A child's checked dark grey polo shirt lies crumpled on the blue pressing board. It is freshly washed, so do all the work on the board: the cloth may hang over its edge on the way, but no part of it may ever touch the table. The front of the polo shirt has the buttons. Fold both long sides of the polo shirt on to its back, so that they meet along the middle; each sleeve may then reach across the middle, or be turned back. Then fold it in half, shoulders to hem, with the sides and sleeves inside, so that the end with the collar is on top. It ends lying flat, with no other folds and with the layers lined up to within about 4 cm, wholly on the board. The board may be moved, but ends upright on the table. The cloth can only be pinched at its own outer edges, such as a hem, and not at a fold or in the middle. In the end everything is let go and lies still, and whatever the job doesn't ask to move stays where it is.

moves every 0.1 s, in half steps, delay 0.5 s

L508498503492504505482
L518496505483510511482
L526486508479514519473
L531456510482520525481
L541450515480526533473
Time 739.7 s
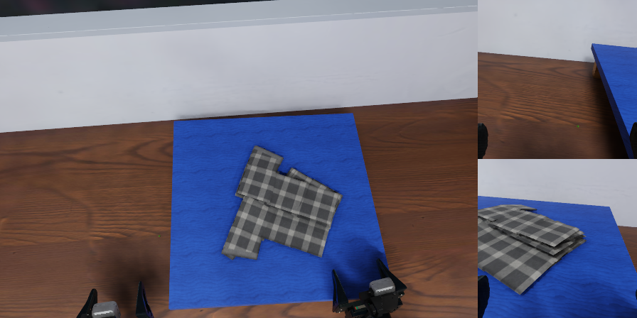C561 R565718301479508598598499521092 L443718292489512599599491512093

L549454519475534536481
L562458524469546546487
L570460529464554554495
L584460534466564558500
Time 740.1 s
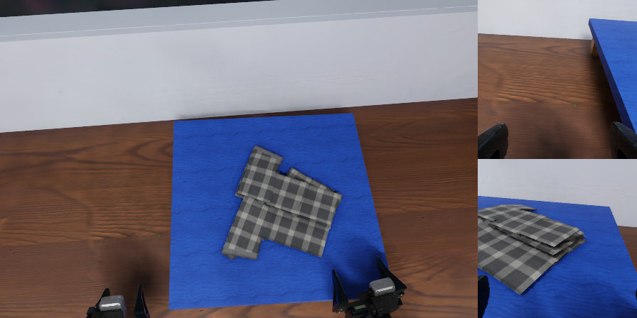C561 R565718301479508598598499521092 L447722292495528596600496506057

L588460538470568556500
L589462542474570556500
L589462544476572554500
L593466547476576552500
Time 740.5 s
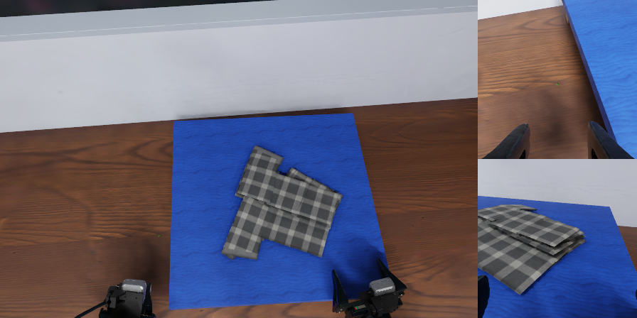C561 R565718301479508598598499521092 L457722294509553585598512482035

L595462551479578549500
L599466553479580547500
L599470553477580542500
L599476553475582540500
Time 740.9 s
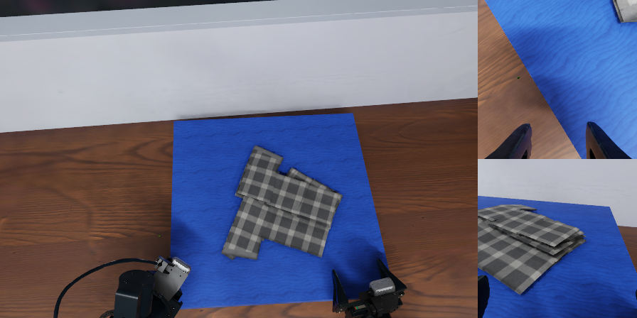C561 R565718301479508598598499521092 L472723298520579559577525441035

L599482553475584536500
L599520551474582532500
L595556551472582528500
L562548536483558519500
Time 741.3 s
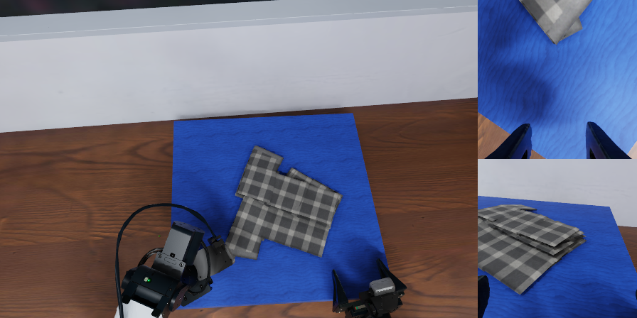C561 R565718301479508598598499521092 L487721303516595529540521410035

L532520524495536508500
L513484515506518498500
L509474519510510495500
L507482513508506497500
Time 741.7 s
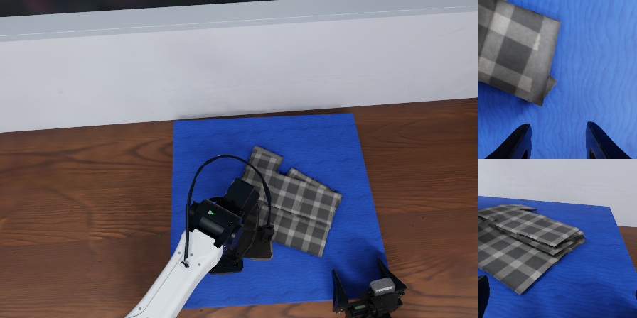C561 R565718301479508598598499521092 L503725309502600502497502400035

L507482513508506497500
L505484510506504496500
L504488506
L502492504
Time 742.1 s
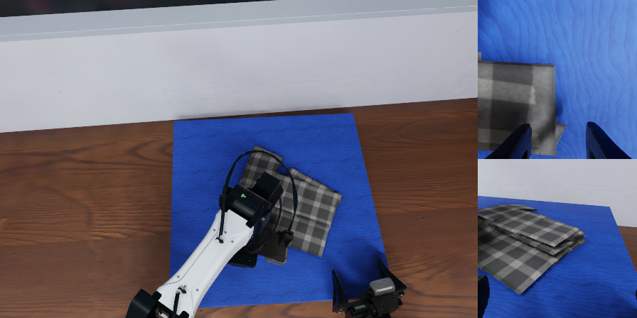C561 R565718301479508598598499521092 L506730310498600496484496401035

L502492502
L502494500
L500496500
hold
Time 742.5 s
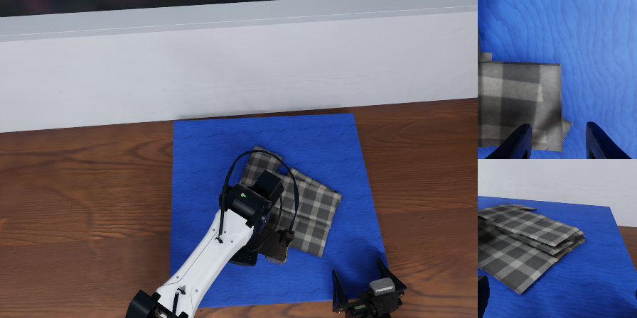C561 R565718301479508598598499521092 L507729312498600498481498402035

hold
hold
hold
hold
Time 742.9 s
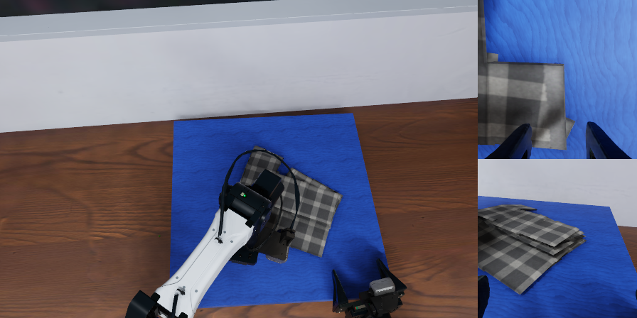C561 R565718301479508598598499521092 L507728312499600499481499402035

hold
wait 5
L510512497506496498500
L518518495512492497500
L520516495514490499500
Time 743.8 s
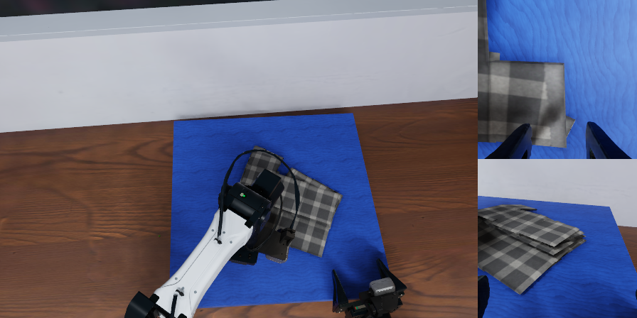C561 R565718301479508598598499521092 L507728312499600500481499402035

L513516493508492501500
L504518498504494502500
L500520500
L500518502
L500516502502498502495
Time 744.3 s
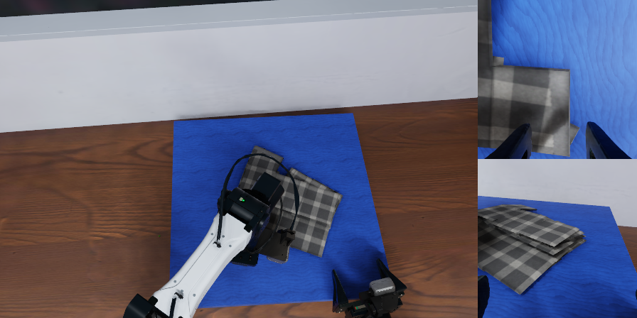C561 R565718301479508598598499521092 L508730312501600505483505402035

L500516502502498502495
L502516502502498502490
L502514502502498500490
L502512502500498500490
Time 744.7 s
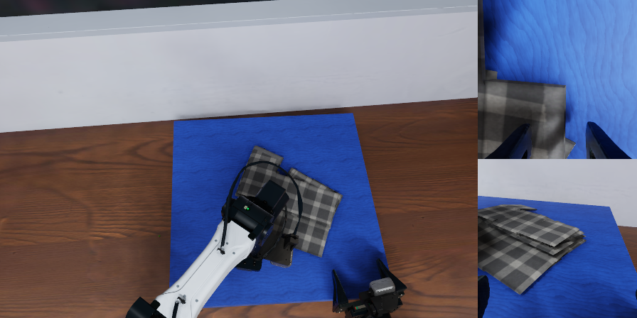C561 R565718301479508598598499521092 L509732311501600506484506401035

L502508500500498502493
L502504502
L502504502
L502504502
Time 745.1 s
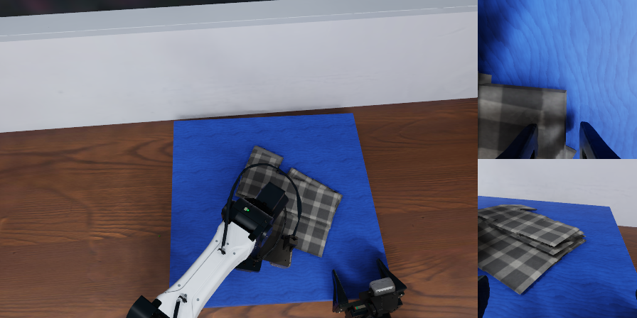C561 R565718301479508598598499521092 L509734311501600506484506401023

L502504502
L502504502500500500495
L502504502500500500495
L502504502500500500493
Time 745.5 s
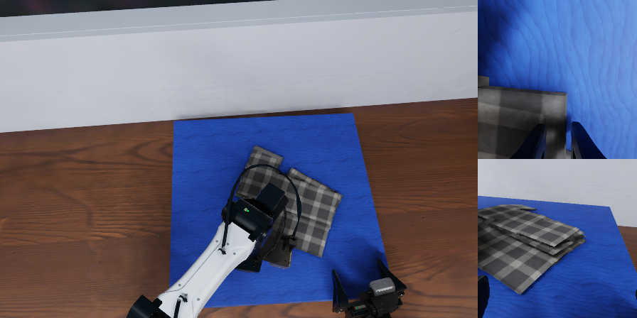C561 R565718301479508598598499521092 L509734311500600506485506401016

L502504502500500500494
L502504502500500500495
L502504502500500500495
L502504502500500500495
L502504500500500500505
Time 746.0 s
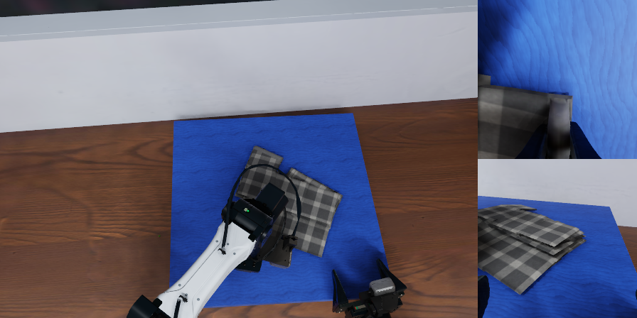C561 R565718301479508598598499521092 L509734311500600506485506401012

hold
hold
hold
hold
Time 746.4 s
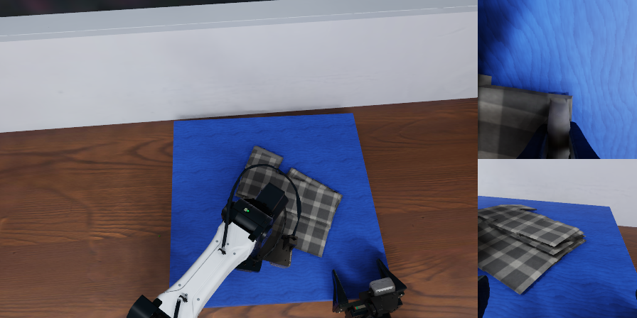C561 R565718301479508598598499521092 L509734312501600507485507401012

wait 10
L477496478
L457490459498502502500
L451482450
L447482450
L442480448502504498500
L443480454504504498500
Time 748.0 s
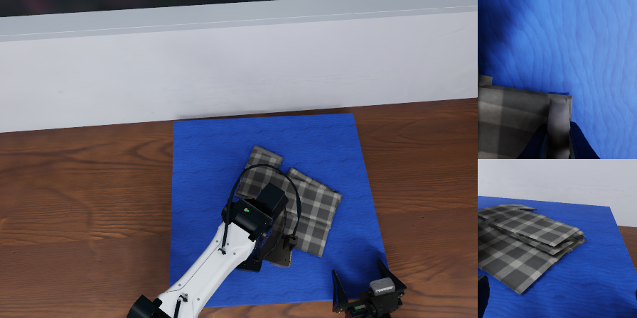C561 R565718301479508598598499521092 L509735311501600507485507401012

L443480454504506498500
L441482452506506496500
L447480456504506496500
L449486458504506496500
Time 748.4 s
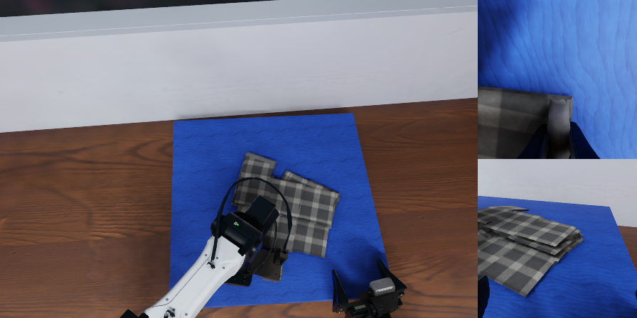C561 R565718301479508598598499521092 L501735302499600504485504401012

L453490463504506496500
L455492463504504496500
L464492471504504496500
L479492484504504496525
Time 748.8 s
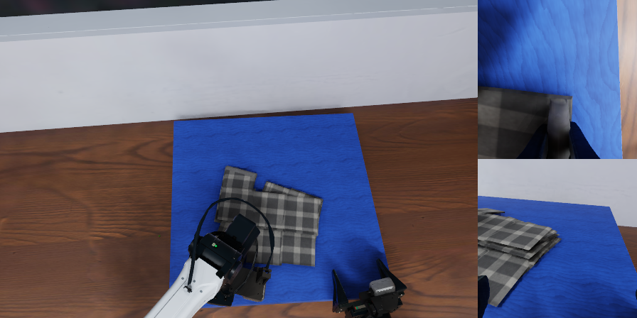C561 R565718301479508598598499521092 L492735292499600504484504401012

L490492493504504496525
L496490500504504496515
L496490500
L494490500
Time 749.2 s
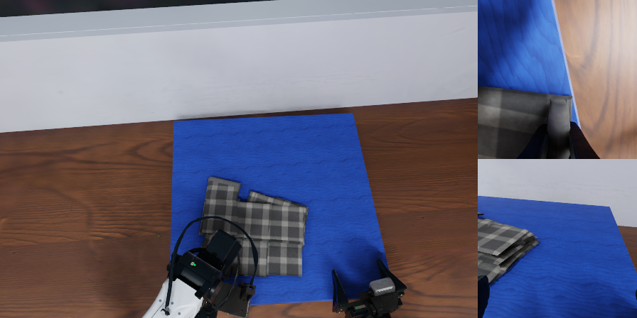C561 R565718301479508598598499521092 L485735286499600505483505402012

L494490500
L496462498
L500436498
L506440504
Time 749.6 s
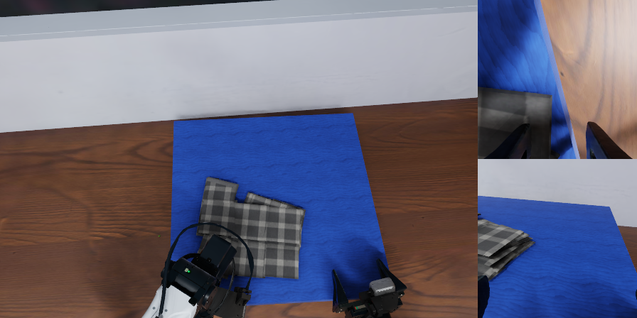C561 R565718301479508598598499521092 L484735285499600506483505402036

L513454517509500493500
L509474513504500496500
L507480511
L507482511
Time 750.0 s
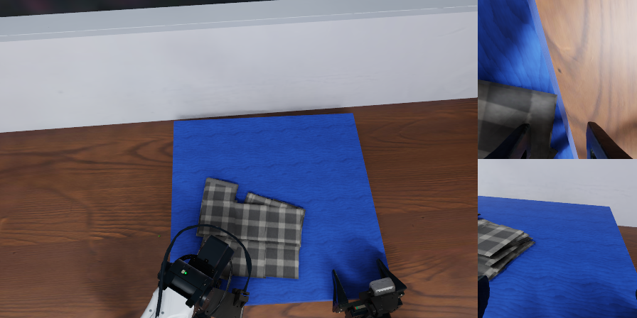C561 R565718301479508598598499521092 L482733283498600503482503402036

L507484511
L505488508
L504494504
hold
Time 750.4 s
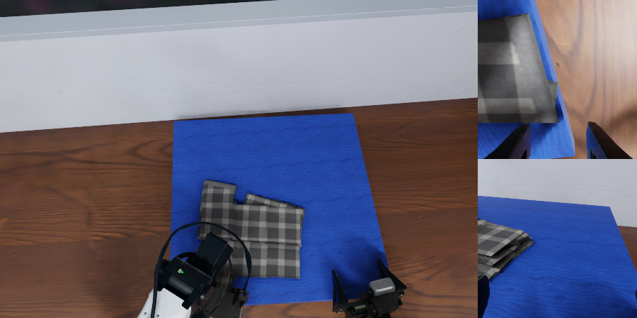C561 R565718301479508598598499521092 L483729284499600505481505402036

hold
hold
R494498506494496496482 L503492508500484498500
R487496511489494491482 L503482516500466496500
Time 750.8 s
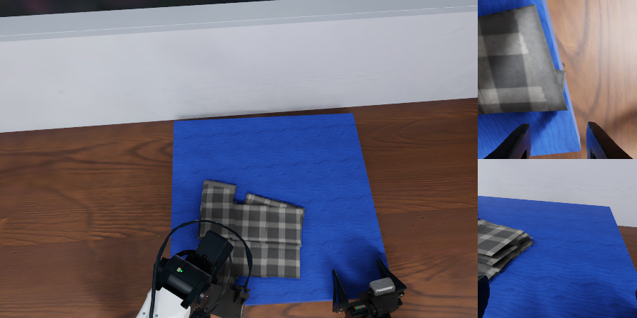C561 R565718301479508598598499521092 L484727286500600507482507402036

R481490517485490487474 L504476526502452494500
R479470519489488485482 L504476528501442492500
R473462520491484483474 L506478530501434492500
R466464524489482483481 L506478534501428492500
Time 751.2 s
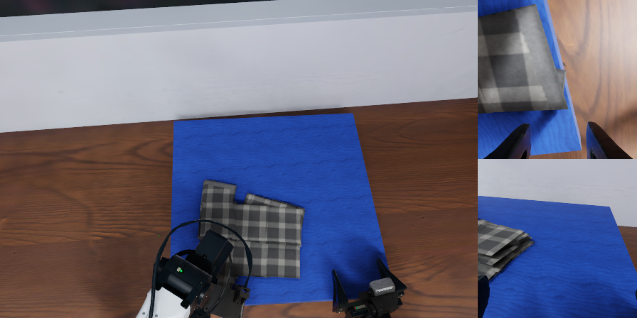C561 R565718301479509597598498521084 L484726286500600507482507402036

R458466529485478479478 L507480543501414490500
R453468535482476477486 L506484551501404488500
R451474539478472474493 L506492557501396486500
R449476541480472475500 L506500559499392486500
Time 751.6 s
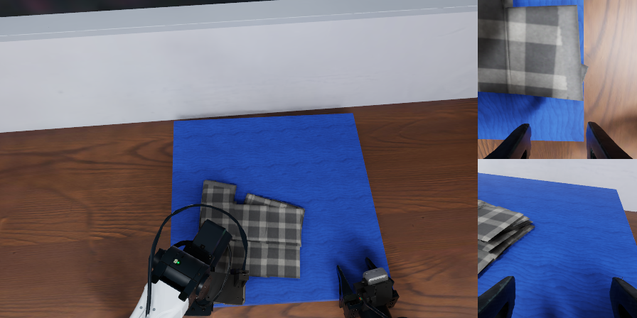C561 R564720304478523595597494524049 L484721290502600510506510401036

R445478544480468475500 L506506561499390484500
R441478546482468477500 L507508565499390484500
R438476550482466477500 L507506571501388482500
R436476552481466479500 L509506577503388480500
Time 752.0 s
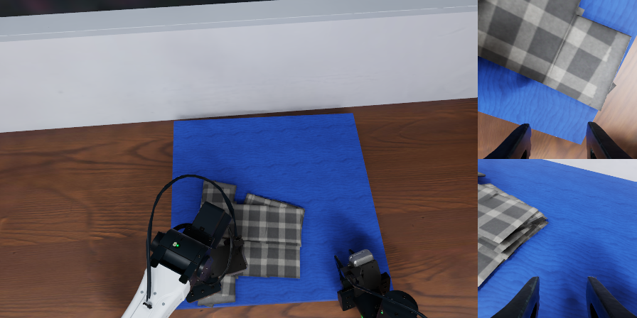C561 R558719309472540587593488536027 L486717298502599512546510412036

R434476553483464479500 L508506579503388480500
R434476555483464479500 L508508579501388480500
R432474557483462481500 L508508581502390478500
R430476557483462483500 L508510581500390478500
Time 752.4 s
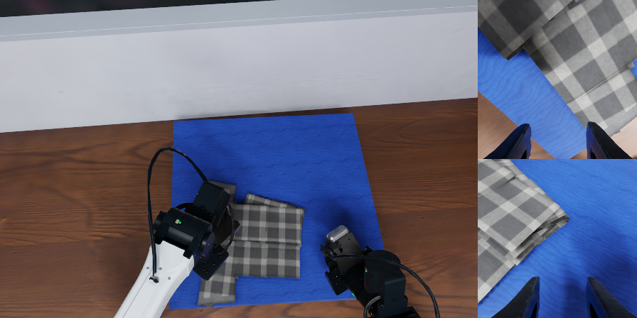C561 R551720316467559573584483551027 L487717309502599514585505447036

R430480557483462485500 L506508579500390478500
R428482557483462485500 L507510577500390476500
R428482557483462485500 L505512575498390476500
R428484557483462487500 L505512575498388474500
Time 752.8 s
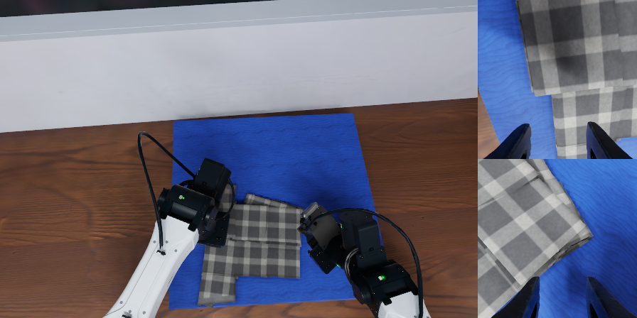C561 R543720324466576556572483567027 L489717322503598518600497497036

R430492555483464489500 L505520575498388474500
R432502555481464491500 L505528573498390474500
R432522551479464490500 L505548571496390472500
R430540551478462492500 L503562570496390472500
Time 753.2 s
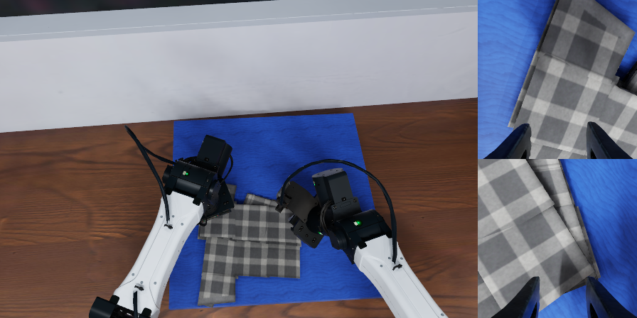C561 R534720332467587536557488581027 L490717336505598521587486546036

R447530534488472497500 L501552544495420480500
R463516519498482504500 L498534522497450488500
R477494506502490506500 L499514510500472494500
R480486503502492506500 L498510506500484498500
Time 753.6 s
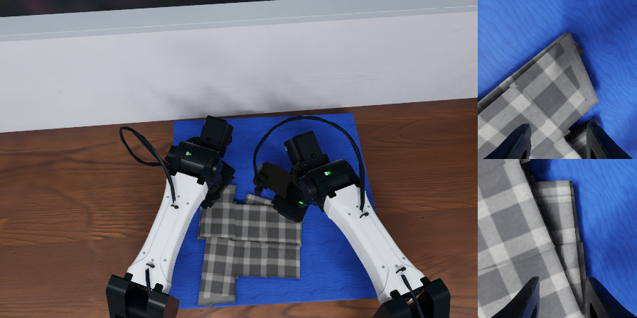C561 R526721341471594516543497590027 L492719349506597525550476583036

R482492501502494506500 L498510502498490500500
R482500499500496504500 L498510502498492500500
R484504499 L498510502
R488504499 L498510502
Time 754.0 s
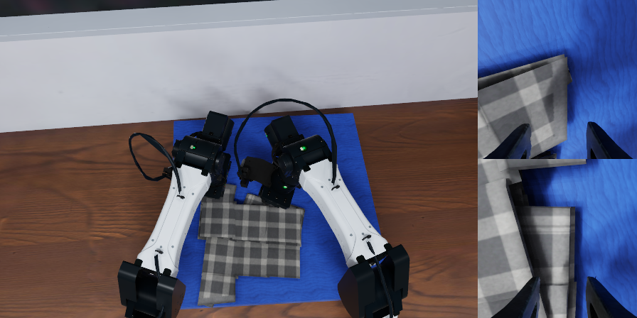C561 R521726345473596508534502594027 L492724355506597525521474594036

R494504500 L498510502
L498510500
L498508500
L496508500
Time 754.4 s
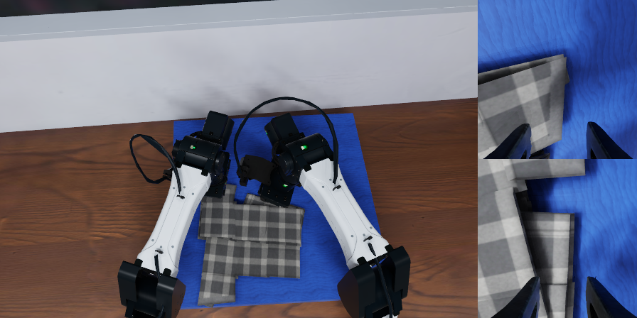C561 R520724345471595508532501595027 L492724355506596526516474595036

L496508498
L496508498
L496506498
L498504500
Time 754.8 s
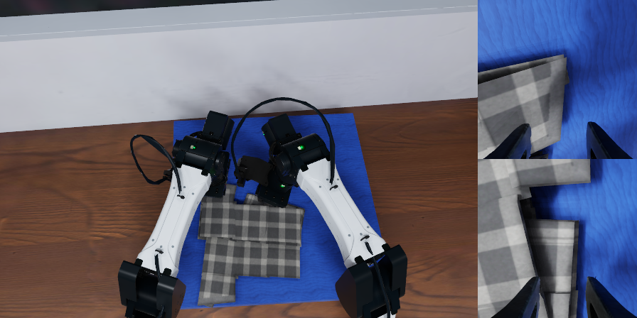C561 R519725345471595507531502595027 L492724355506596526516473595036

hold
hold
R494508506496502506500
R489514509493504510500
R485516511491506511500
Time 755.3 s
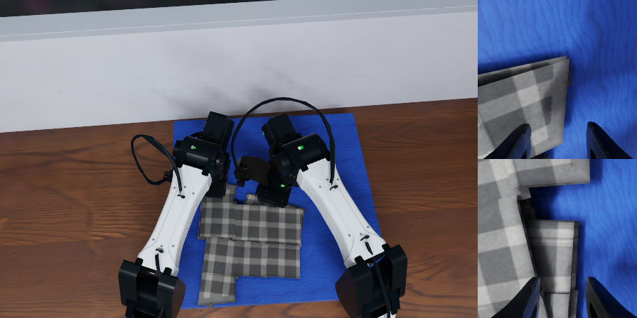C561 R519725345471595508531502595027 L492725355506597525516474595036

R489518509493506510500
R493516510498506506500
R500516506498506504500
R502524498494506500500
R504522494492504499500
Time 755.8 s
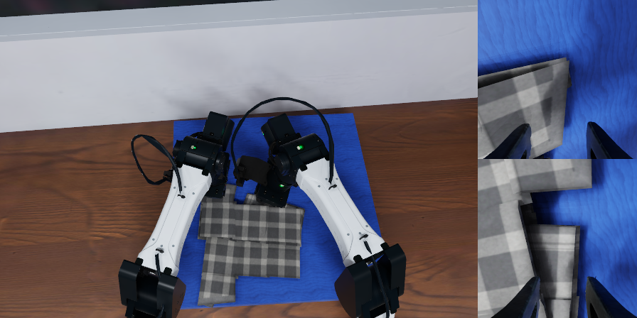C561 R517727345468595505531505595027 L492725355505597525516474595036

R504520496494504500500
R504522496494504500500
R506522494494504500495
R507518492494504500495
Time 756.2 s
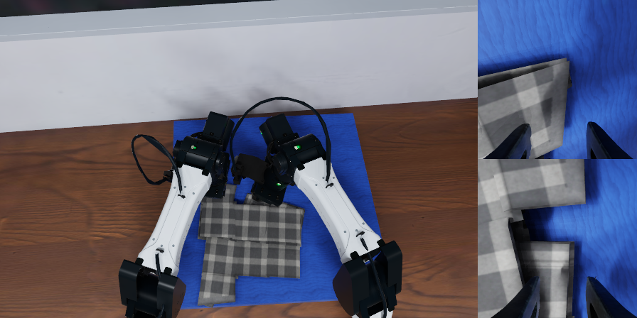C561 R516728347466594507532505595027 L492725355505597525516474595036

R507512492494504500491
R506506494494504500492
R504504496
R504504496
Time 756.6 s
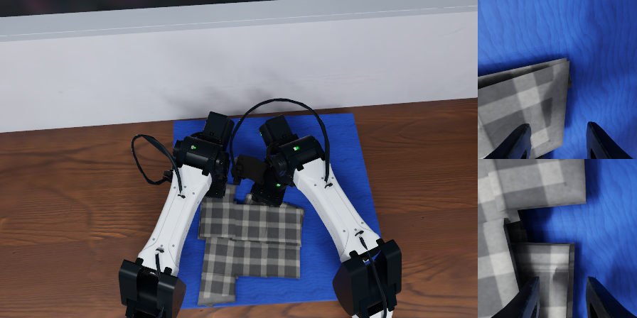C561 R516730347466594507532505595025 L492725355505597525516474595036

R504504496
R504504496
R504504498498502500495
R504502500498500500495
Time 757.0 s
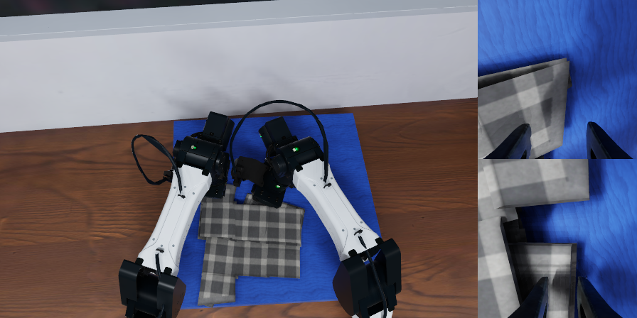C561 R516731347466594506532505595016 L492725355505597525516474595036

R504504498498500500493
R502502500500500500494
R500502502500500500495
R500502500500500500495
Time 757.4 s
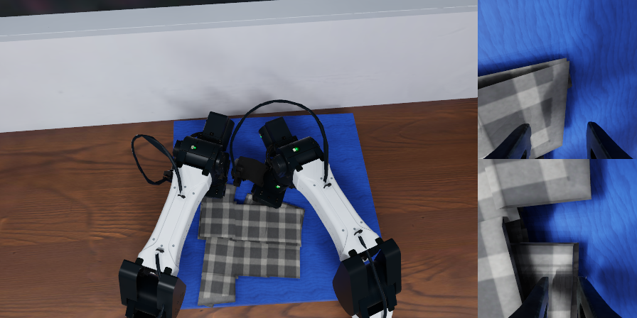C561 R516731347466594505533507594014 L492725355505597525516474595036

R500502502500500500495
R500502502500500500505
hold
hold
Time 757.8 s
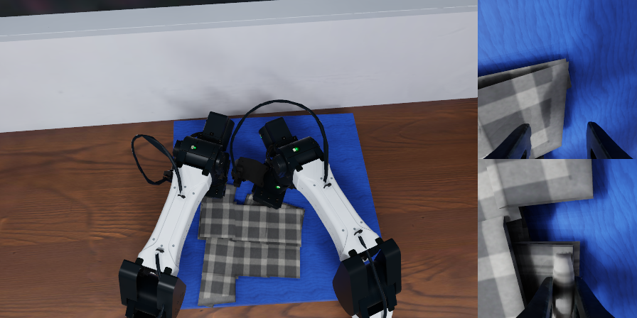C561 R516731346466594505533507594011 L492725355505597525516474595036

hold
R500502500500500500514
R500502500500500500506
hold
hold
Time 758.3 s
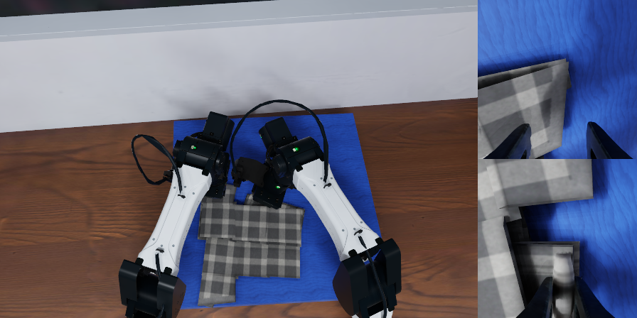C561 R516731346466594505533507594011 L492725355505597525516474595036

hold
hold
hold
R500504500
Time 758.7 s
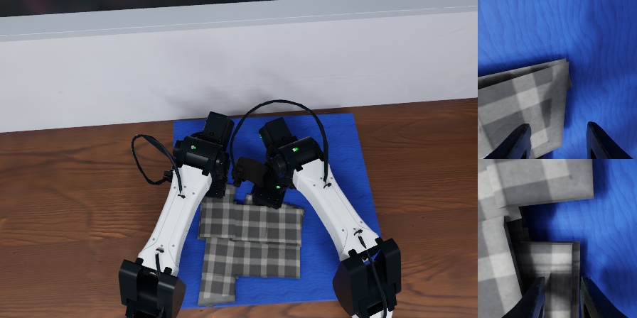C561 R516731346466594505533508594017 L492725355505597525516474595036

R500504500
R500504500500500500495
R500502500500500500495
R500500500500500500493
R500500500500500500494
R500500500500500500495
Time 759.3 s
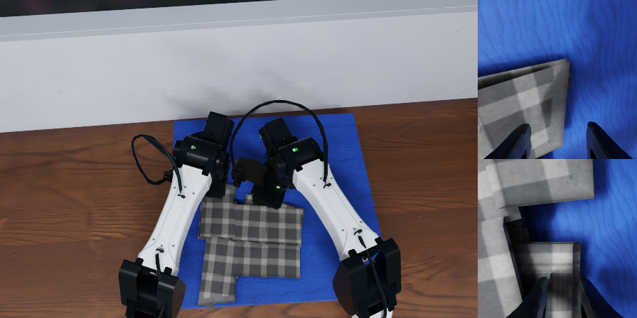C561 R516731346466594505533507594017 L492725355505597525516474595036

R500500500500500500495
R500500500500500500495
R500500500500500500505
hold
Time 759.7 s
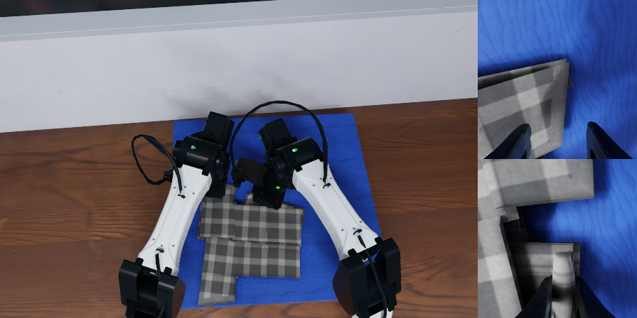C561 R516732346466594505533508594011 L492725355505597525516474595036

hold
hold
R489498481 L493496487494504498500
R481498461 L486494477488508495500
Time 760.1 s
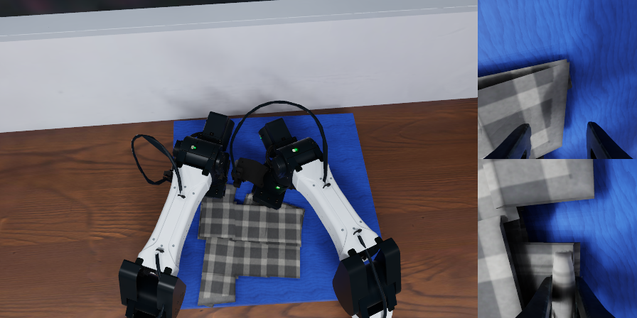C561 R516732346466594505533508594011 L492725355505597525516474595036

R478490448 L480492469484510493500
R474484442 L486486473487512491500
R475484450 L494482475491512489500
R484484467 L505482484497510490500
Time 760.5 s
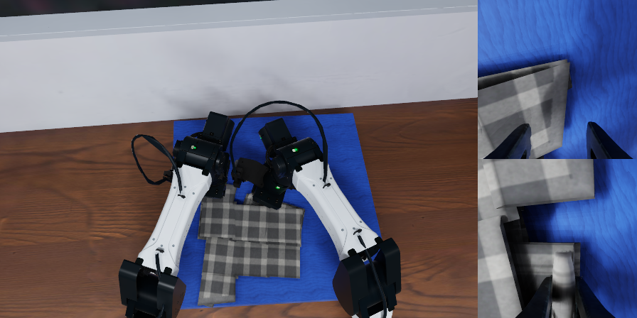C561 R516733346466594504533508594011 L492725355505597525516475595036

R484486469 L505486484495508490500
R484484469 L503486480495506492500
R482484465 L499484480495506492500
R480484465 L499482482495506492500
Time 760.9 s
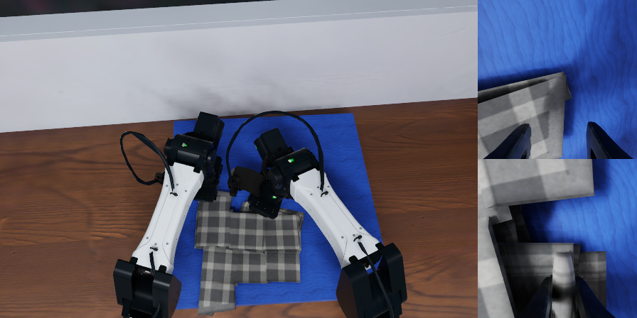C561 R513733340465594505534508594011 L487726350506599516519483597036

R482484469 L500482478495506492500
R484484469 L501480482497506492500
R484484471 L501480482497504492500
R488484475 L503480484496504494500
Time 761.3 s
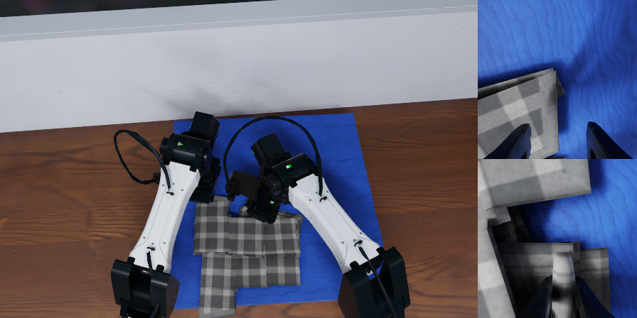C561 R512733337466594505534508594011 L487726349509599513522485596036

R489484481 L503480486498502494500
R493484483 L506478494502502494500
R493484485 L506482494502500494500
R493484485 L506482494502500494500
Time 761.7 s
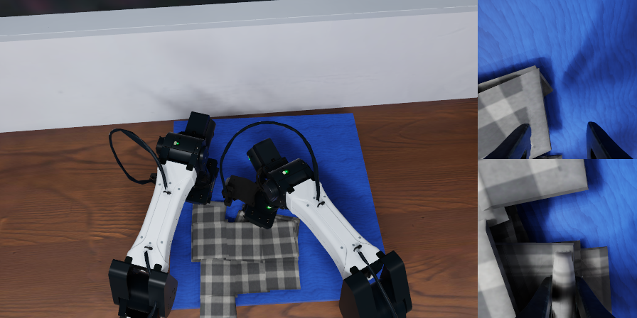C561 R510733335466594504534508594011 L486726348511599510524487596036

R493484485 L506482494500500494500
R493484487 L504482494
R498486496 L504482496
R504486502 L502484498
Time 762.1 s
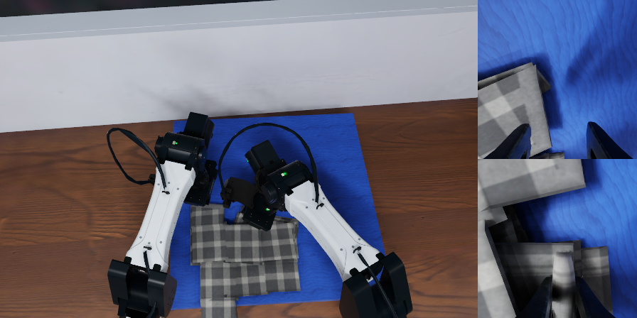C561 R510733334466594504535508593011 L485726347511599508525489596036

R506490504 L500484498
R506492504 L500484498
R506494504 L500486500
R504496504 L500488502
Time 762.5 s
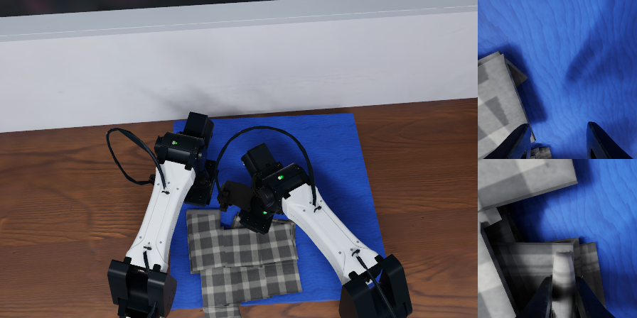C561 R508732332466594504533509594011 L486725346513599508525489596036

R504498504 L500492502
R504500504 L500496500
hold
hold
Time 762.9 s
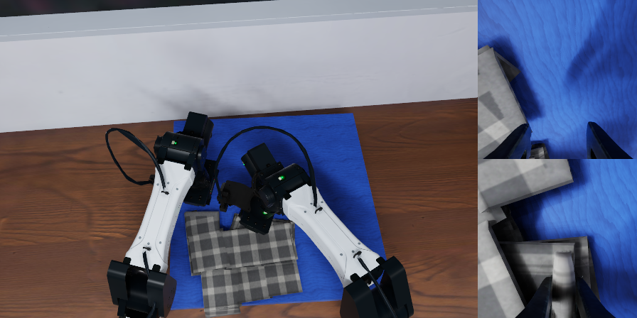C561 R508731332466594504533508594011 L486724346513599508524489596036

L498504498
L498508498
L500508500
L500506500
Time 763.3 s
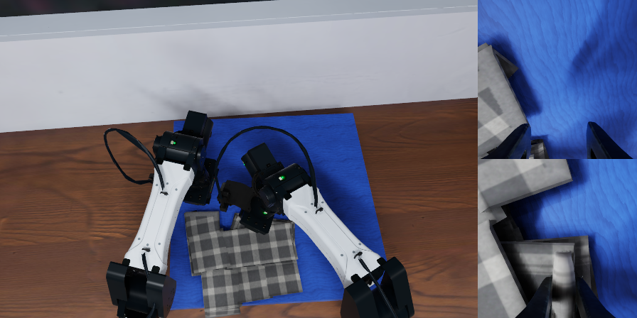C561 R509731332466594505533508594011 L486723346514599510524487596036

L498508498
L500506500
L498506500
L498506500
L495510486493488508500
L492516469487474515500
L489518457482464521500
L489510455484460523500
L496500470491470517500
L499498480499482512495
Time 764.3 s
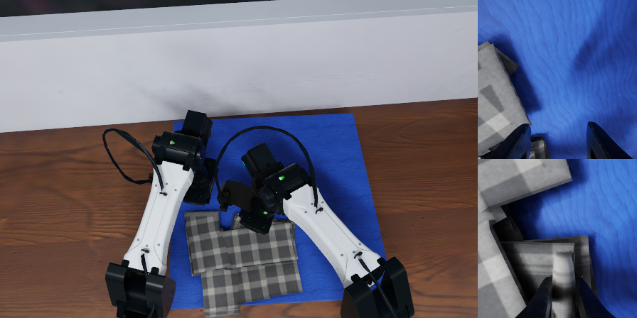C561 R509731332466594505533508594011 L486723346514599509524488596036

L503500490503490508495
L503508492504496506490
L502512496504498504490
L502510496502500504493
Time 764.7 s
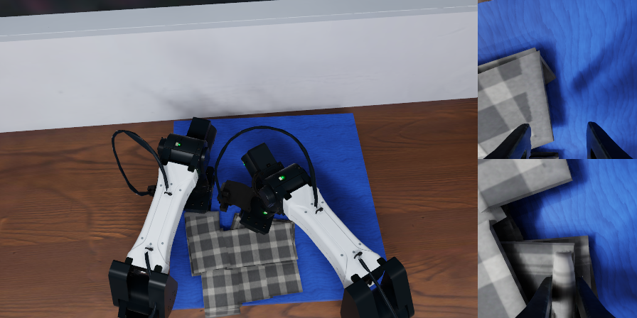C561 R509731332466594505533508594012 L484727339504600499508501600036

L504508496502500504495
L504508498
L504512498
L504510496
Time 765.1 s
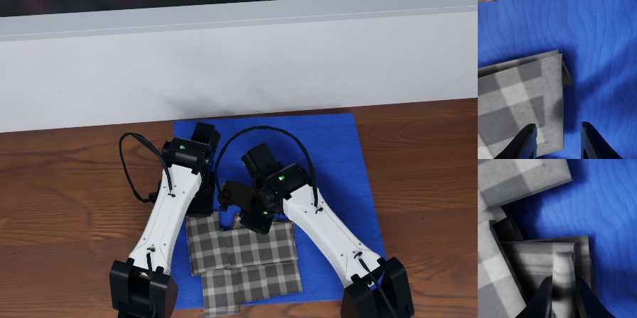C561 R509731332466594505533508594012 L484729338502600498503502600024

L504508498
L504502496
L504496496
L504494498
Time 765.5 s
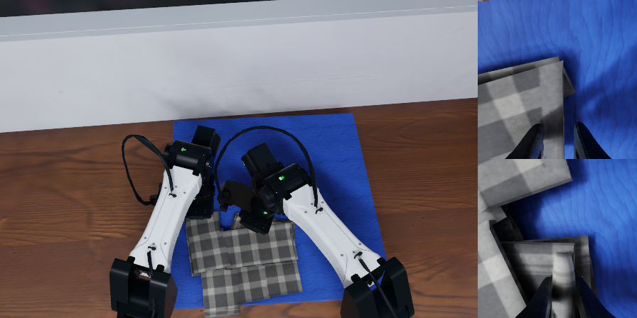C561 R509731332466594505533508594012 L483732338502600497503503600020

L504492498
L504492498
L506492498504500504495
L504494500504500502495
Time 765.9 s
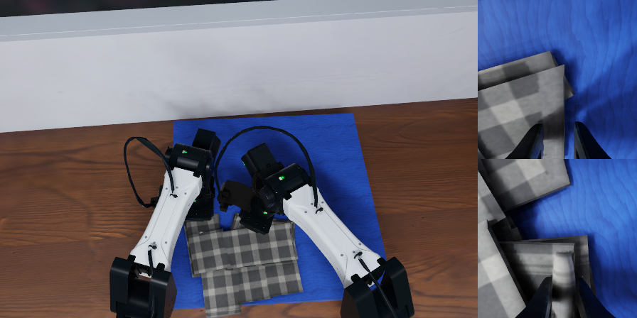C561 R509731332466594505533508594012 L483734338502600497503503600020

L504496500502500502491
L500498500502500500492
L498500500500500500494
L498500500500500500495
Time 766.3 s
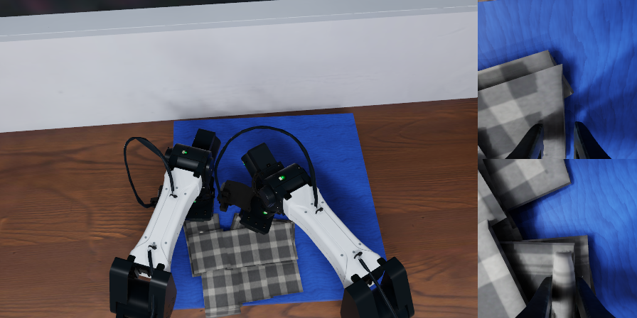C561 R509731332466594505533507594012 L483733338501600498503502600018

L500500500500500500495
L500500500500500500505
hold
hold
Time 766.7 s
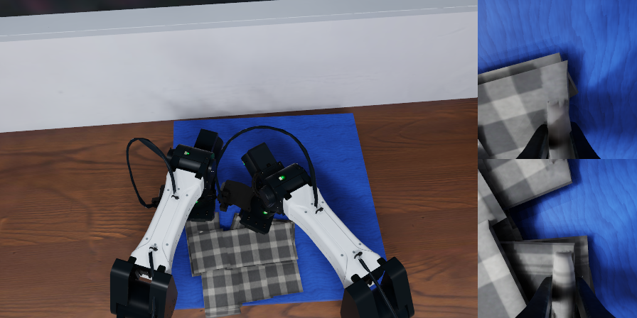C561 R509731332466594505533507594012 L484733338500600499503501600012

hold
R507486513502508498500 L508472503506504500500
R516474527502518498500 L516442505512508501500
R525466538502526498500 L521414512520510501500
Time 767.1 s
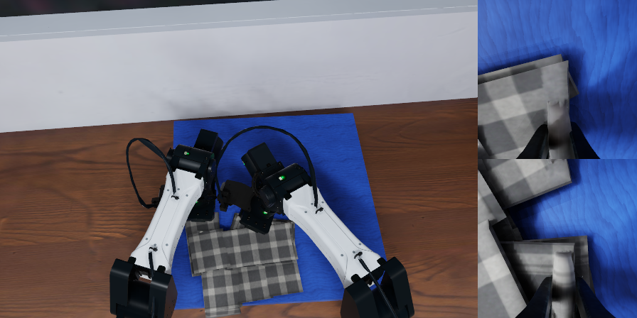C561 R509731332466594505533507594012 L484733338500600499503501600012

R526482534500524498500 L519426515520508499500
R536484537498534496500 L519422515526510502500
R543480537496544494500 L521418514528512504500
R551472546498552496500 L521412512532514504500
R555472548500558496500 L523410512534516504500
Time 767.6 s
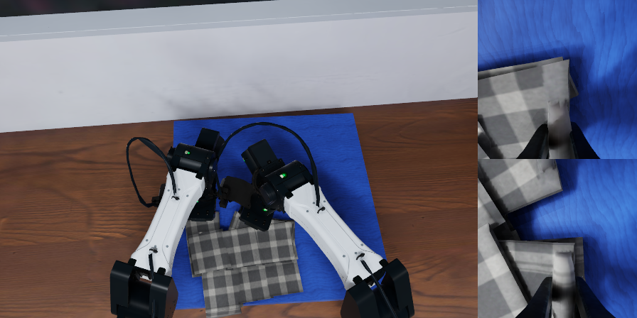C561 R509726335465593509537505593012 L485727338499600502505498600012

R555476544500560496500 L519418511532516504500
R553476540500560498500 L517426517532514506500
R553474538502560500500 L515436515528514508500
R555472538504562500500 L515438515528512508500
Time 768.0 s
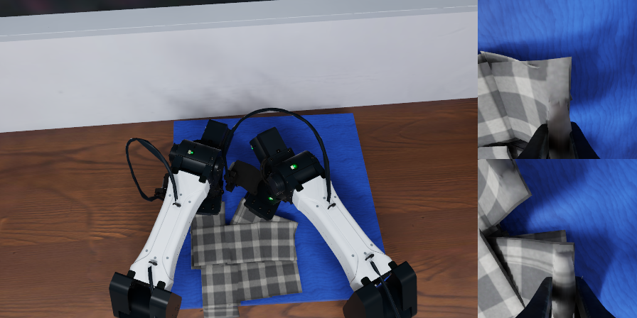C561 R514719340467593516552503585012 L489716339499599515509485598012

R556468534504562502500 L515438515528512508500
R556462530506562504500 L513438513528512506500
R556460526508560505500 L511436511528510506500
R557456522510560507500 L507436509528510508500
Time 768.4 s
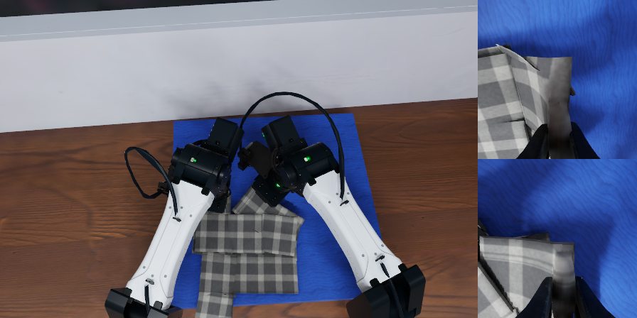C561 R520713346472593526573502569012 L493705340498596529516472595012

R557444518513560509500 L503440508526508508500
R557434514517562509500 L501440508525508510500
R557426512519562511500 L498440506525506510500
R557428510519560511500 L498436506527506510500
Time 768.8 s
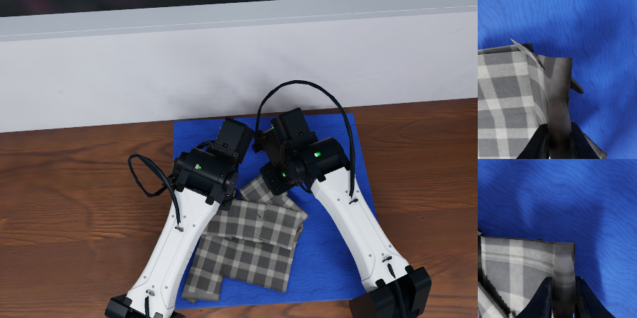C561 R526710351480592534588503547012 L496697341498591541521460589012

R560430506521560514500 L496432502528504508500
R562430504521560514500 L494438500523504510500
R564430499521560516500 L494444498521504512500
R565438495519560515500 L496446500523504512500
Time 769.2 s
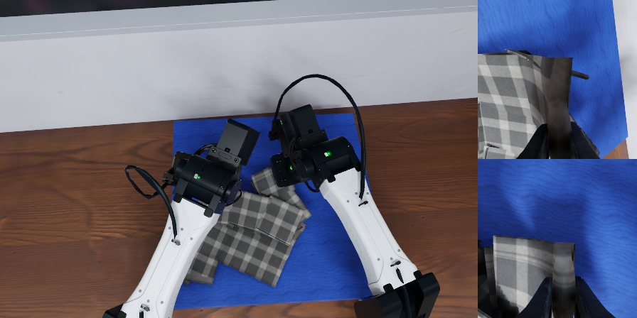C561 R533704353486590542597504522012 L497689342497585553524450583012

R565442491517560515500 L496436498525502510500
R563444488517558515500 L493434489523502512500
R563442484519558517500 L493436489523502512500
R566438481521558520500 L496434494525502510500
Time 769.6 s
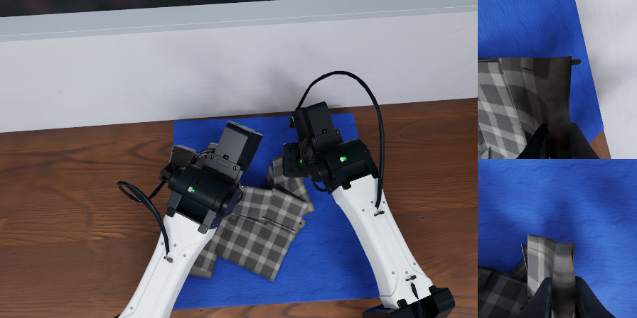C561 R539694353492584553599511498012 L497679341496577563526440575012

R564434476523556520500 L495430490526500508500
R564438474521556520500 L493434485525500510500
R560444474521556520500 L493434485523500510500
R560446474521556522500 L493436483521498512500
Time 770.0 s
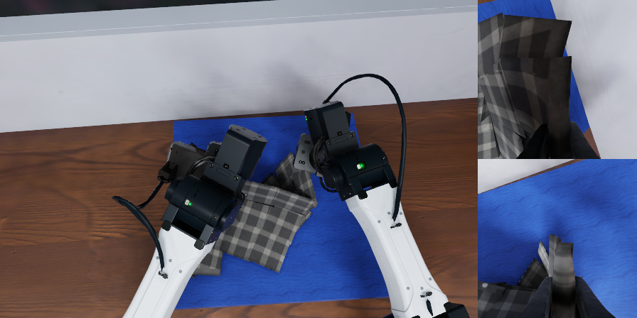C561 R545685352499579561595520475012 L497669340495569572528432567012

R558438472525554522500 L493436485523498510500
R556430468526554524500 L495432486526498508500
R555426464528552524500 L493428479528496508500
R551424459530550526500 L492432475526496508500
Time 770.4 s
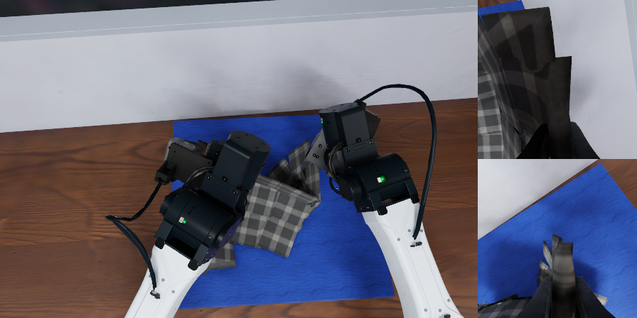C561 R551675349506573568583534456012 L498658337495558581529423557012

R548424447530548528500 L492434469524496508500
R547422435532546528500 L492436465521496510500
R546418419534544530500 L493432455524498508500
R541420407534542532500 L494426449526498506500
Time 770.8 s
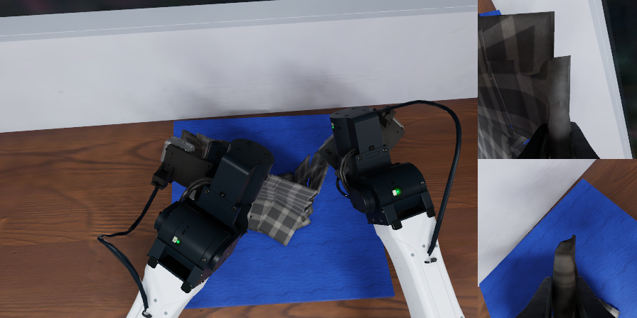C561 R557667345514567573567548444012 L498647334495547588528416546012

R538426394532538534500 L491422435526498504500
R536432390530536534500 L489422431526498504500
R531440402528528532500 L492436441520498503500
R528444414526524530500 L493450451516498505500
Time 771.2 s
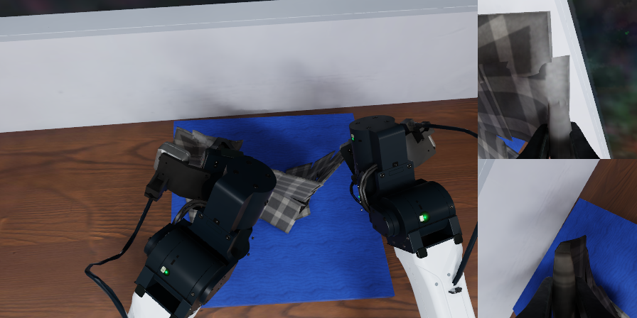C561 R563655337520558579547565440012 L499636327495535594528411535012

R525452426522520526500 L499458462514498503500
R520466447517516519500 L500468474512500503500
R515472457515514515500 L496468476510500503500
R513478463511510513500 L496474478508500505500
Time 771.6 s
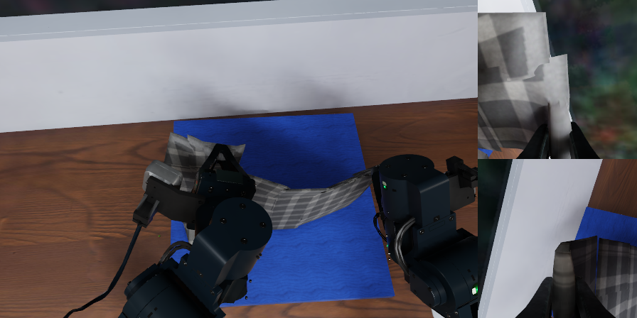C561 R567643319521550584526580446012 L498622315498520598525405520012

R513478465509508511500 L503478482506500504500
R514480467509508511500 L503480484506500502500
R514482473509508509500 L501480488506500502500
R512488479508508507500 L505486492
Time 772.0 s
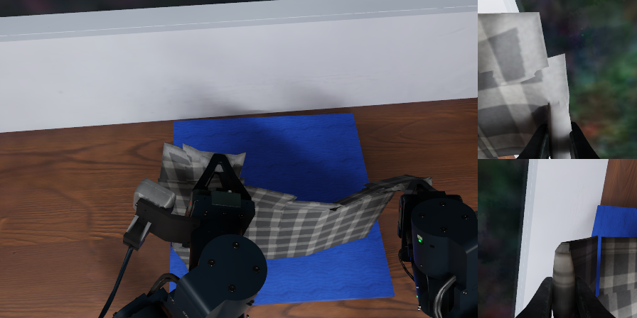C561 R569636308520544588513587453012 L498615308499513599523403513012

R511490483506508504500 L505484492504500502500
R509492483504506504500 L504484494
R509490485504506504500 L508492497504500504500
R509490485506506504500 L514496501504500506500
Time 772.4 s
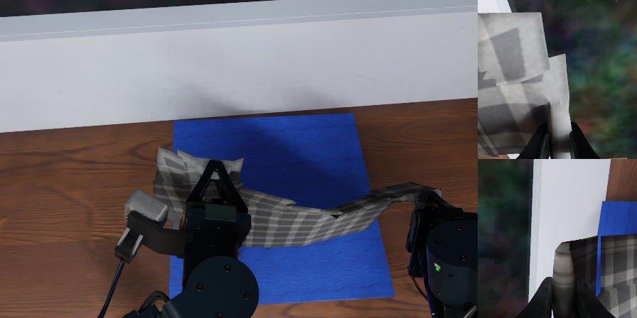C561 R569633303518541589507590457012 L498613305500511599522403510012

R507494492504506502500 L518504505499502508500
R506500496502506498500 L512504505499500508500
R506502500500506498500 L512504507499500508500
R506502500500506498500 L512502507500500506500
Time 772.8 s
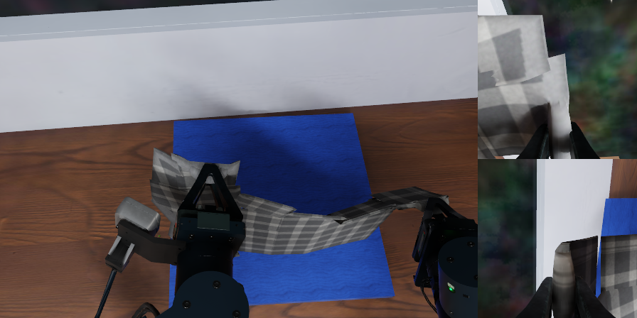C561 R570631299517540590504591459011 L496609302500507600519402507012

R506502500500506498500 L512504507500502506500
R506502500500506498500 L514502507500502506500
R506502500 L514504507500502506500
R504502502 L512504507
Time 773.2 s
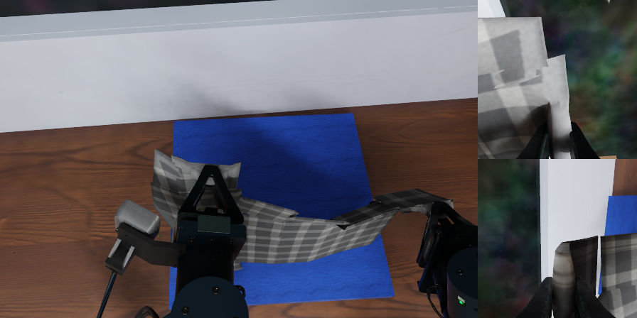C561 R570630298516539591502592460011 L497609301500507600519402507012

L512506507
R500504502 L512506507
L512506507
R498504502 L508504505
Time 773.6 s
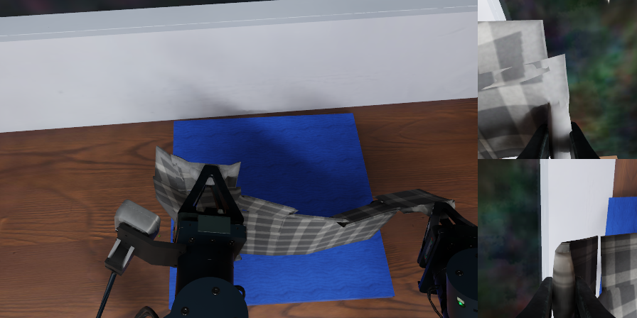C561 R571630298518538591501592461011 L497609301500507600521402507012

R498504502
R498504502 L496496496
L496496496
L496496498
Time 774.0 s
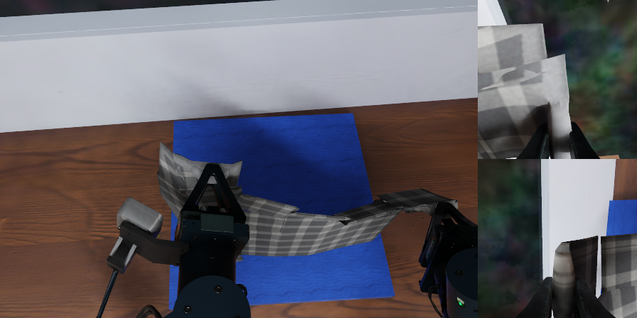C561 R571630298519538591501592461011 L498609302500507600522403507012

L496496498
L496496496
L496496496
L496496498
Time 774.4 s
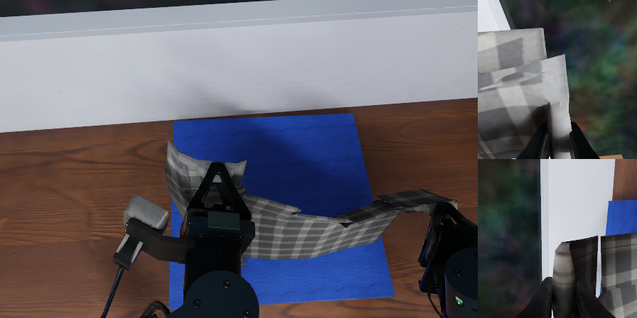C561 R571631298519539590502592460011 L499610303500508600523403507012

L494496498
hold
hold
hold
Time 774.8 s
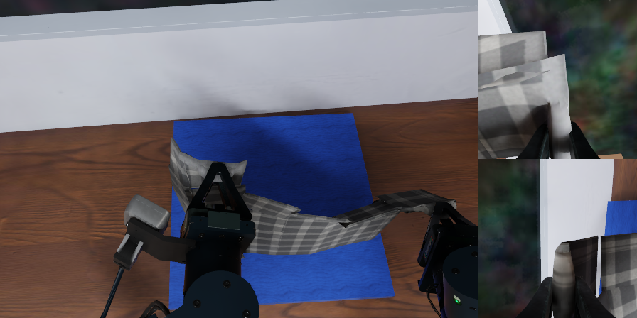C561 R571631298519539590502592460011 L499610303500508600523403507012

hold
hold
hold
hold
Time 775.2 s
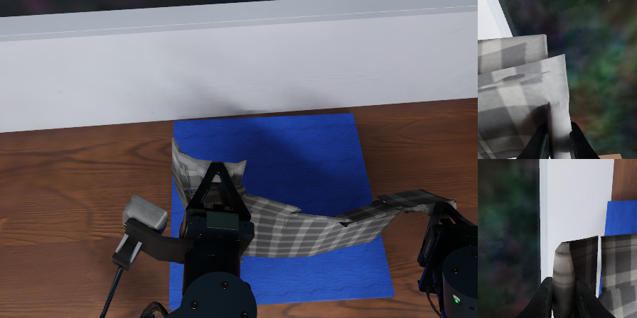C561 R571631298519539590502592460011 L498609302501507600522403507012

hold
hold
hold
hold
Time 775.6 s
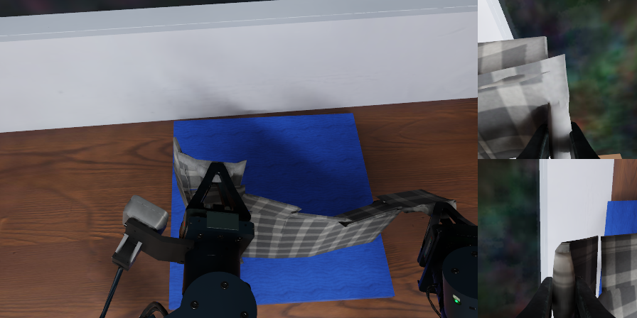C561 R571631298519539590502592460011 L498609302501507600522403507012

hold
hold
hold
hold
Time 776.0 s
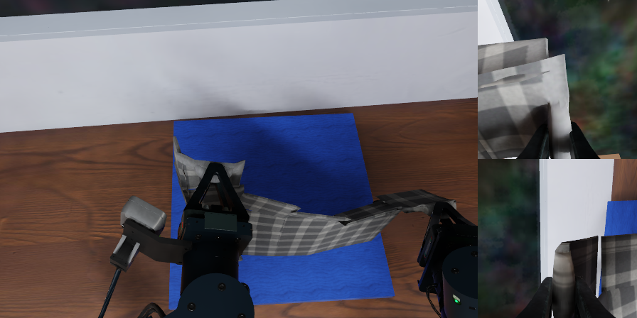C561 R571631298519539590502592460011 L498609302501507600522403507012

hold
hold
hold
hold
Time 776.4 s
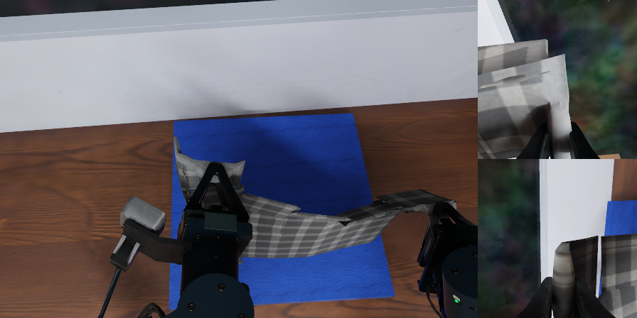C561 R571631298519539590502592460011 L498609302501507600522403507012

hold
hold
hold
hold
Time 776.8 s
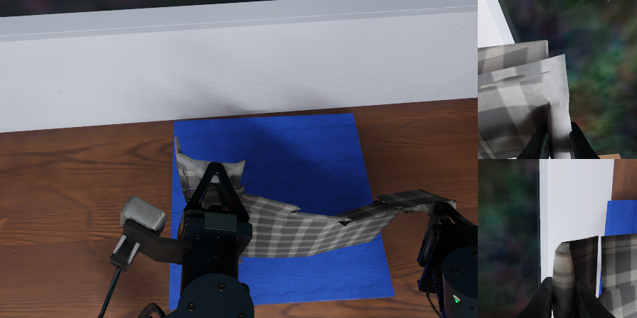C561 R571631298519539590502592460011 L498609302501507600522403507012

hold
hold
hold
hold
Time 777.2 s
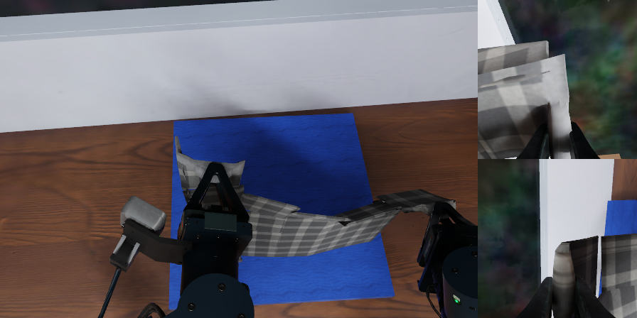C561 R571631298519539590502592460011 L498609302501507600522403507012

hold
hold
hold
hold
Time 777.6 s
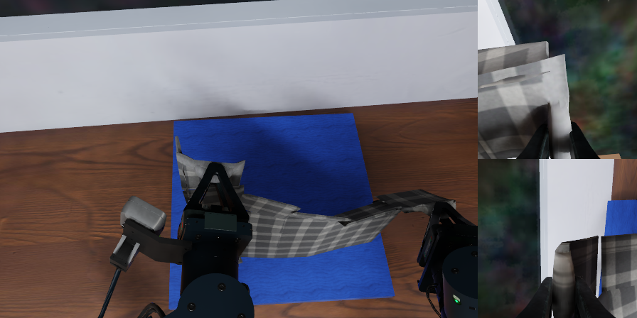C561 R571631298519539590502592460011 L498609302501507600522403507012

hold
hold
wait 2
R499524518488502497500 L501528512492494499500
R498550534478504494500 L498554526482488499500
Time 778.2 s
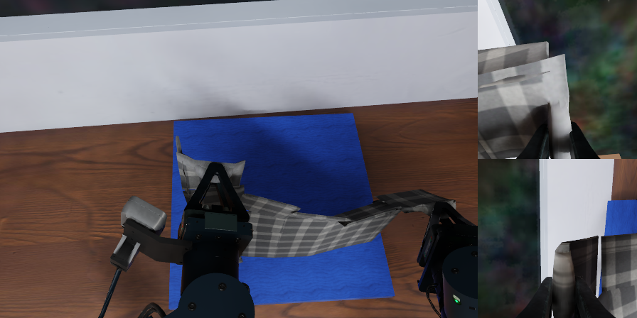C561 R571631298519539590502592460011 L498609302501507600522403507012

R497564542472506494500 L500566534478486496500
R494568556470504494500 L500562552484482493500
R493566566470504496500 L502558562486482493500
R493566568470504496500 L499562568486482499500
R494548550478502496500 L504550552490488501500
R496544552480500497500 L508550561488490501500
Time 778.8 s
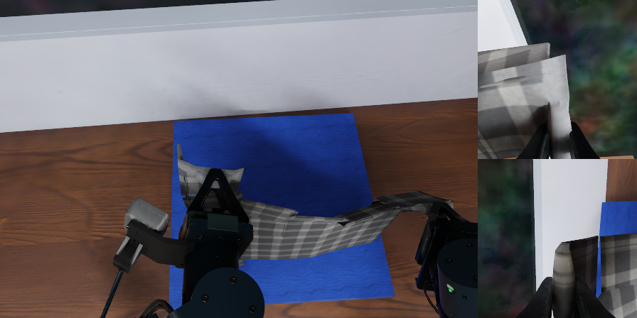C561 R571636301521545587502589454011 L497617304497516599526405516012

R502536554482502497500 L505548571488492499500
R501540568480502495500 L502552584488490499500
R498532554484500495500 L503540564490494499500
R501530548486500495500 L504536562494496498500
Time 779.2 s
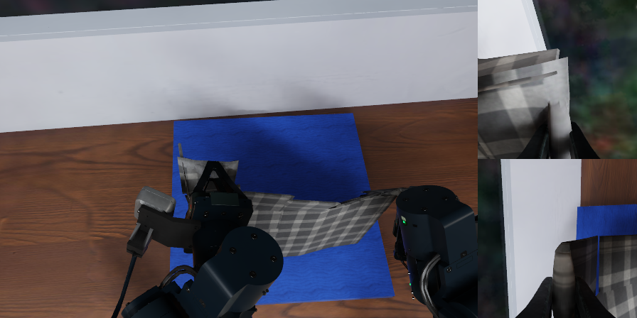C561 R569647313525558577502580440011 L497625312489523597522406525012

R507526549490500497500 L499534566494496494500
R508532561490502497500 L494544578492494495500
R504526550492500497500 L501544566492496499500
R502528552492500497500 L507544569494498500500
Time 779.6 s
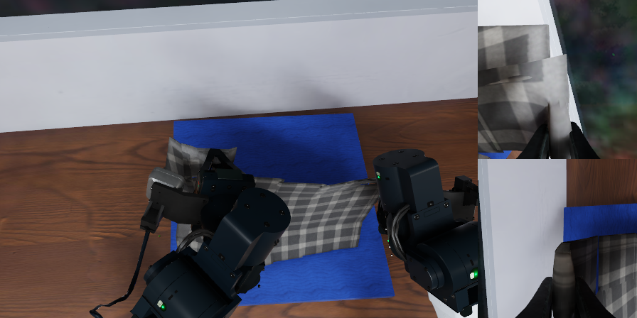C561 R568654323527566570503573431011 L497634323484530594523409533012

R504526554494500498500 L501542570494500498500
R507532567494500498500 L496556582492498501500
R506528553494500498500 L501556568490498503500
R506530553494500498500 L505562571490502505500
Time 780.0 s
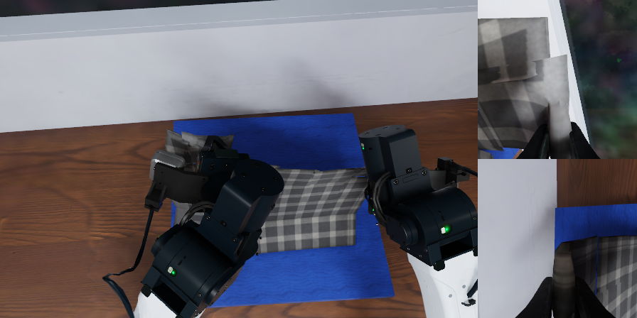C561 R568661331529570565503568426011 L496640332482534592520410538012

R506528555 L503558574492502505500
R507534565498500498500 L496560582492502505500
R509532547494500496500 L497556568491502507500
R506538551492500497500 L501554568492502505500
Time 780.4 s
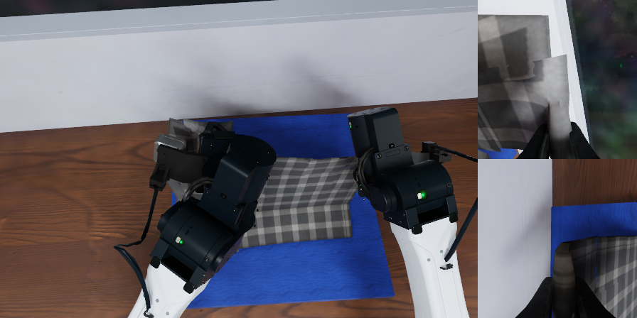C561 R568667340529573562503564423011 L495645341483537591517410539012

R506534557 L497552570494502506500
R508538563 L496556582496502504500
R509530547 L495544566
R509536545 L495540564
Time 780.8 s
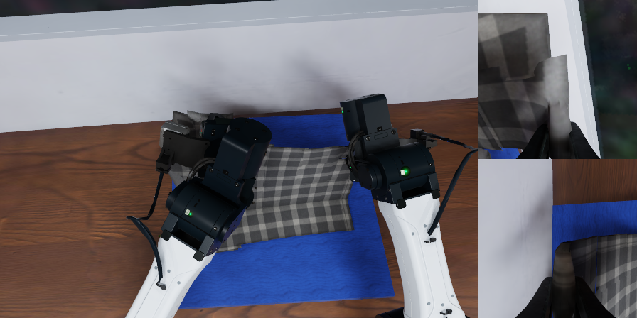C561 R567673349530574560503562422011 L495653351483540590517411543012

R508540553 L495536568
R510546561 L492546580504502502500
R511536547 L491544566
R511534545 L491552564500504506500
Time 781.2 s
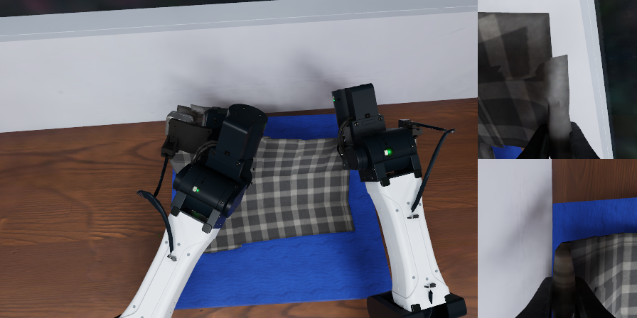C561 R566679358529574560503562422011 L495662361483544588517413546012

R508532551 L493556568500504506500
R510540559504498500500 L490572580500504506500
R511536545 L491572566495502508500
R511544537 L492572562495504508500
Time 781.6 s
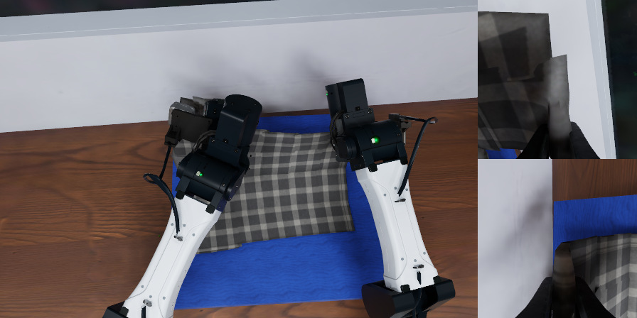C561 R566687366529575559503561421011 L494667370485542590516412544012

R511556537 L493566564500504504500
R511572545492500497500 L491572572502504504500
R512568533490500497500 L488570559498502506500
R512566533492500497500 L490578555496504506500
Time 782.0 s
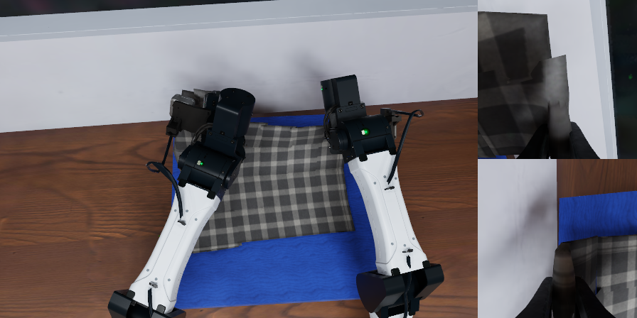C561 R565692374528573562503564423011 L494674379486540590517411542012

R512556533496498498500 L492570558500506504500
R514568533492498497500 L491574564502506502500
R514568525488500497500 L488572551498504504500
R512574527488500497500 L489578545502502504500
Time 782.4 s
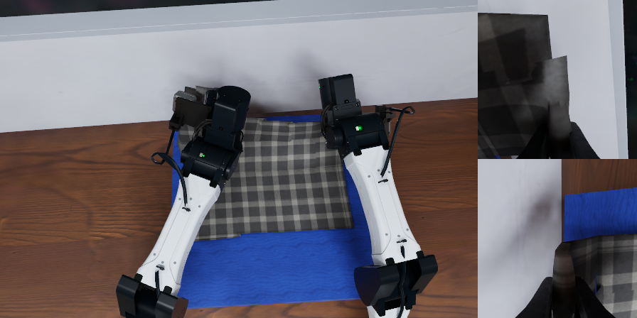C561 R565700380528574561503563422011 L494683388488540591517411541012

R510566533492500499500 L491566541510502503500
R512530525500500498500 L492544499508496507500
R513502515 L489522459503490510500
R516484503502502496500 L490478441507488511500
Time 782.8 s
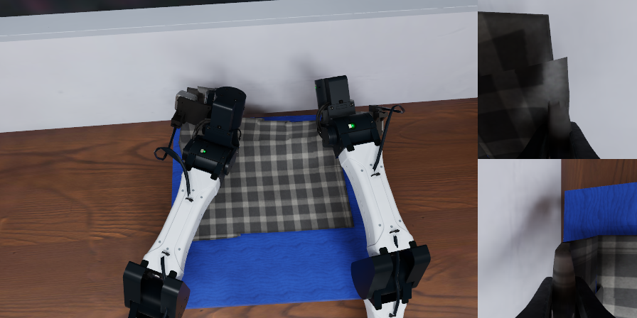C561 R565707384527574561503563422011 L493693395490540591518411541012

R516480497502504496500 L493416427520486507500
R516474497504504494500 L496398417526486506500
R516472497504504494500 L491418423522484508500
R517472489502506494500 L489452423526484506500
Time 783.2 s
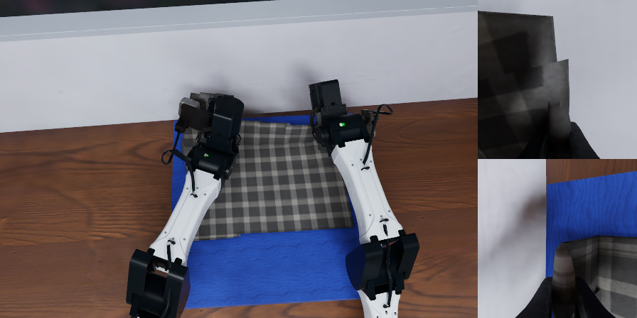C561 R564715388527576559504561421011 L493707397490539592518410540012

R515470483502506494500 L488476421532486506500
R515468485502504494500 L484492439522488508500
R518468479500504494500 L486498447525490510500
R518466475498504494500 L488490449537492509500
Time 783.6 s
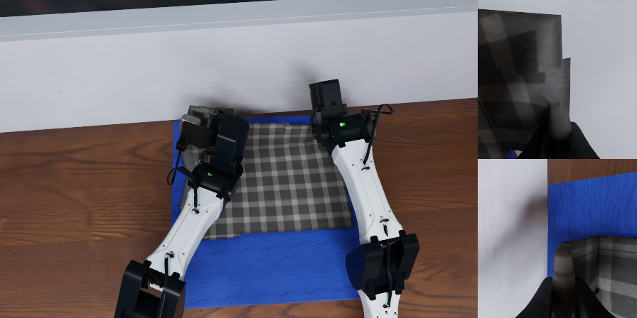C561 R565714387528576559504560420011 L494697385486529595518407532012

R517468465494506494500 L486504437541490511500
R517468463494504496500 L489516431537490515500
R513466461496504496500 L495530431533490516500
R511470459496504498500 L498548442525488516500
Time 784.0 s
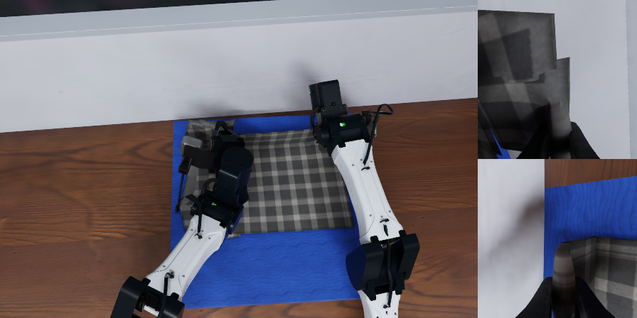C561 R565715386529577557504559419011 L495696375483512598515402515012

R511474459496504498500 L499568460515488517500
R508476472498504498526 L501570484499490518525
R505476482500502498526 L500550498493492518525
R505476488502502498514 L500526502493494512514
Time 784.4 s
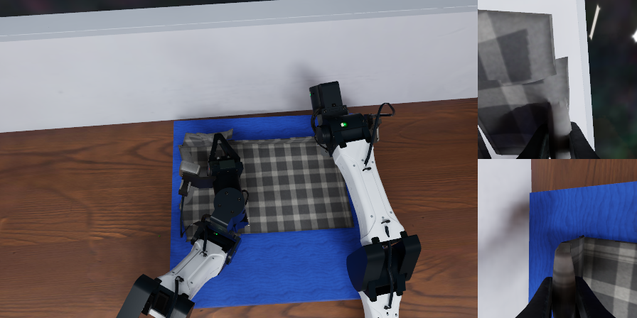C561 R566715381531580552505553415011 L494692363481481596512402483012

R505474492 L500522502495496508500
R505474492 L500522502496496506500
R503476492 L500522502496496506500
R497446484506502498500 L503494484496496506500
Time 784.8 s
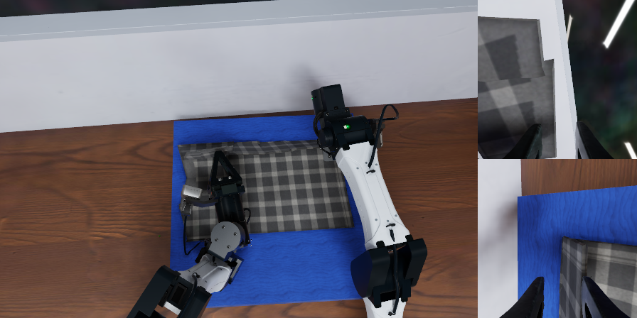C561 R567715377532581549504550414036 L494698357479472594517405475035

R490420475506502498500 L509460465
R487426487510500499500 L508452469
R490454505512500499500 L500436476508500495500
R496498506 L495450488508500495500
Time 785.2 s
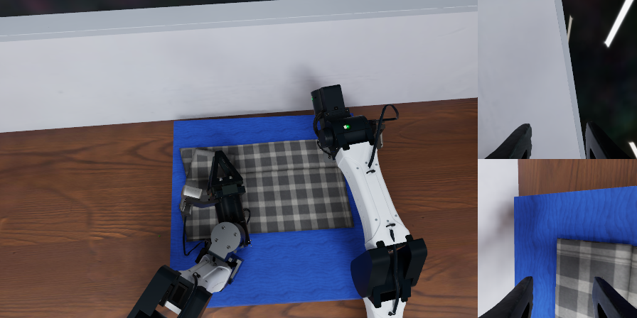C561 R567715377532582548504550413036 L494698357478472594519405476035

R499506508 L493468491504498496500
R499508508 L492470493
R499514508 L492470493
R499518508 L494470494506500496500
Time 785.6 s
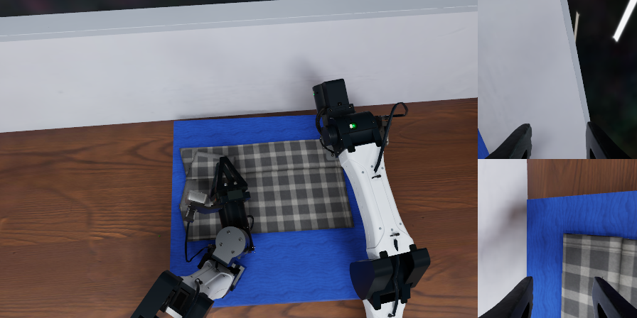C561 R566704373532580550504552415036 L496698354479475595522405479035

R497518508 L496480496
R498516506 L498492498
R498510500
hold
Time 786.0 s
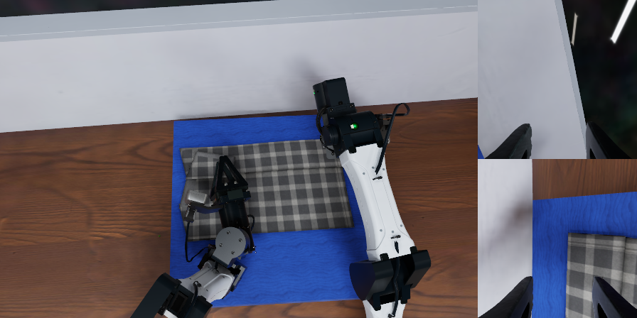C561 R566702373532580551504553415036 L496696353479475594522405479035

hold
hold
hold
hold
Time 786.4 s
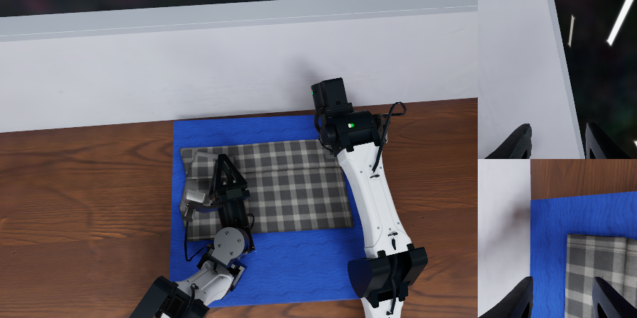C561 R566705374533580550504552415036 L496694353478473594521405478035

R501500490498498504500 L504498496484502527500
R499500482496496506500 L509500491470502552500
R500494474493496508500 L513492487463506570500
R498474470497494512500 L517488485465510576500
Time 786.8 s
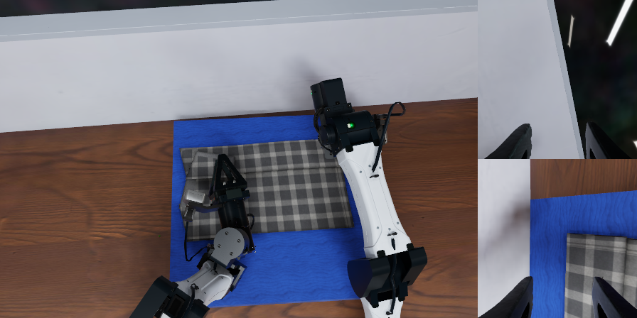C561 R566705374533580550504552415036 L496694353478473594521405477035

R501466464495494514500 L519492485462516580500
R501468460491494513500 L521498487462518584500
R501474462491494513500 L523498486464522582500
R500472470495492514500 L523496488464524582500
R500474466495492516500 L525494490466530580500
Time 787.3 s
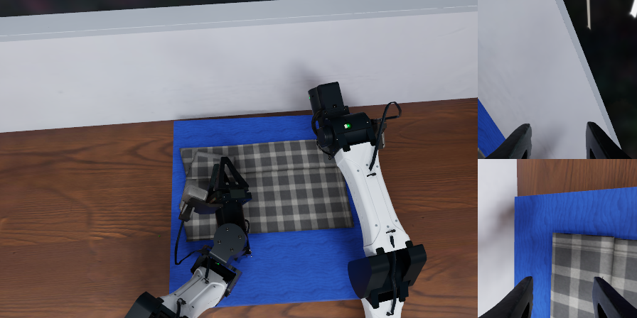C561 R566709371532583546505547412036 L496695351486489598550413497035

R505478458491492513500 L529484492471534574500
R507490452487494513500 L529488490471538572500
R509500453485494513500 L531498490469540572500
R510508451483494515500 L531508490469544570500
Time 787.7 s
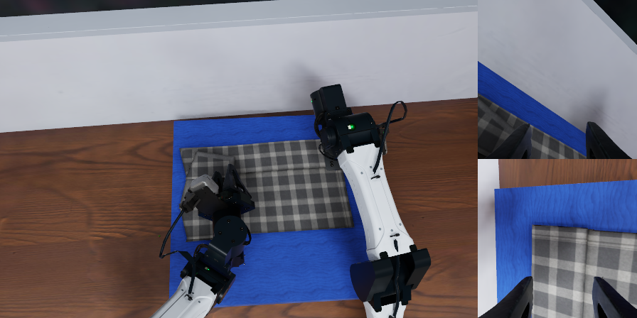C561 R564709366528588539505539408036 L498699346496514599584446511035

R510510451483496515500 L533512490469548566500
R508512448485496515500 L535524490467552564500
R506516448485496515500 L537536491466554562500
R504516448487496517500 L539554493462558561500
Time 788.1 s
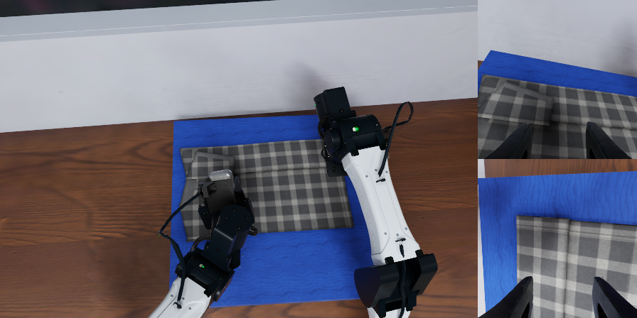C561 R564710359523591533506533406036 L501704342503538592599488502035

R503518452489496517500 L539566491458560561500
R503518452489496517500 L539566489456564555500
R503518452489498517500 L541560489454566551500
R503518452489498519500 L543556489453568545500
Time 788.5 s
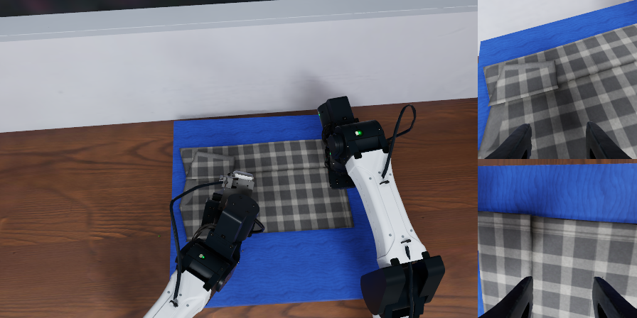C561 R564715351519596522507521402036 L503707337508559580595520476035

R503518452489498519500 L543556489451570541500
R503516452489500519500 L543552487449572535500
R501514454488500521500 L543550487448574528500
R499512454488500521500 L543546487444574520500
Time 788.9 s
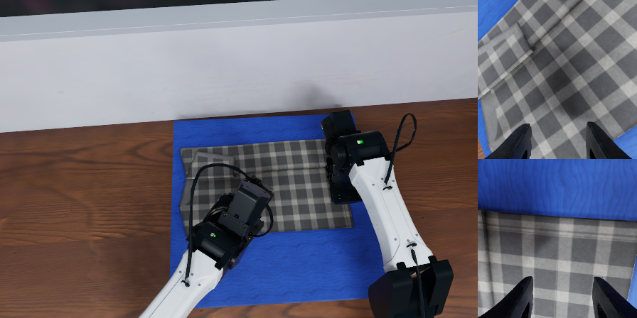C561 R565721343514598513507512401036 L505717332505582557573536442035

R499512456490500521500 L543546487443574516500
R498504470495500518500 L536540497462552505500
R499494486501500514500 L530536508482532497500
R500486496503502512500 L516522503492514495500
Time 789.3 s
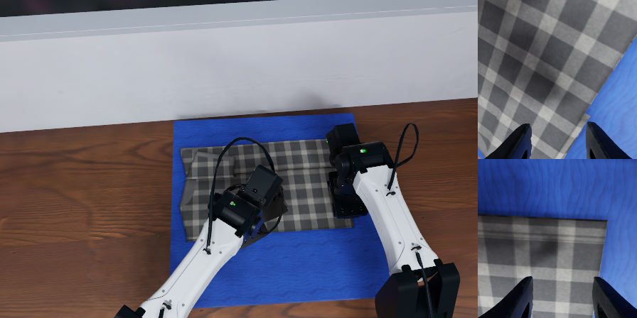C561 R565727335509600503506502400036 L508723327500596528540525412035

R502484498505502510500 L510514503494506498500
R502484498505502508500 L506518502494502500500
R502484498505500508500 L506518504
R502488498504500506500 L504524502
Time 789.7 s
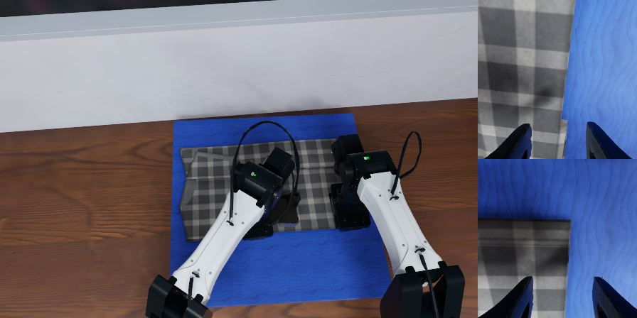C561 R565730329503600496506496400036 L512727325497600505511505401035

R500496498 L502520500
L500508500
hold
hold
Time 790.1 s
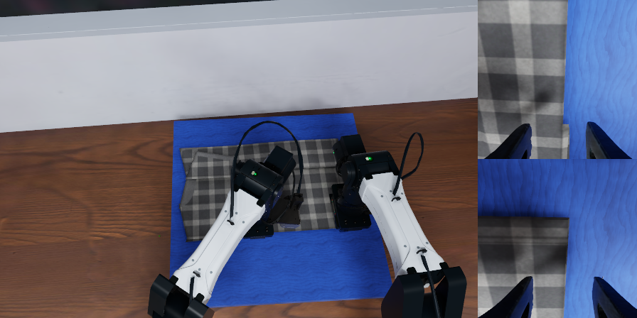C561 R565729329501600498505498400036 L514726326499600505508505400035

hold
hold
hold
R508510505 L502506504502502500500
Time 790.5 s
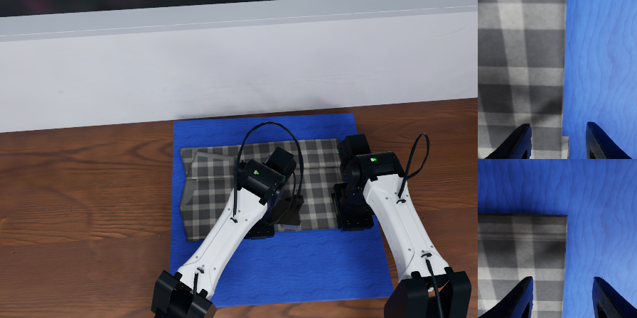C561 R565728329499600498506498400036 L514728326499600503507503400035

R512518507 L504512506502506500500
R514524505 L504516504502506500500
R510520503 L502516502502506502500
R506520500 L498518496500506504500
R502522500 L498516496
R502524498 L496516496
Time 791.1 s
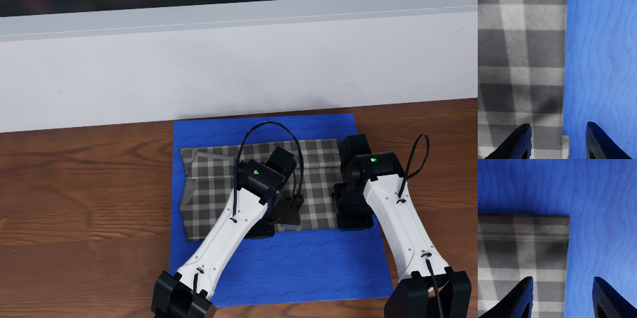C561 R565729330499600499505499400036 L514728326499600504507504400035

R500524498 L496512496
R502520498494500500495 L496504494502504502495
R502518498494500500495 L496498494502504500495
R500516500496500500490 L498492496504504500490
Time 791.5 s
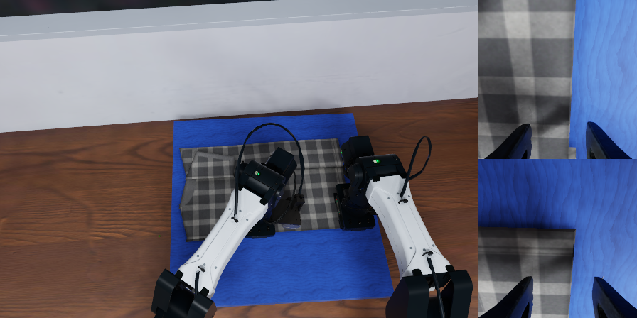C561 R567731330498600500505500400036 L515732327499600504506504400035

R500516500496500500490 L496490496504504500490
R500516498494500500490 L496488494502502500490
R500514498494500500492 L497490492502502500492
R500514498496500500495 L496490494502502500494
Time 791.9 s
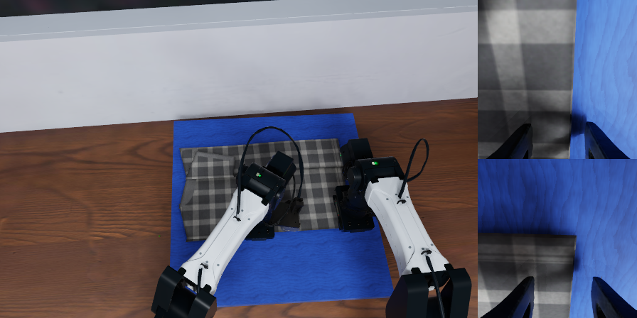C561 R567733330498600500505500400032 L515736327498600502506502400031

R500514498 L495490492
R500514498 L496490494
R500510500 L498490498
R500506500 L500490500
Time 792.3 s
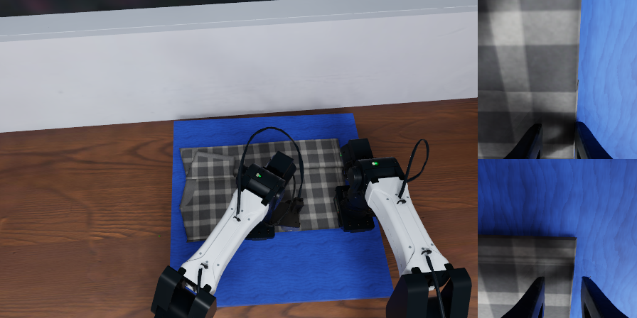C561 R567733330498600500505500400018 L515736327499600503506503400018

R500502500500500500495 L502490500504502500495
R500500502500500500495 L502490502504502500495
R500500500500500500493 L502492502502502500493
R500500500500500500494 L502492502502500500494
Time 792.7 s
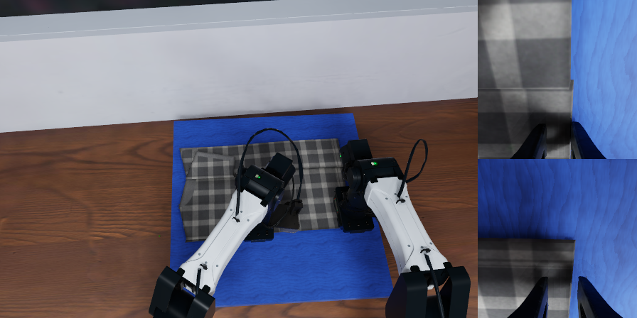C561 R567735330499600498505498400017 L514736326498600502505502400016

R500500500500500500495 L502492502502500500495
R500500500500500500495 L502492502502500500495
R500500500500500500495 L504492502502500500495
R500500500500500500505 L504494504502500498505
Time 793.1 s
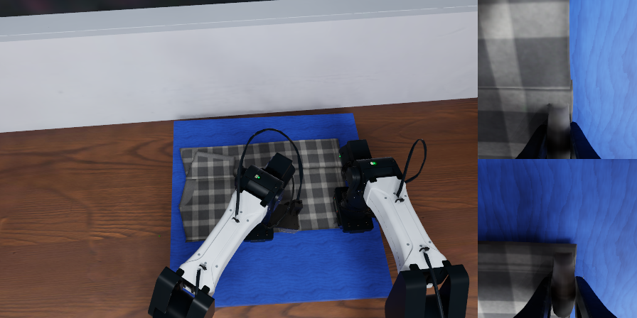C561 R567735330499600498505498400011 L514735326498600503505503400012

hold
hold
hold
R504486474 L504488472500498500500
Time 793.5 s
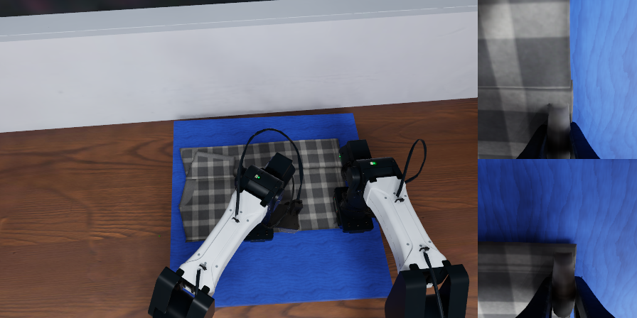C561 R567735330499600498505498400011 L514735327499600504504504400012

R508474448 L508476444498496498500
R509458432 L507466424498494498500
R511452425506498498500 L512470417498490498500
R512456419506496498500 L510486413494488498500
R512466415506496498500 L508500410492488497500
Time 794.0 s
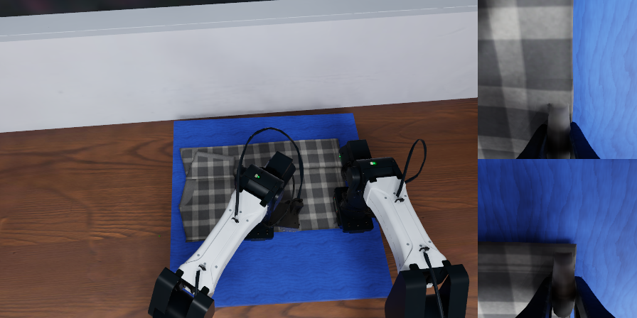C561 R567736329499600497505497400011 L514734326499600504504504400012

R514472415 L508506408490488497500
R516474415 L509502406490488497500
R516474417 L511500405490488497500
R514466419 L513492407490490495500
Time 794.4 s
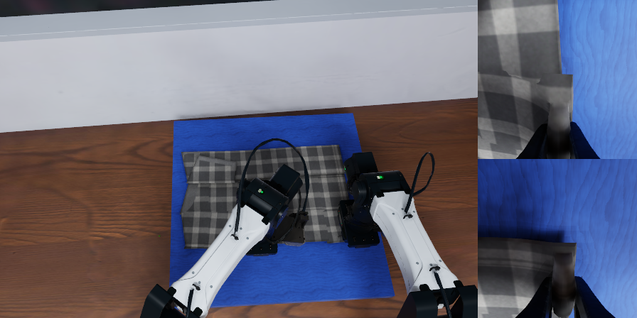C561 R568732317499600497506497400011 L516727314500600505505505400012

R514458421 L512486409490490495500
R512462437 L509486426490490497500
R507450484 L502474472494490498500
R502438524 L495462514496492500500
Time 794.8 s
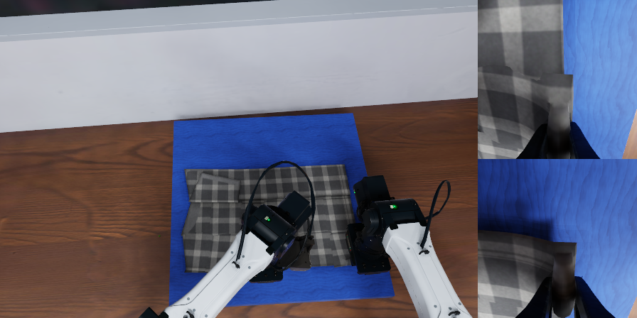C561 R570729303498600498507498400011 L517725300499600504506504400012

R498428562506498498500 L496452552504494498500
R496430580508498499500 L499460576508494499500
R496446584508498499500 L494492586508498505500
R496458588508500499500 L492510592512500507500
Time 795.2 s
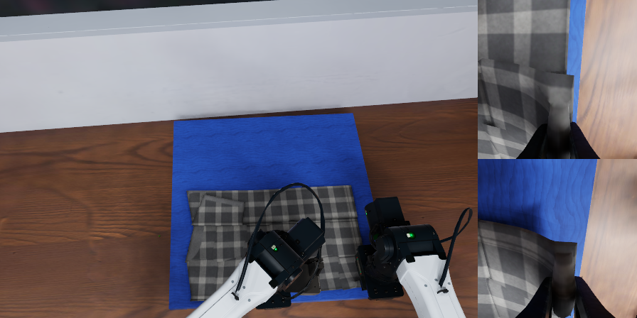C561 R572724292499600497507497400011 L519720288501600503507503400012

R498470562506500498500 L491520570507500509500
R498478562506500498500 L489524571505500508500
R497480570506500498500 L490526584506500506500
R498482558506500498500 L489530569502500506500
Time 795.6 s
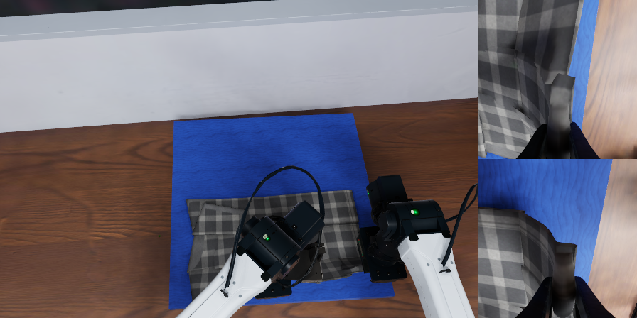C561 R571715303498600497508497400011 L519708297505599509511509401012

R498498558 L487546569499500508500
R495506564 L491556572497502508500
R496504552 L492554560495502508500
R497518540496500498500 L489562545488502501500
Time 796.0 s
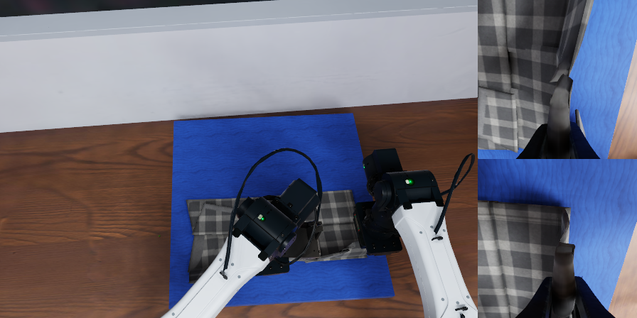C561 R570713315498600498508498400011 L519706308506598517511516402012

R500520534496500498500 L492562531482502497500
R497526536494500498500 L496562530478502492500
R498516524 L500562522478502492500
R499502518502500498526 L503552512482502495525
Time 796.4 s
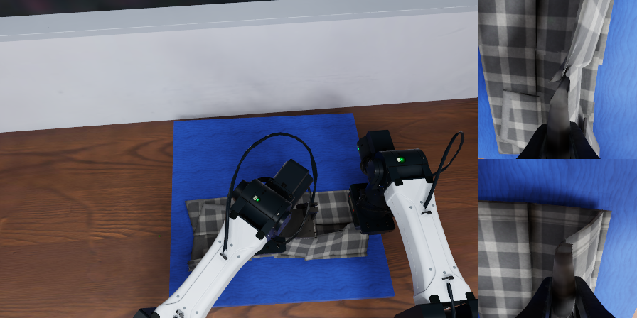C561 R569716324499600496508496400011 L518709318505598519511518402012

R501500510502500498526 L504538506486502497525
R501498510502500498515 L504536504488500499515
R499492508 L504536506490500499500
R499492508 L500534504490498501500
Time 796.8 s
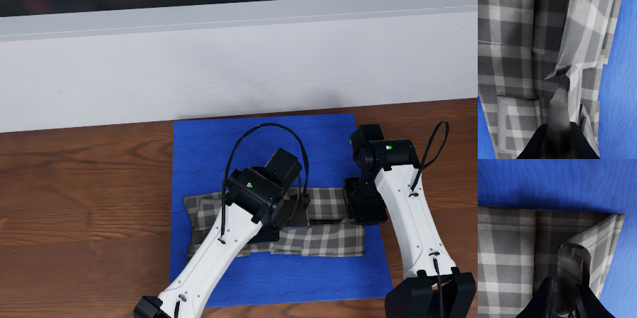C561 R569720328499600492508492401011 L516713322507599514510513401012

R501492508 L500522502494498502500
R499464508510500499500 L498484500502500498500
R500438506514500499500 L496448498509500493500
R500448504512500499500 L496448498509500493500
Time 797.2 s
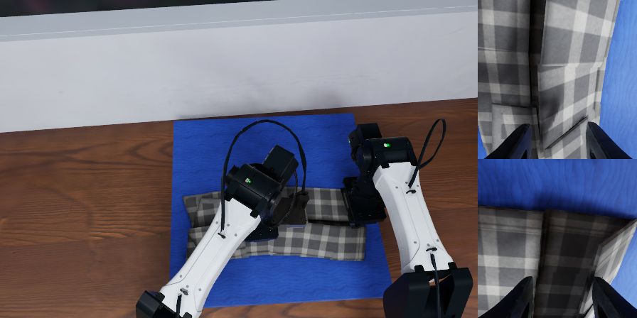C561 R569722328499600491508491401036 L517715322509599511510510401036

R500468500508500499500 L498458500508500495500
R502484494 L498470498506500496500
R502484494 L500474498506500496500
R500486494 L498476496
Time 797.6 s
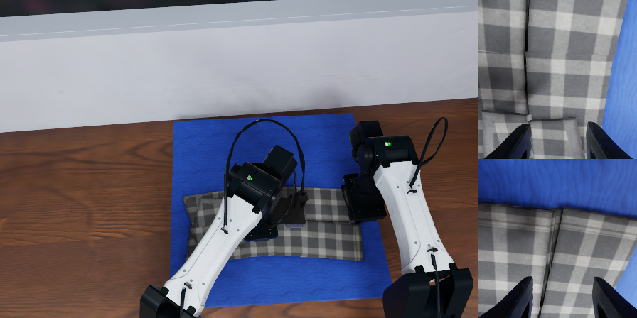C561 R569718330499600495508495400036 L516716322509599509510508401036

R500484494 L498476496
R502486494 L498478496
R502486496 L498478496
R500488496 L498480496
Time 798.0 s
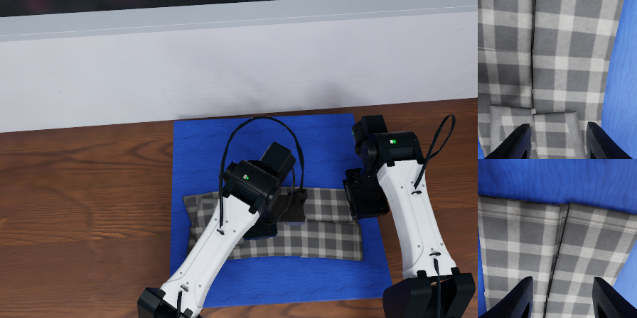C561 R569716331498600497508497400036 L516714323510599510510509401036

R500492498 L498486498
hold
L500506500
L500506500
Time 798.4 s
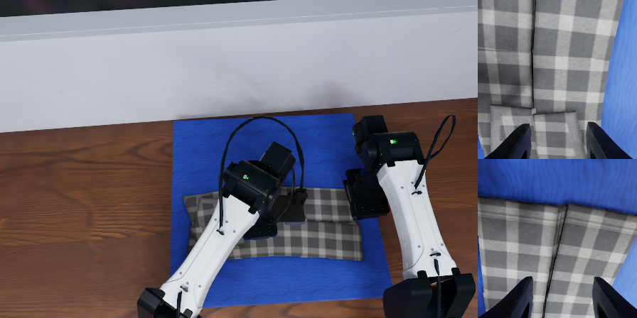C561 R569715331499600497508498400036 L516713322511599511510510401036

L500506500
L500506500
L500506500
L500506500
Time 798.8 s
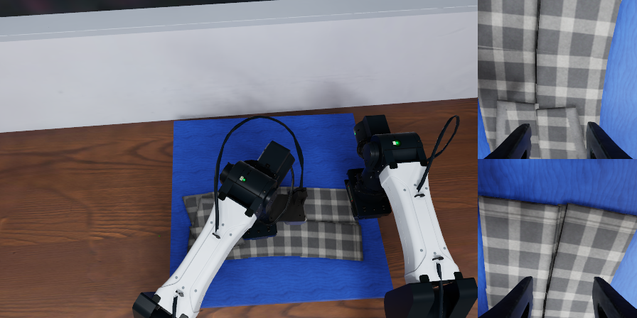C561 R569714330499600499507499400036 L516711322512598512510511401036

L500504500
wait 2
R466500494502482494495 L457502483502494500500
R435500485505464488495 L414502466504486500500
R405502477505450486491 L377490449506478500500
R400504473505444484494 L365474450510474499500
R408510475505446482500 L369482451510474499500
R411512476505448482500 L371494453508472501500
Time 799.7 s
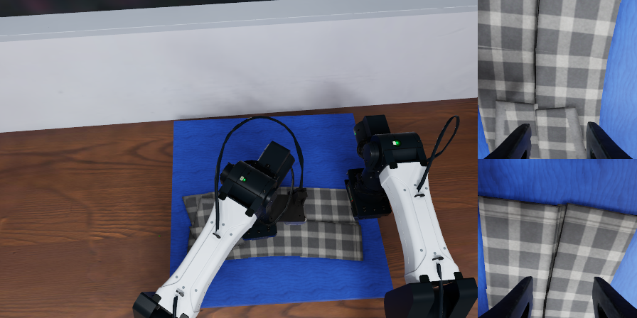C561 R569714330500600499508499400035 L516713322512598513511511401036

R417512476505452484500 L373500453506470502500
R421510478507454484500 L373498453506466502500
R425512481507458486500 L375496453508464503500
R425514481505458486500 L375498453508460503500
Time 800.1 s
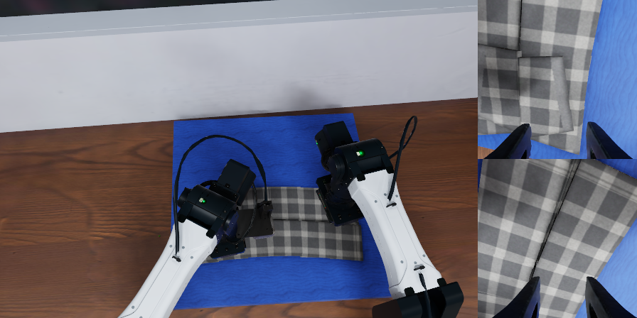C561 R552712327506600504534502406027 L495711313512598518523515404036

R425516481505460486500 L375498455508456503500
R423518485505460486500 L373498455506454502500
R417520488507462486500 L373500453506450502500
R410524492507462486500 L375500451506448504500
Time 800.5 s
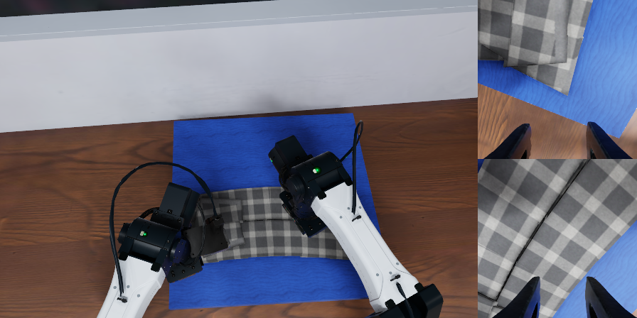C561 R537712324510599511556504417027 L473710304508597523541518411036

R402528491507460486500 L375500451506446504500
R395528489509458487500 L375500451504442504500
R383530486511456485500 L385502456502446504500
R373532483513452485500 L397502459502452504500
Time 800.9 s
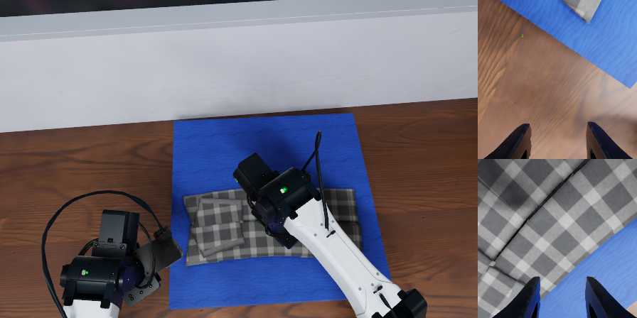C561 R524712320512598518571504430027 L452709295501596530564523426036

R371542481513454483500 L432502473500468504500
R373550479513456481500 L461502483500482502500
R383572482513460481500 L482504495498492502500
R391590482513462481500 L490504497
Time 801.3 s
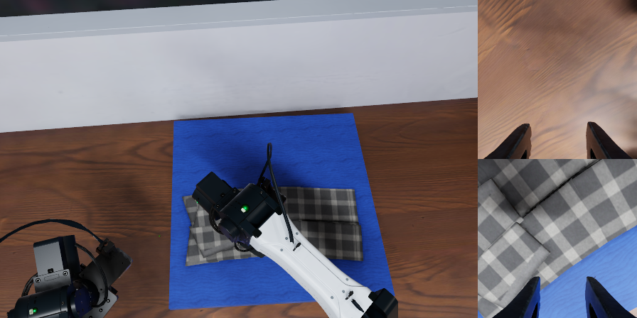C561 R507713317511596526585505447027 L431708287489594532584526452036

R432572491509474485500 L492504497
R468548498505486488500 L494504498
R490522505505492492500 L494504498
R493518508504496494500 L494504498
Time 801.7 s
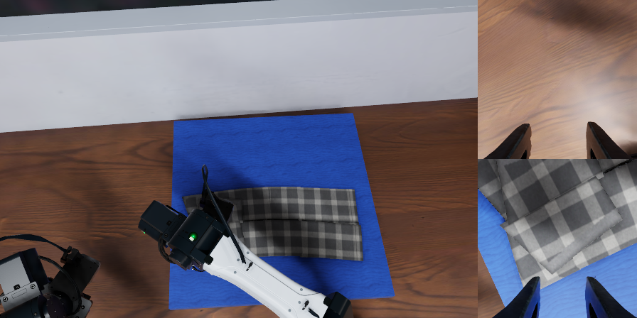C561 R485718313508593536595504468027 L423708284483594531589528464036

R496518506502496494500 L494504500
R496520504500496494500 L496504500
R496520502500496494500 L498504500
R496518502 L498504500
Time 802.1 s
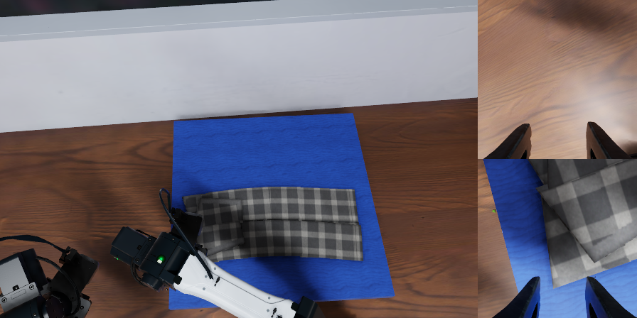C561 R477725311508591540597501477027 L423708284483594531589528464036

R498512500 L498504500
R498506498 L500504502
R498502496
R498502496
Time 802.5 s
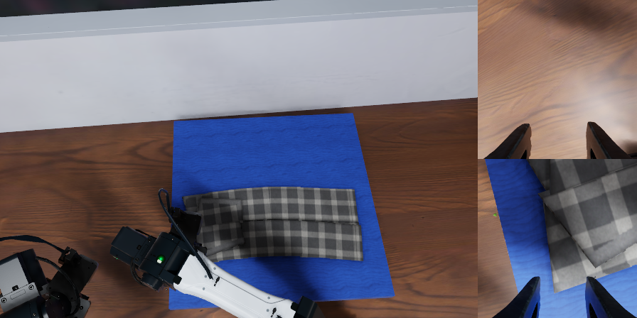C561 R477726312509591541598500478027 L423708283482594531589528465036

hold
hold
hold
hold
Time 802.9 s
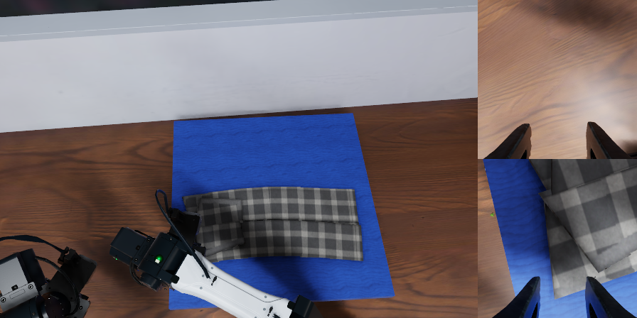C561 R477727312510591541598499479027 L422709283482594530589528465036

hold
R502512504498486500500
R502520506498470500500
R514520503496472496495
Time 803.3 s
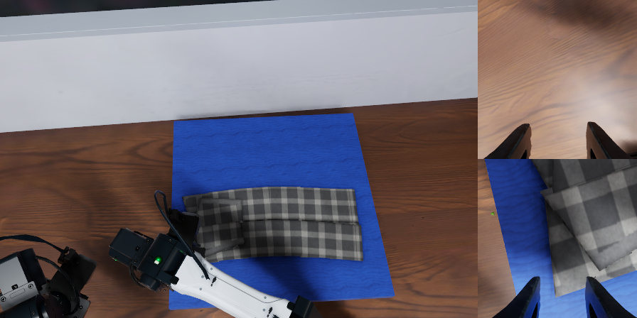C561 R477727312510591541598499479027 L422709283482594530590528465036

R518494503496482500495
R512476505498492504500
R512484507498498506500
R513488511498500506500
R515492511498500506500
R517496511496502504495
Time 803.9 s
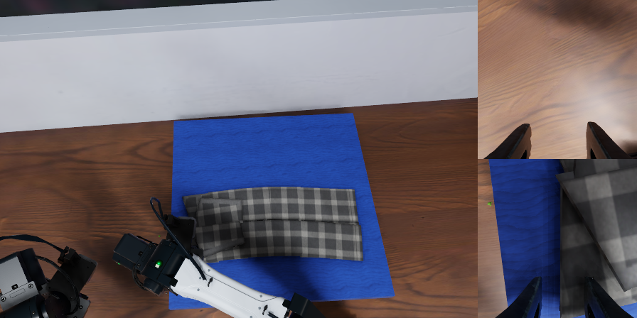C561 R475735312507590542600496492023 L422709283482594530590528465036

R519502511496502504495
R517506511496502504500
R520508507494502502500
R520508505492504499500
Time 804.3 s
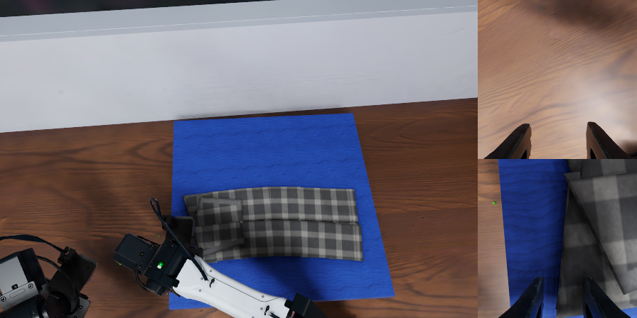C561 R474735313505590544600498494023 L422709283482594530590528465036

R520508503492504499500
R520508503492504499500
R520508503492504499500
R520508503492504499500
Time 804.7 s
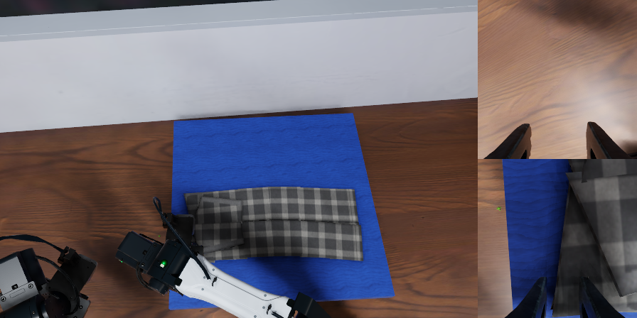C561 R474735315503589545600500494018 L422709283482594530590528465036

R518508503492502499495
R514508499494502500495
R512508499494502498492
R510508499494502498493
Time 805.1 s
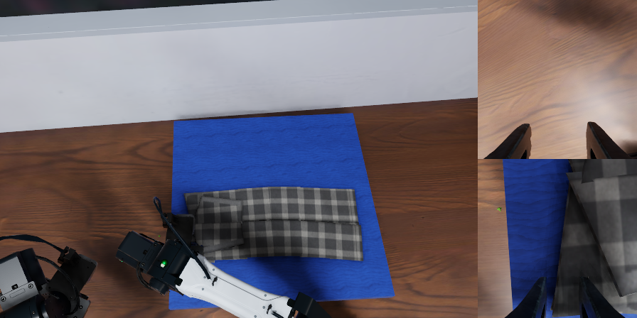C561 R474735315503589545600500494018 L422709283482594530590528465036

R508506499496502500493
R508506501496502500495
R508506499496502500495
R510506499496502500505
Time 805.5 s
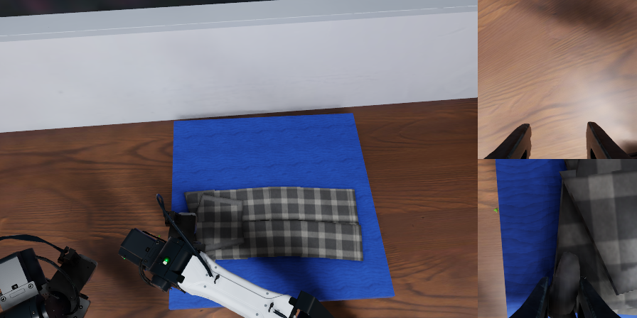C561 R475735315503590544600500494015 L422709283482594530590528465036

R510506499
R510508499
R508506499
R510506499
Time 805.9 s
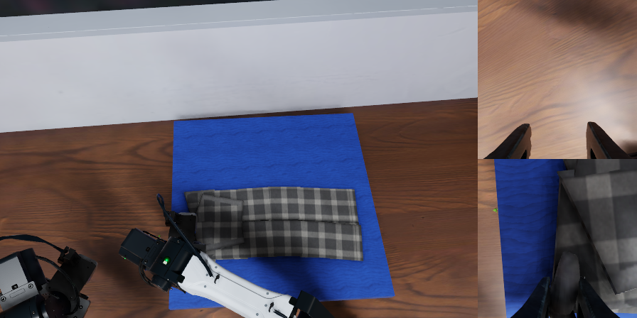C561 R475735315503590544600500494015 L422709283482594530590528465036

R508506501
R508506501
R508506499
R510474497
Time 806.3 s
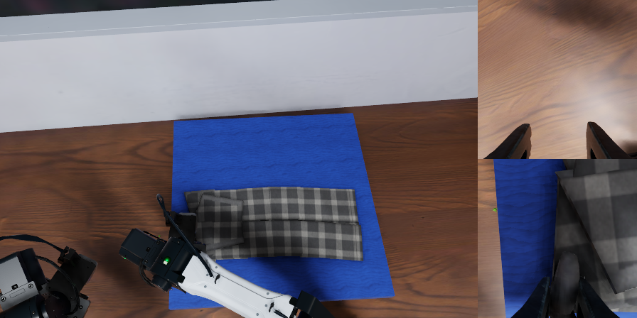C561 R476735315503590544600500494014 L422709283482594530590528465036

R512440495494500502500
R510408499495500508500
R499386508499500514500
R518376507500500528500
R533374508499498542500
R568374503496496550500
R590358496498494558505
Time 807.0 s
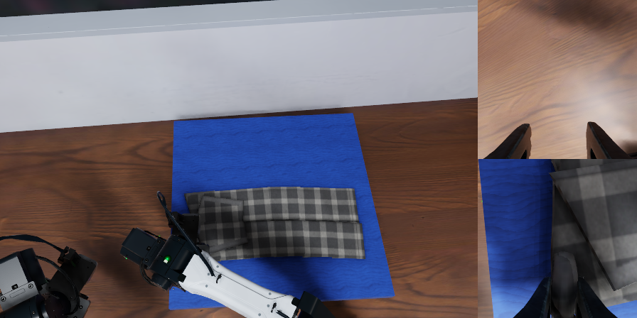C561 R479730313506592539600496493013 L422709283482594530590528465036

R603368491498492558500
R605388485498490556500
R609422484494488554500
R612442480492486556500
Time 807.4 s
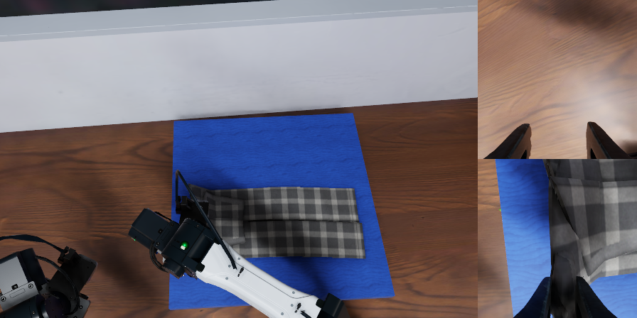C561 R485715315494593537599510492013 L422709283482594530590528465036

R614454480494484560500
R610458478497482564500
R604466473503478564500
R600474473507476565500
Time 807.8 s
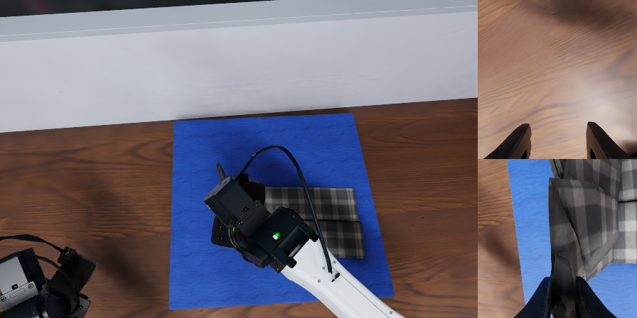C561 R505698317467587538591539489013 L422709283482594530590528465036

R594488473509474565500
R590500476513474567500
R582512480518474561500
R579520484522474554500
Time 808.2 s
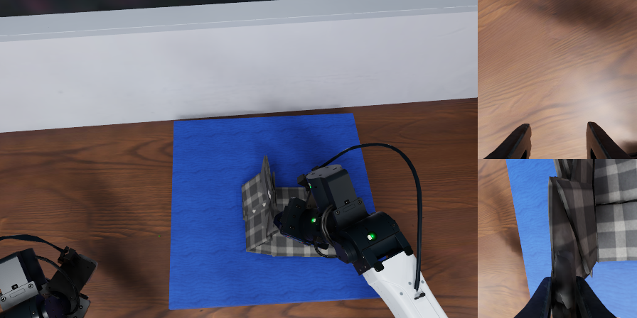C561 R531695318446576537576563483012 L422709283482594530590528465036

R575538493527476546500
R574550501535480541500
R558548508542484527500
R545542511547488515500
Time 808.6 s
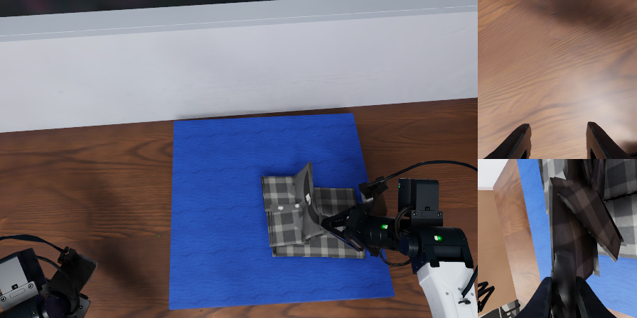C561 R552701316426558535554582480012 L422709283482594530590528465036

R533536510546490507500
R531542510538494505500
R526552508530494502500
R522556508524496502500
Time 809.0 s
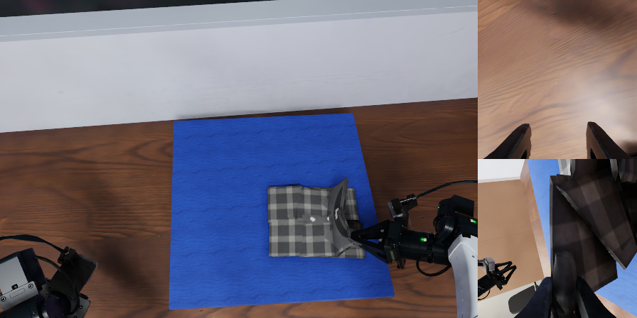C561 R567714314413540529535591480012 L422709283482594530590528465036

R512536507520496499500
R504512506514498501500
R500496506512500501500
R502494506508502501500
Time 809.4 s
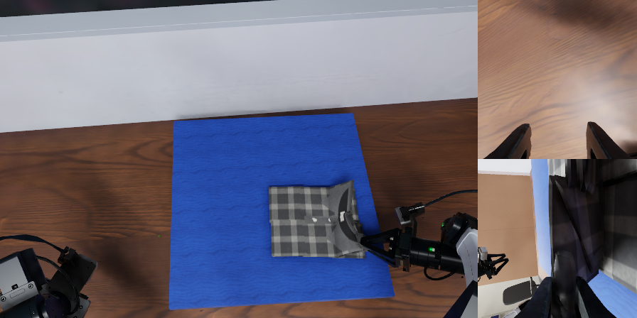C561 R573723315411534530533594494012 L422709283482594530590528465036

R500494506508502503500
R500492506506502502500
R500492506506502502500
R502494504
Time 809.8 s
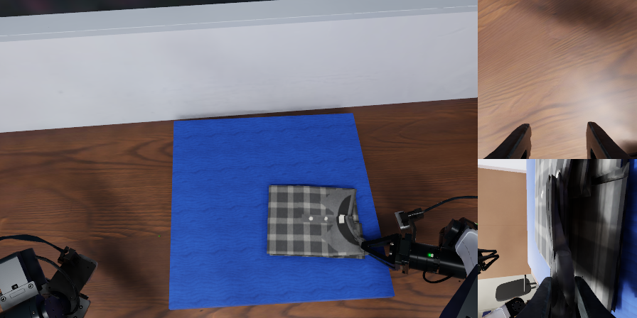C561 R574728315410532530534594500012 L422709283482594530590528465036

R500494504
R500496502
hold
hold
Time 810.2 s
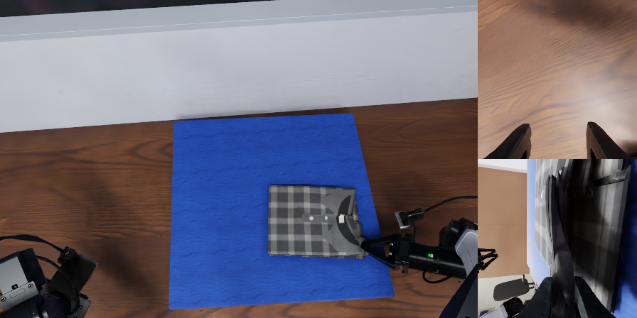C561 R574728315410532531534594501012 L422709283482594530590528465036

hold
hold
R500498500500500500523
R500498500500500500523
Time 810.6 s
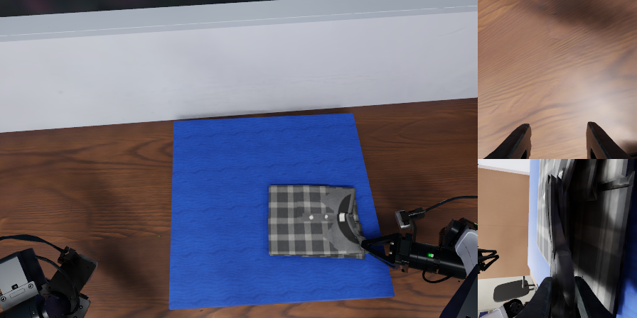C561 R574728315410531532533594503012 L422709283482594530590528465036

R528490502500510500513
R554484502500518500500
R564482503500522500500
R572452507502522496500
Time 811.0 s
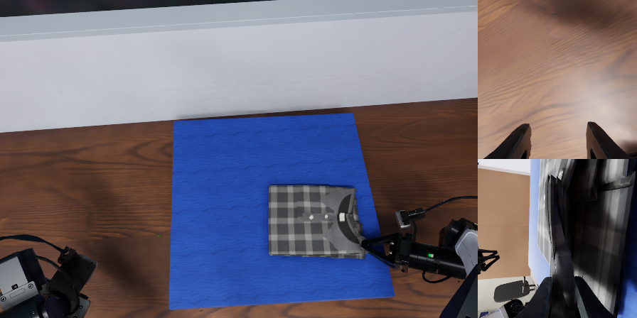C561 R574728315410531532533594503021 L422709283482594530590528465036

R579422512504524496500
R559432512507516492500
R531458510507508492500
R508480507
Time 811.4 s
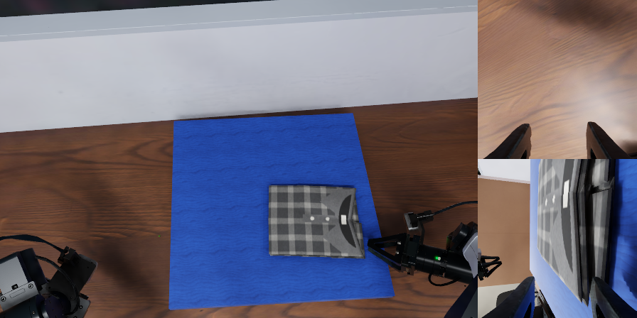C561 R580727315413530539532595498034 L422709283482594530590528465036

R502486506
R502486506
R502484506
R502486504
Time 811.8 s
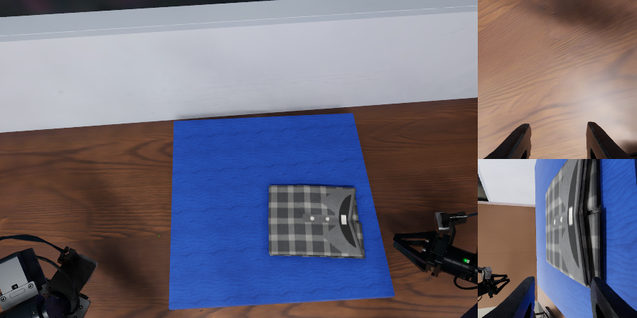C561 R590719316418530549532595496034 L422709283482594530590528465036

R500492502
R500496500
hold
hold
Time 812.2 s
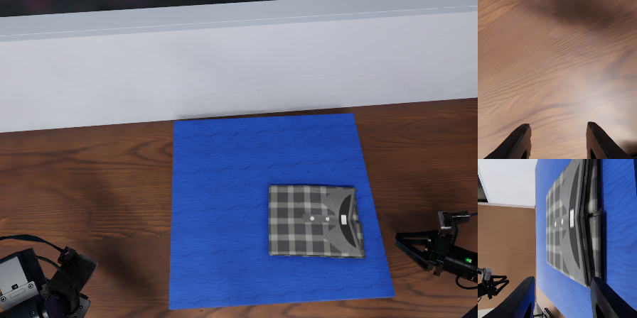C561 R591718316418530549532595496034 L422709283482594530590528465036

hold
hold
hold
hold
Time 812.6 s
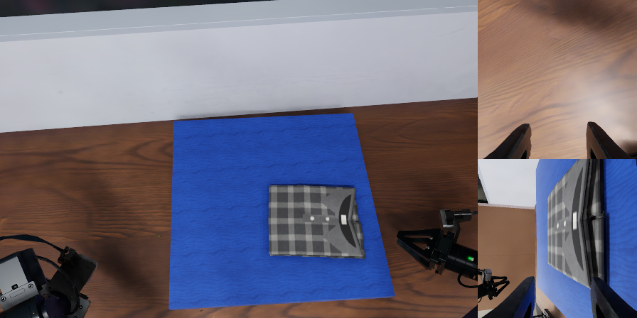C561 R591717316418530549533594496034 L422709283482594530590528465036

hold
hold
hold
hold
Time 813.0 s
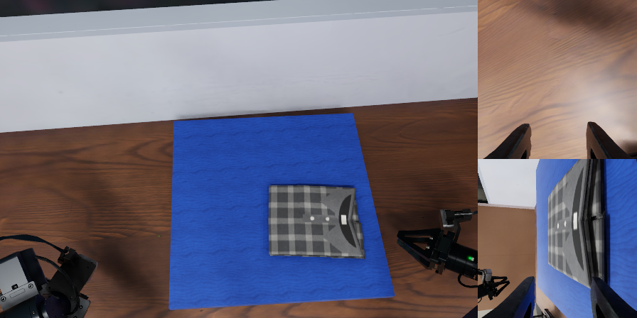C561 R591717316418530549533594496034 L422709283482594530590528465036

hold
hold
hold
hold
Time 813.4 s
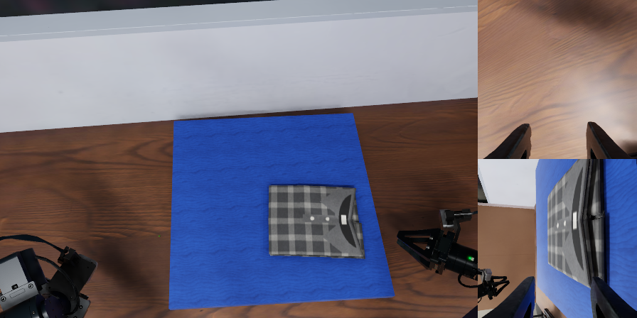C561 R591717316418531549533594496034 L422709283482594530590528465036

done
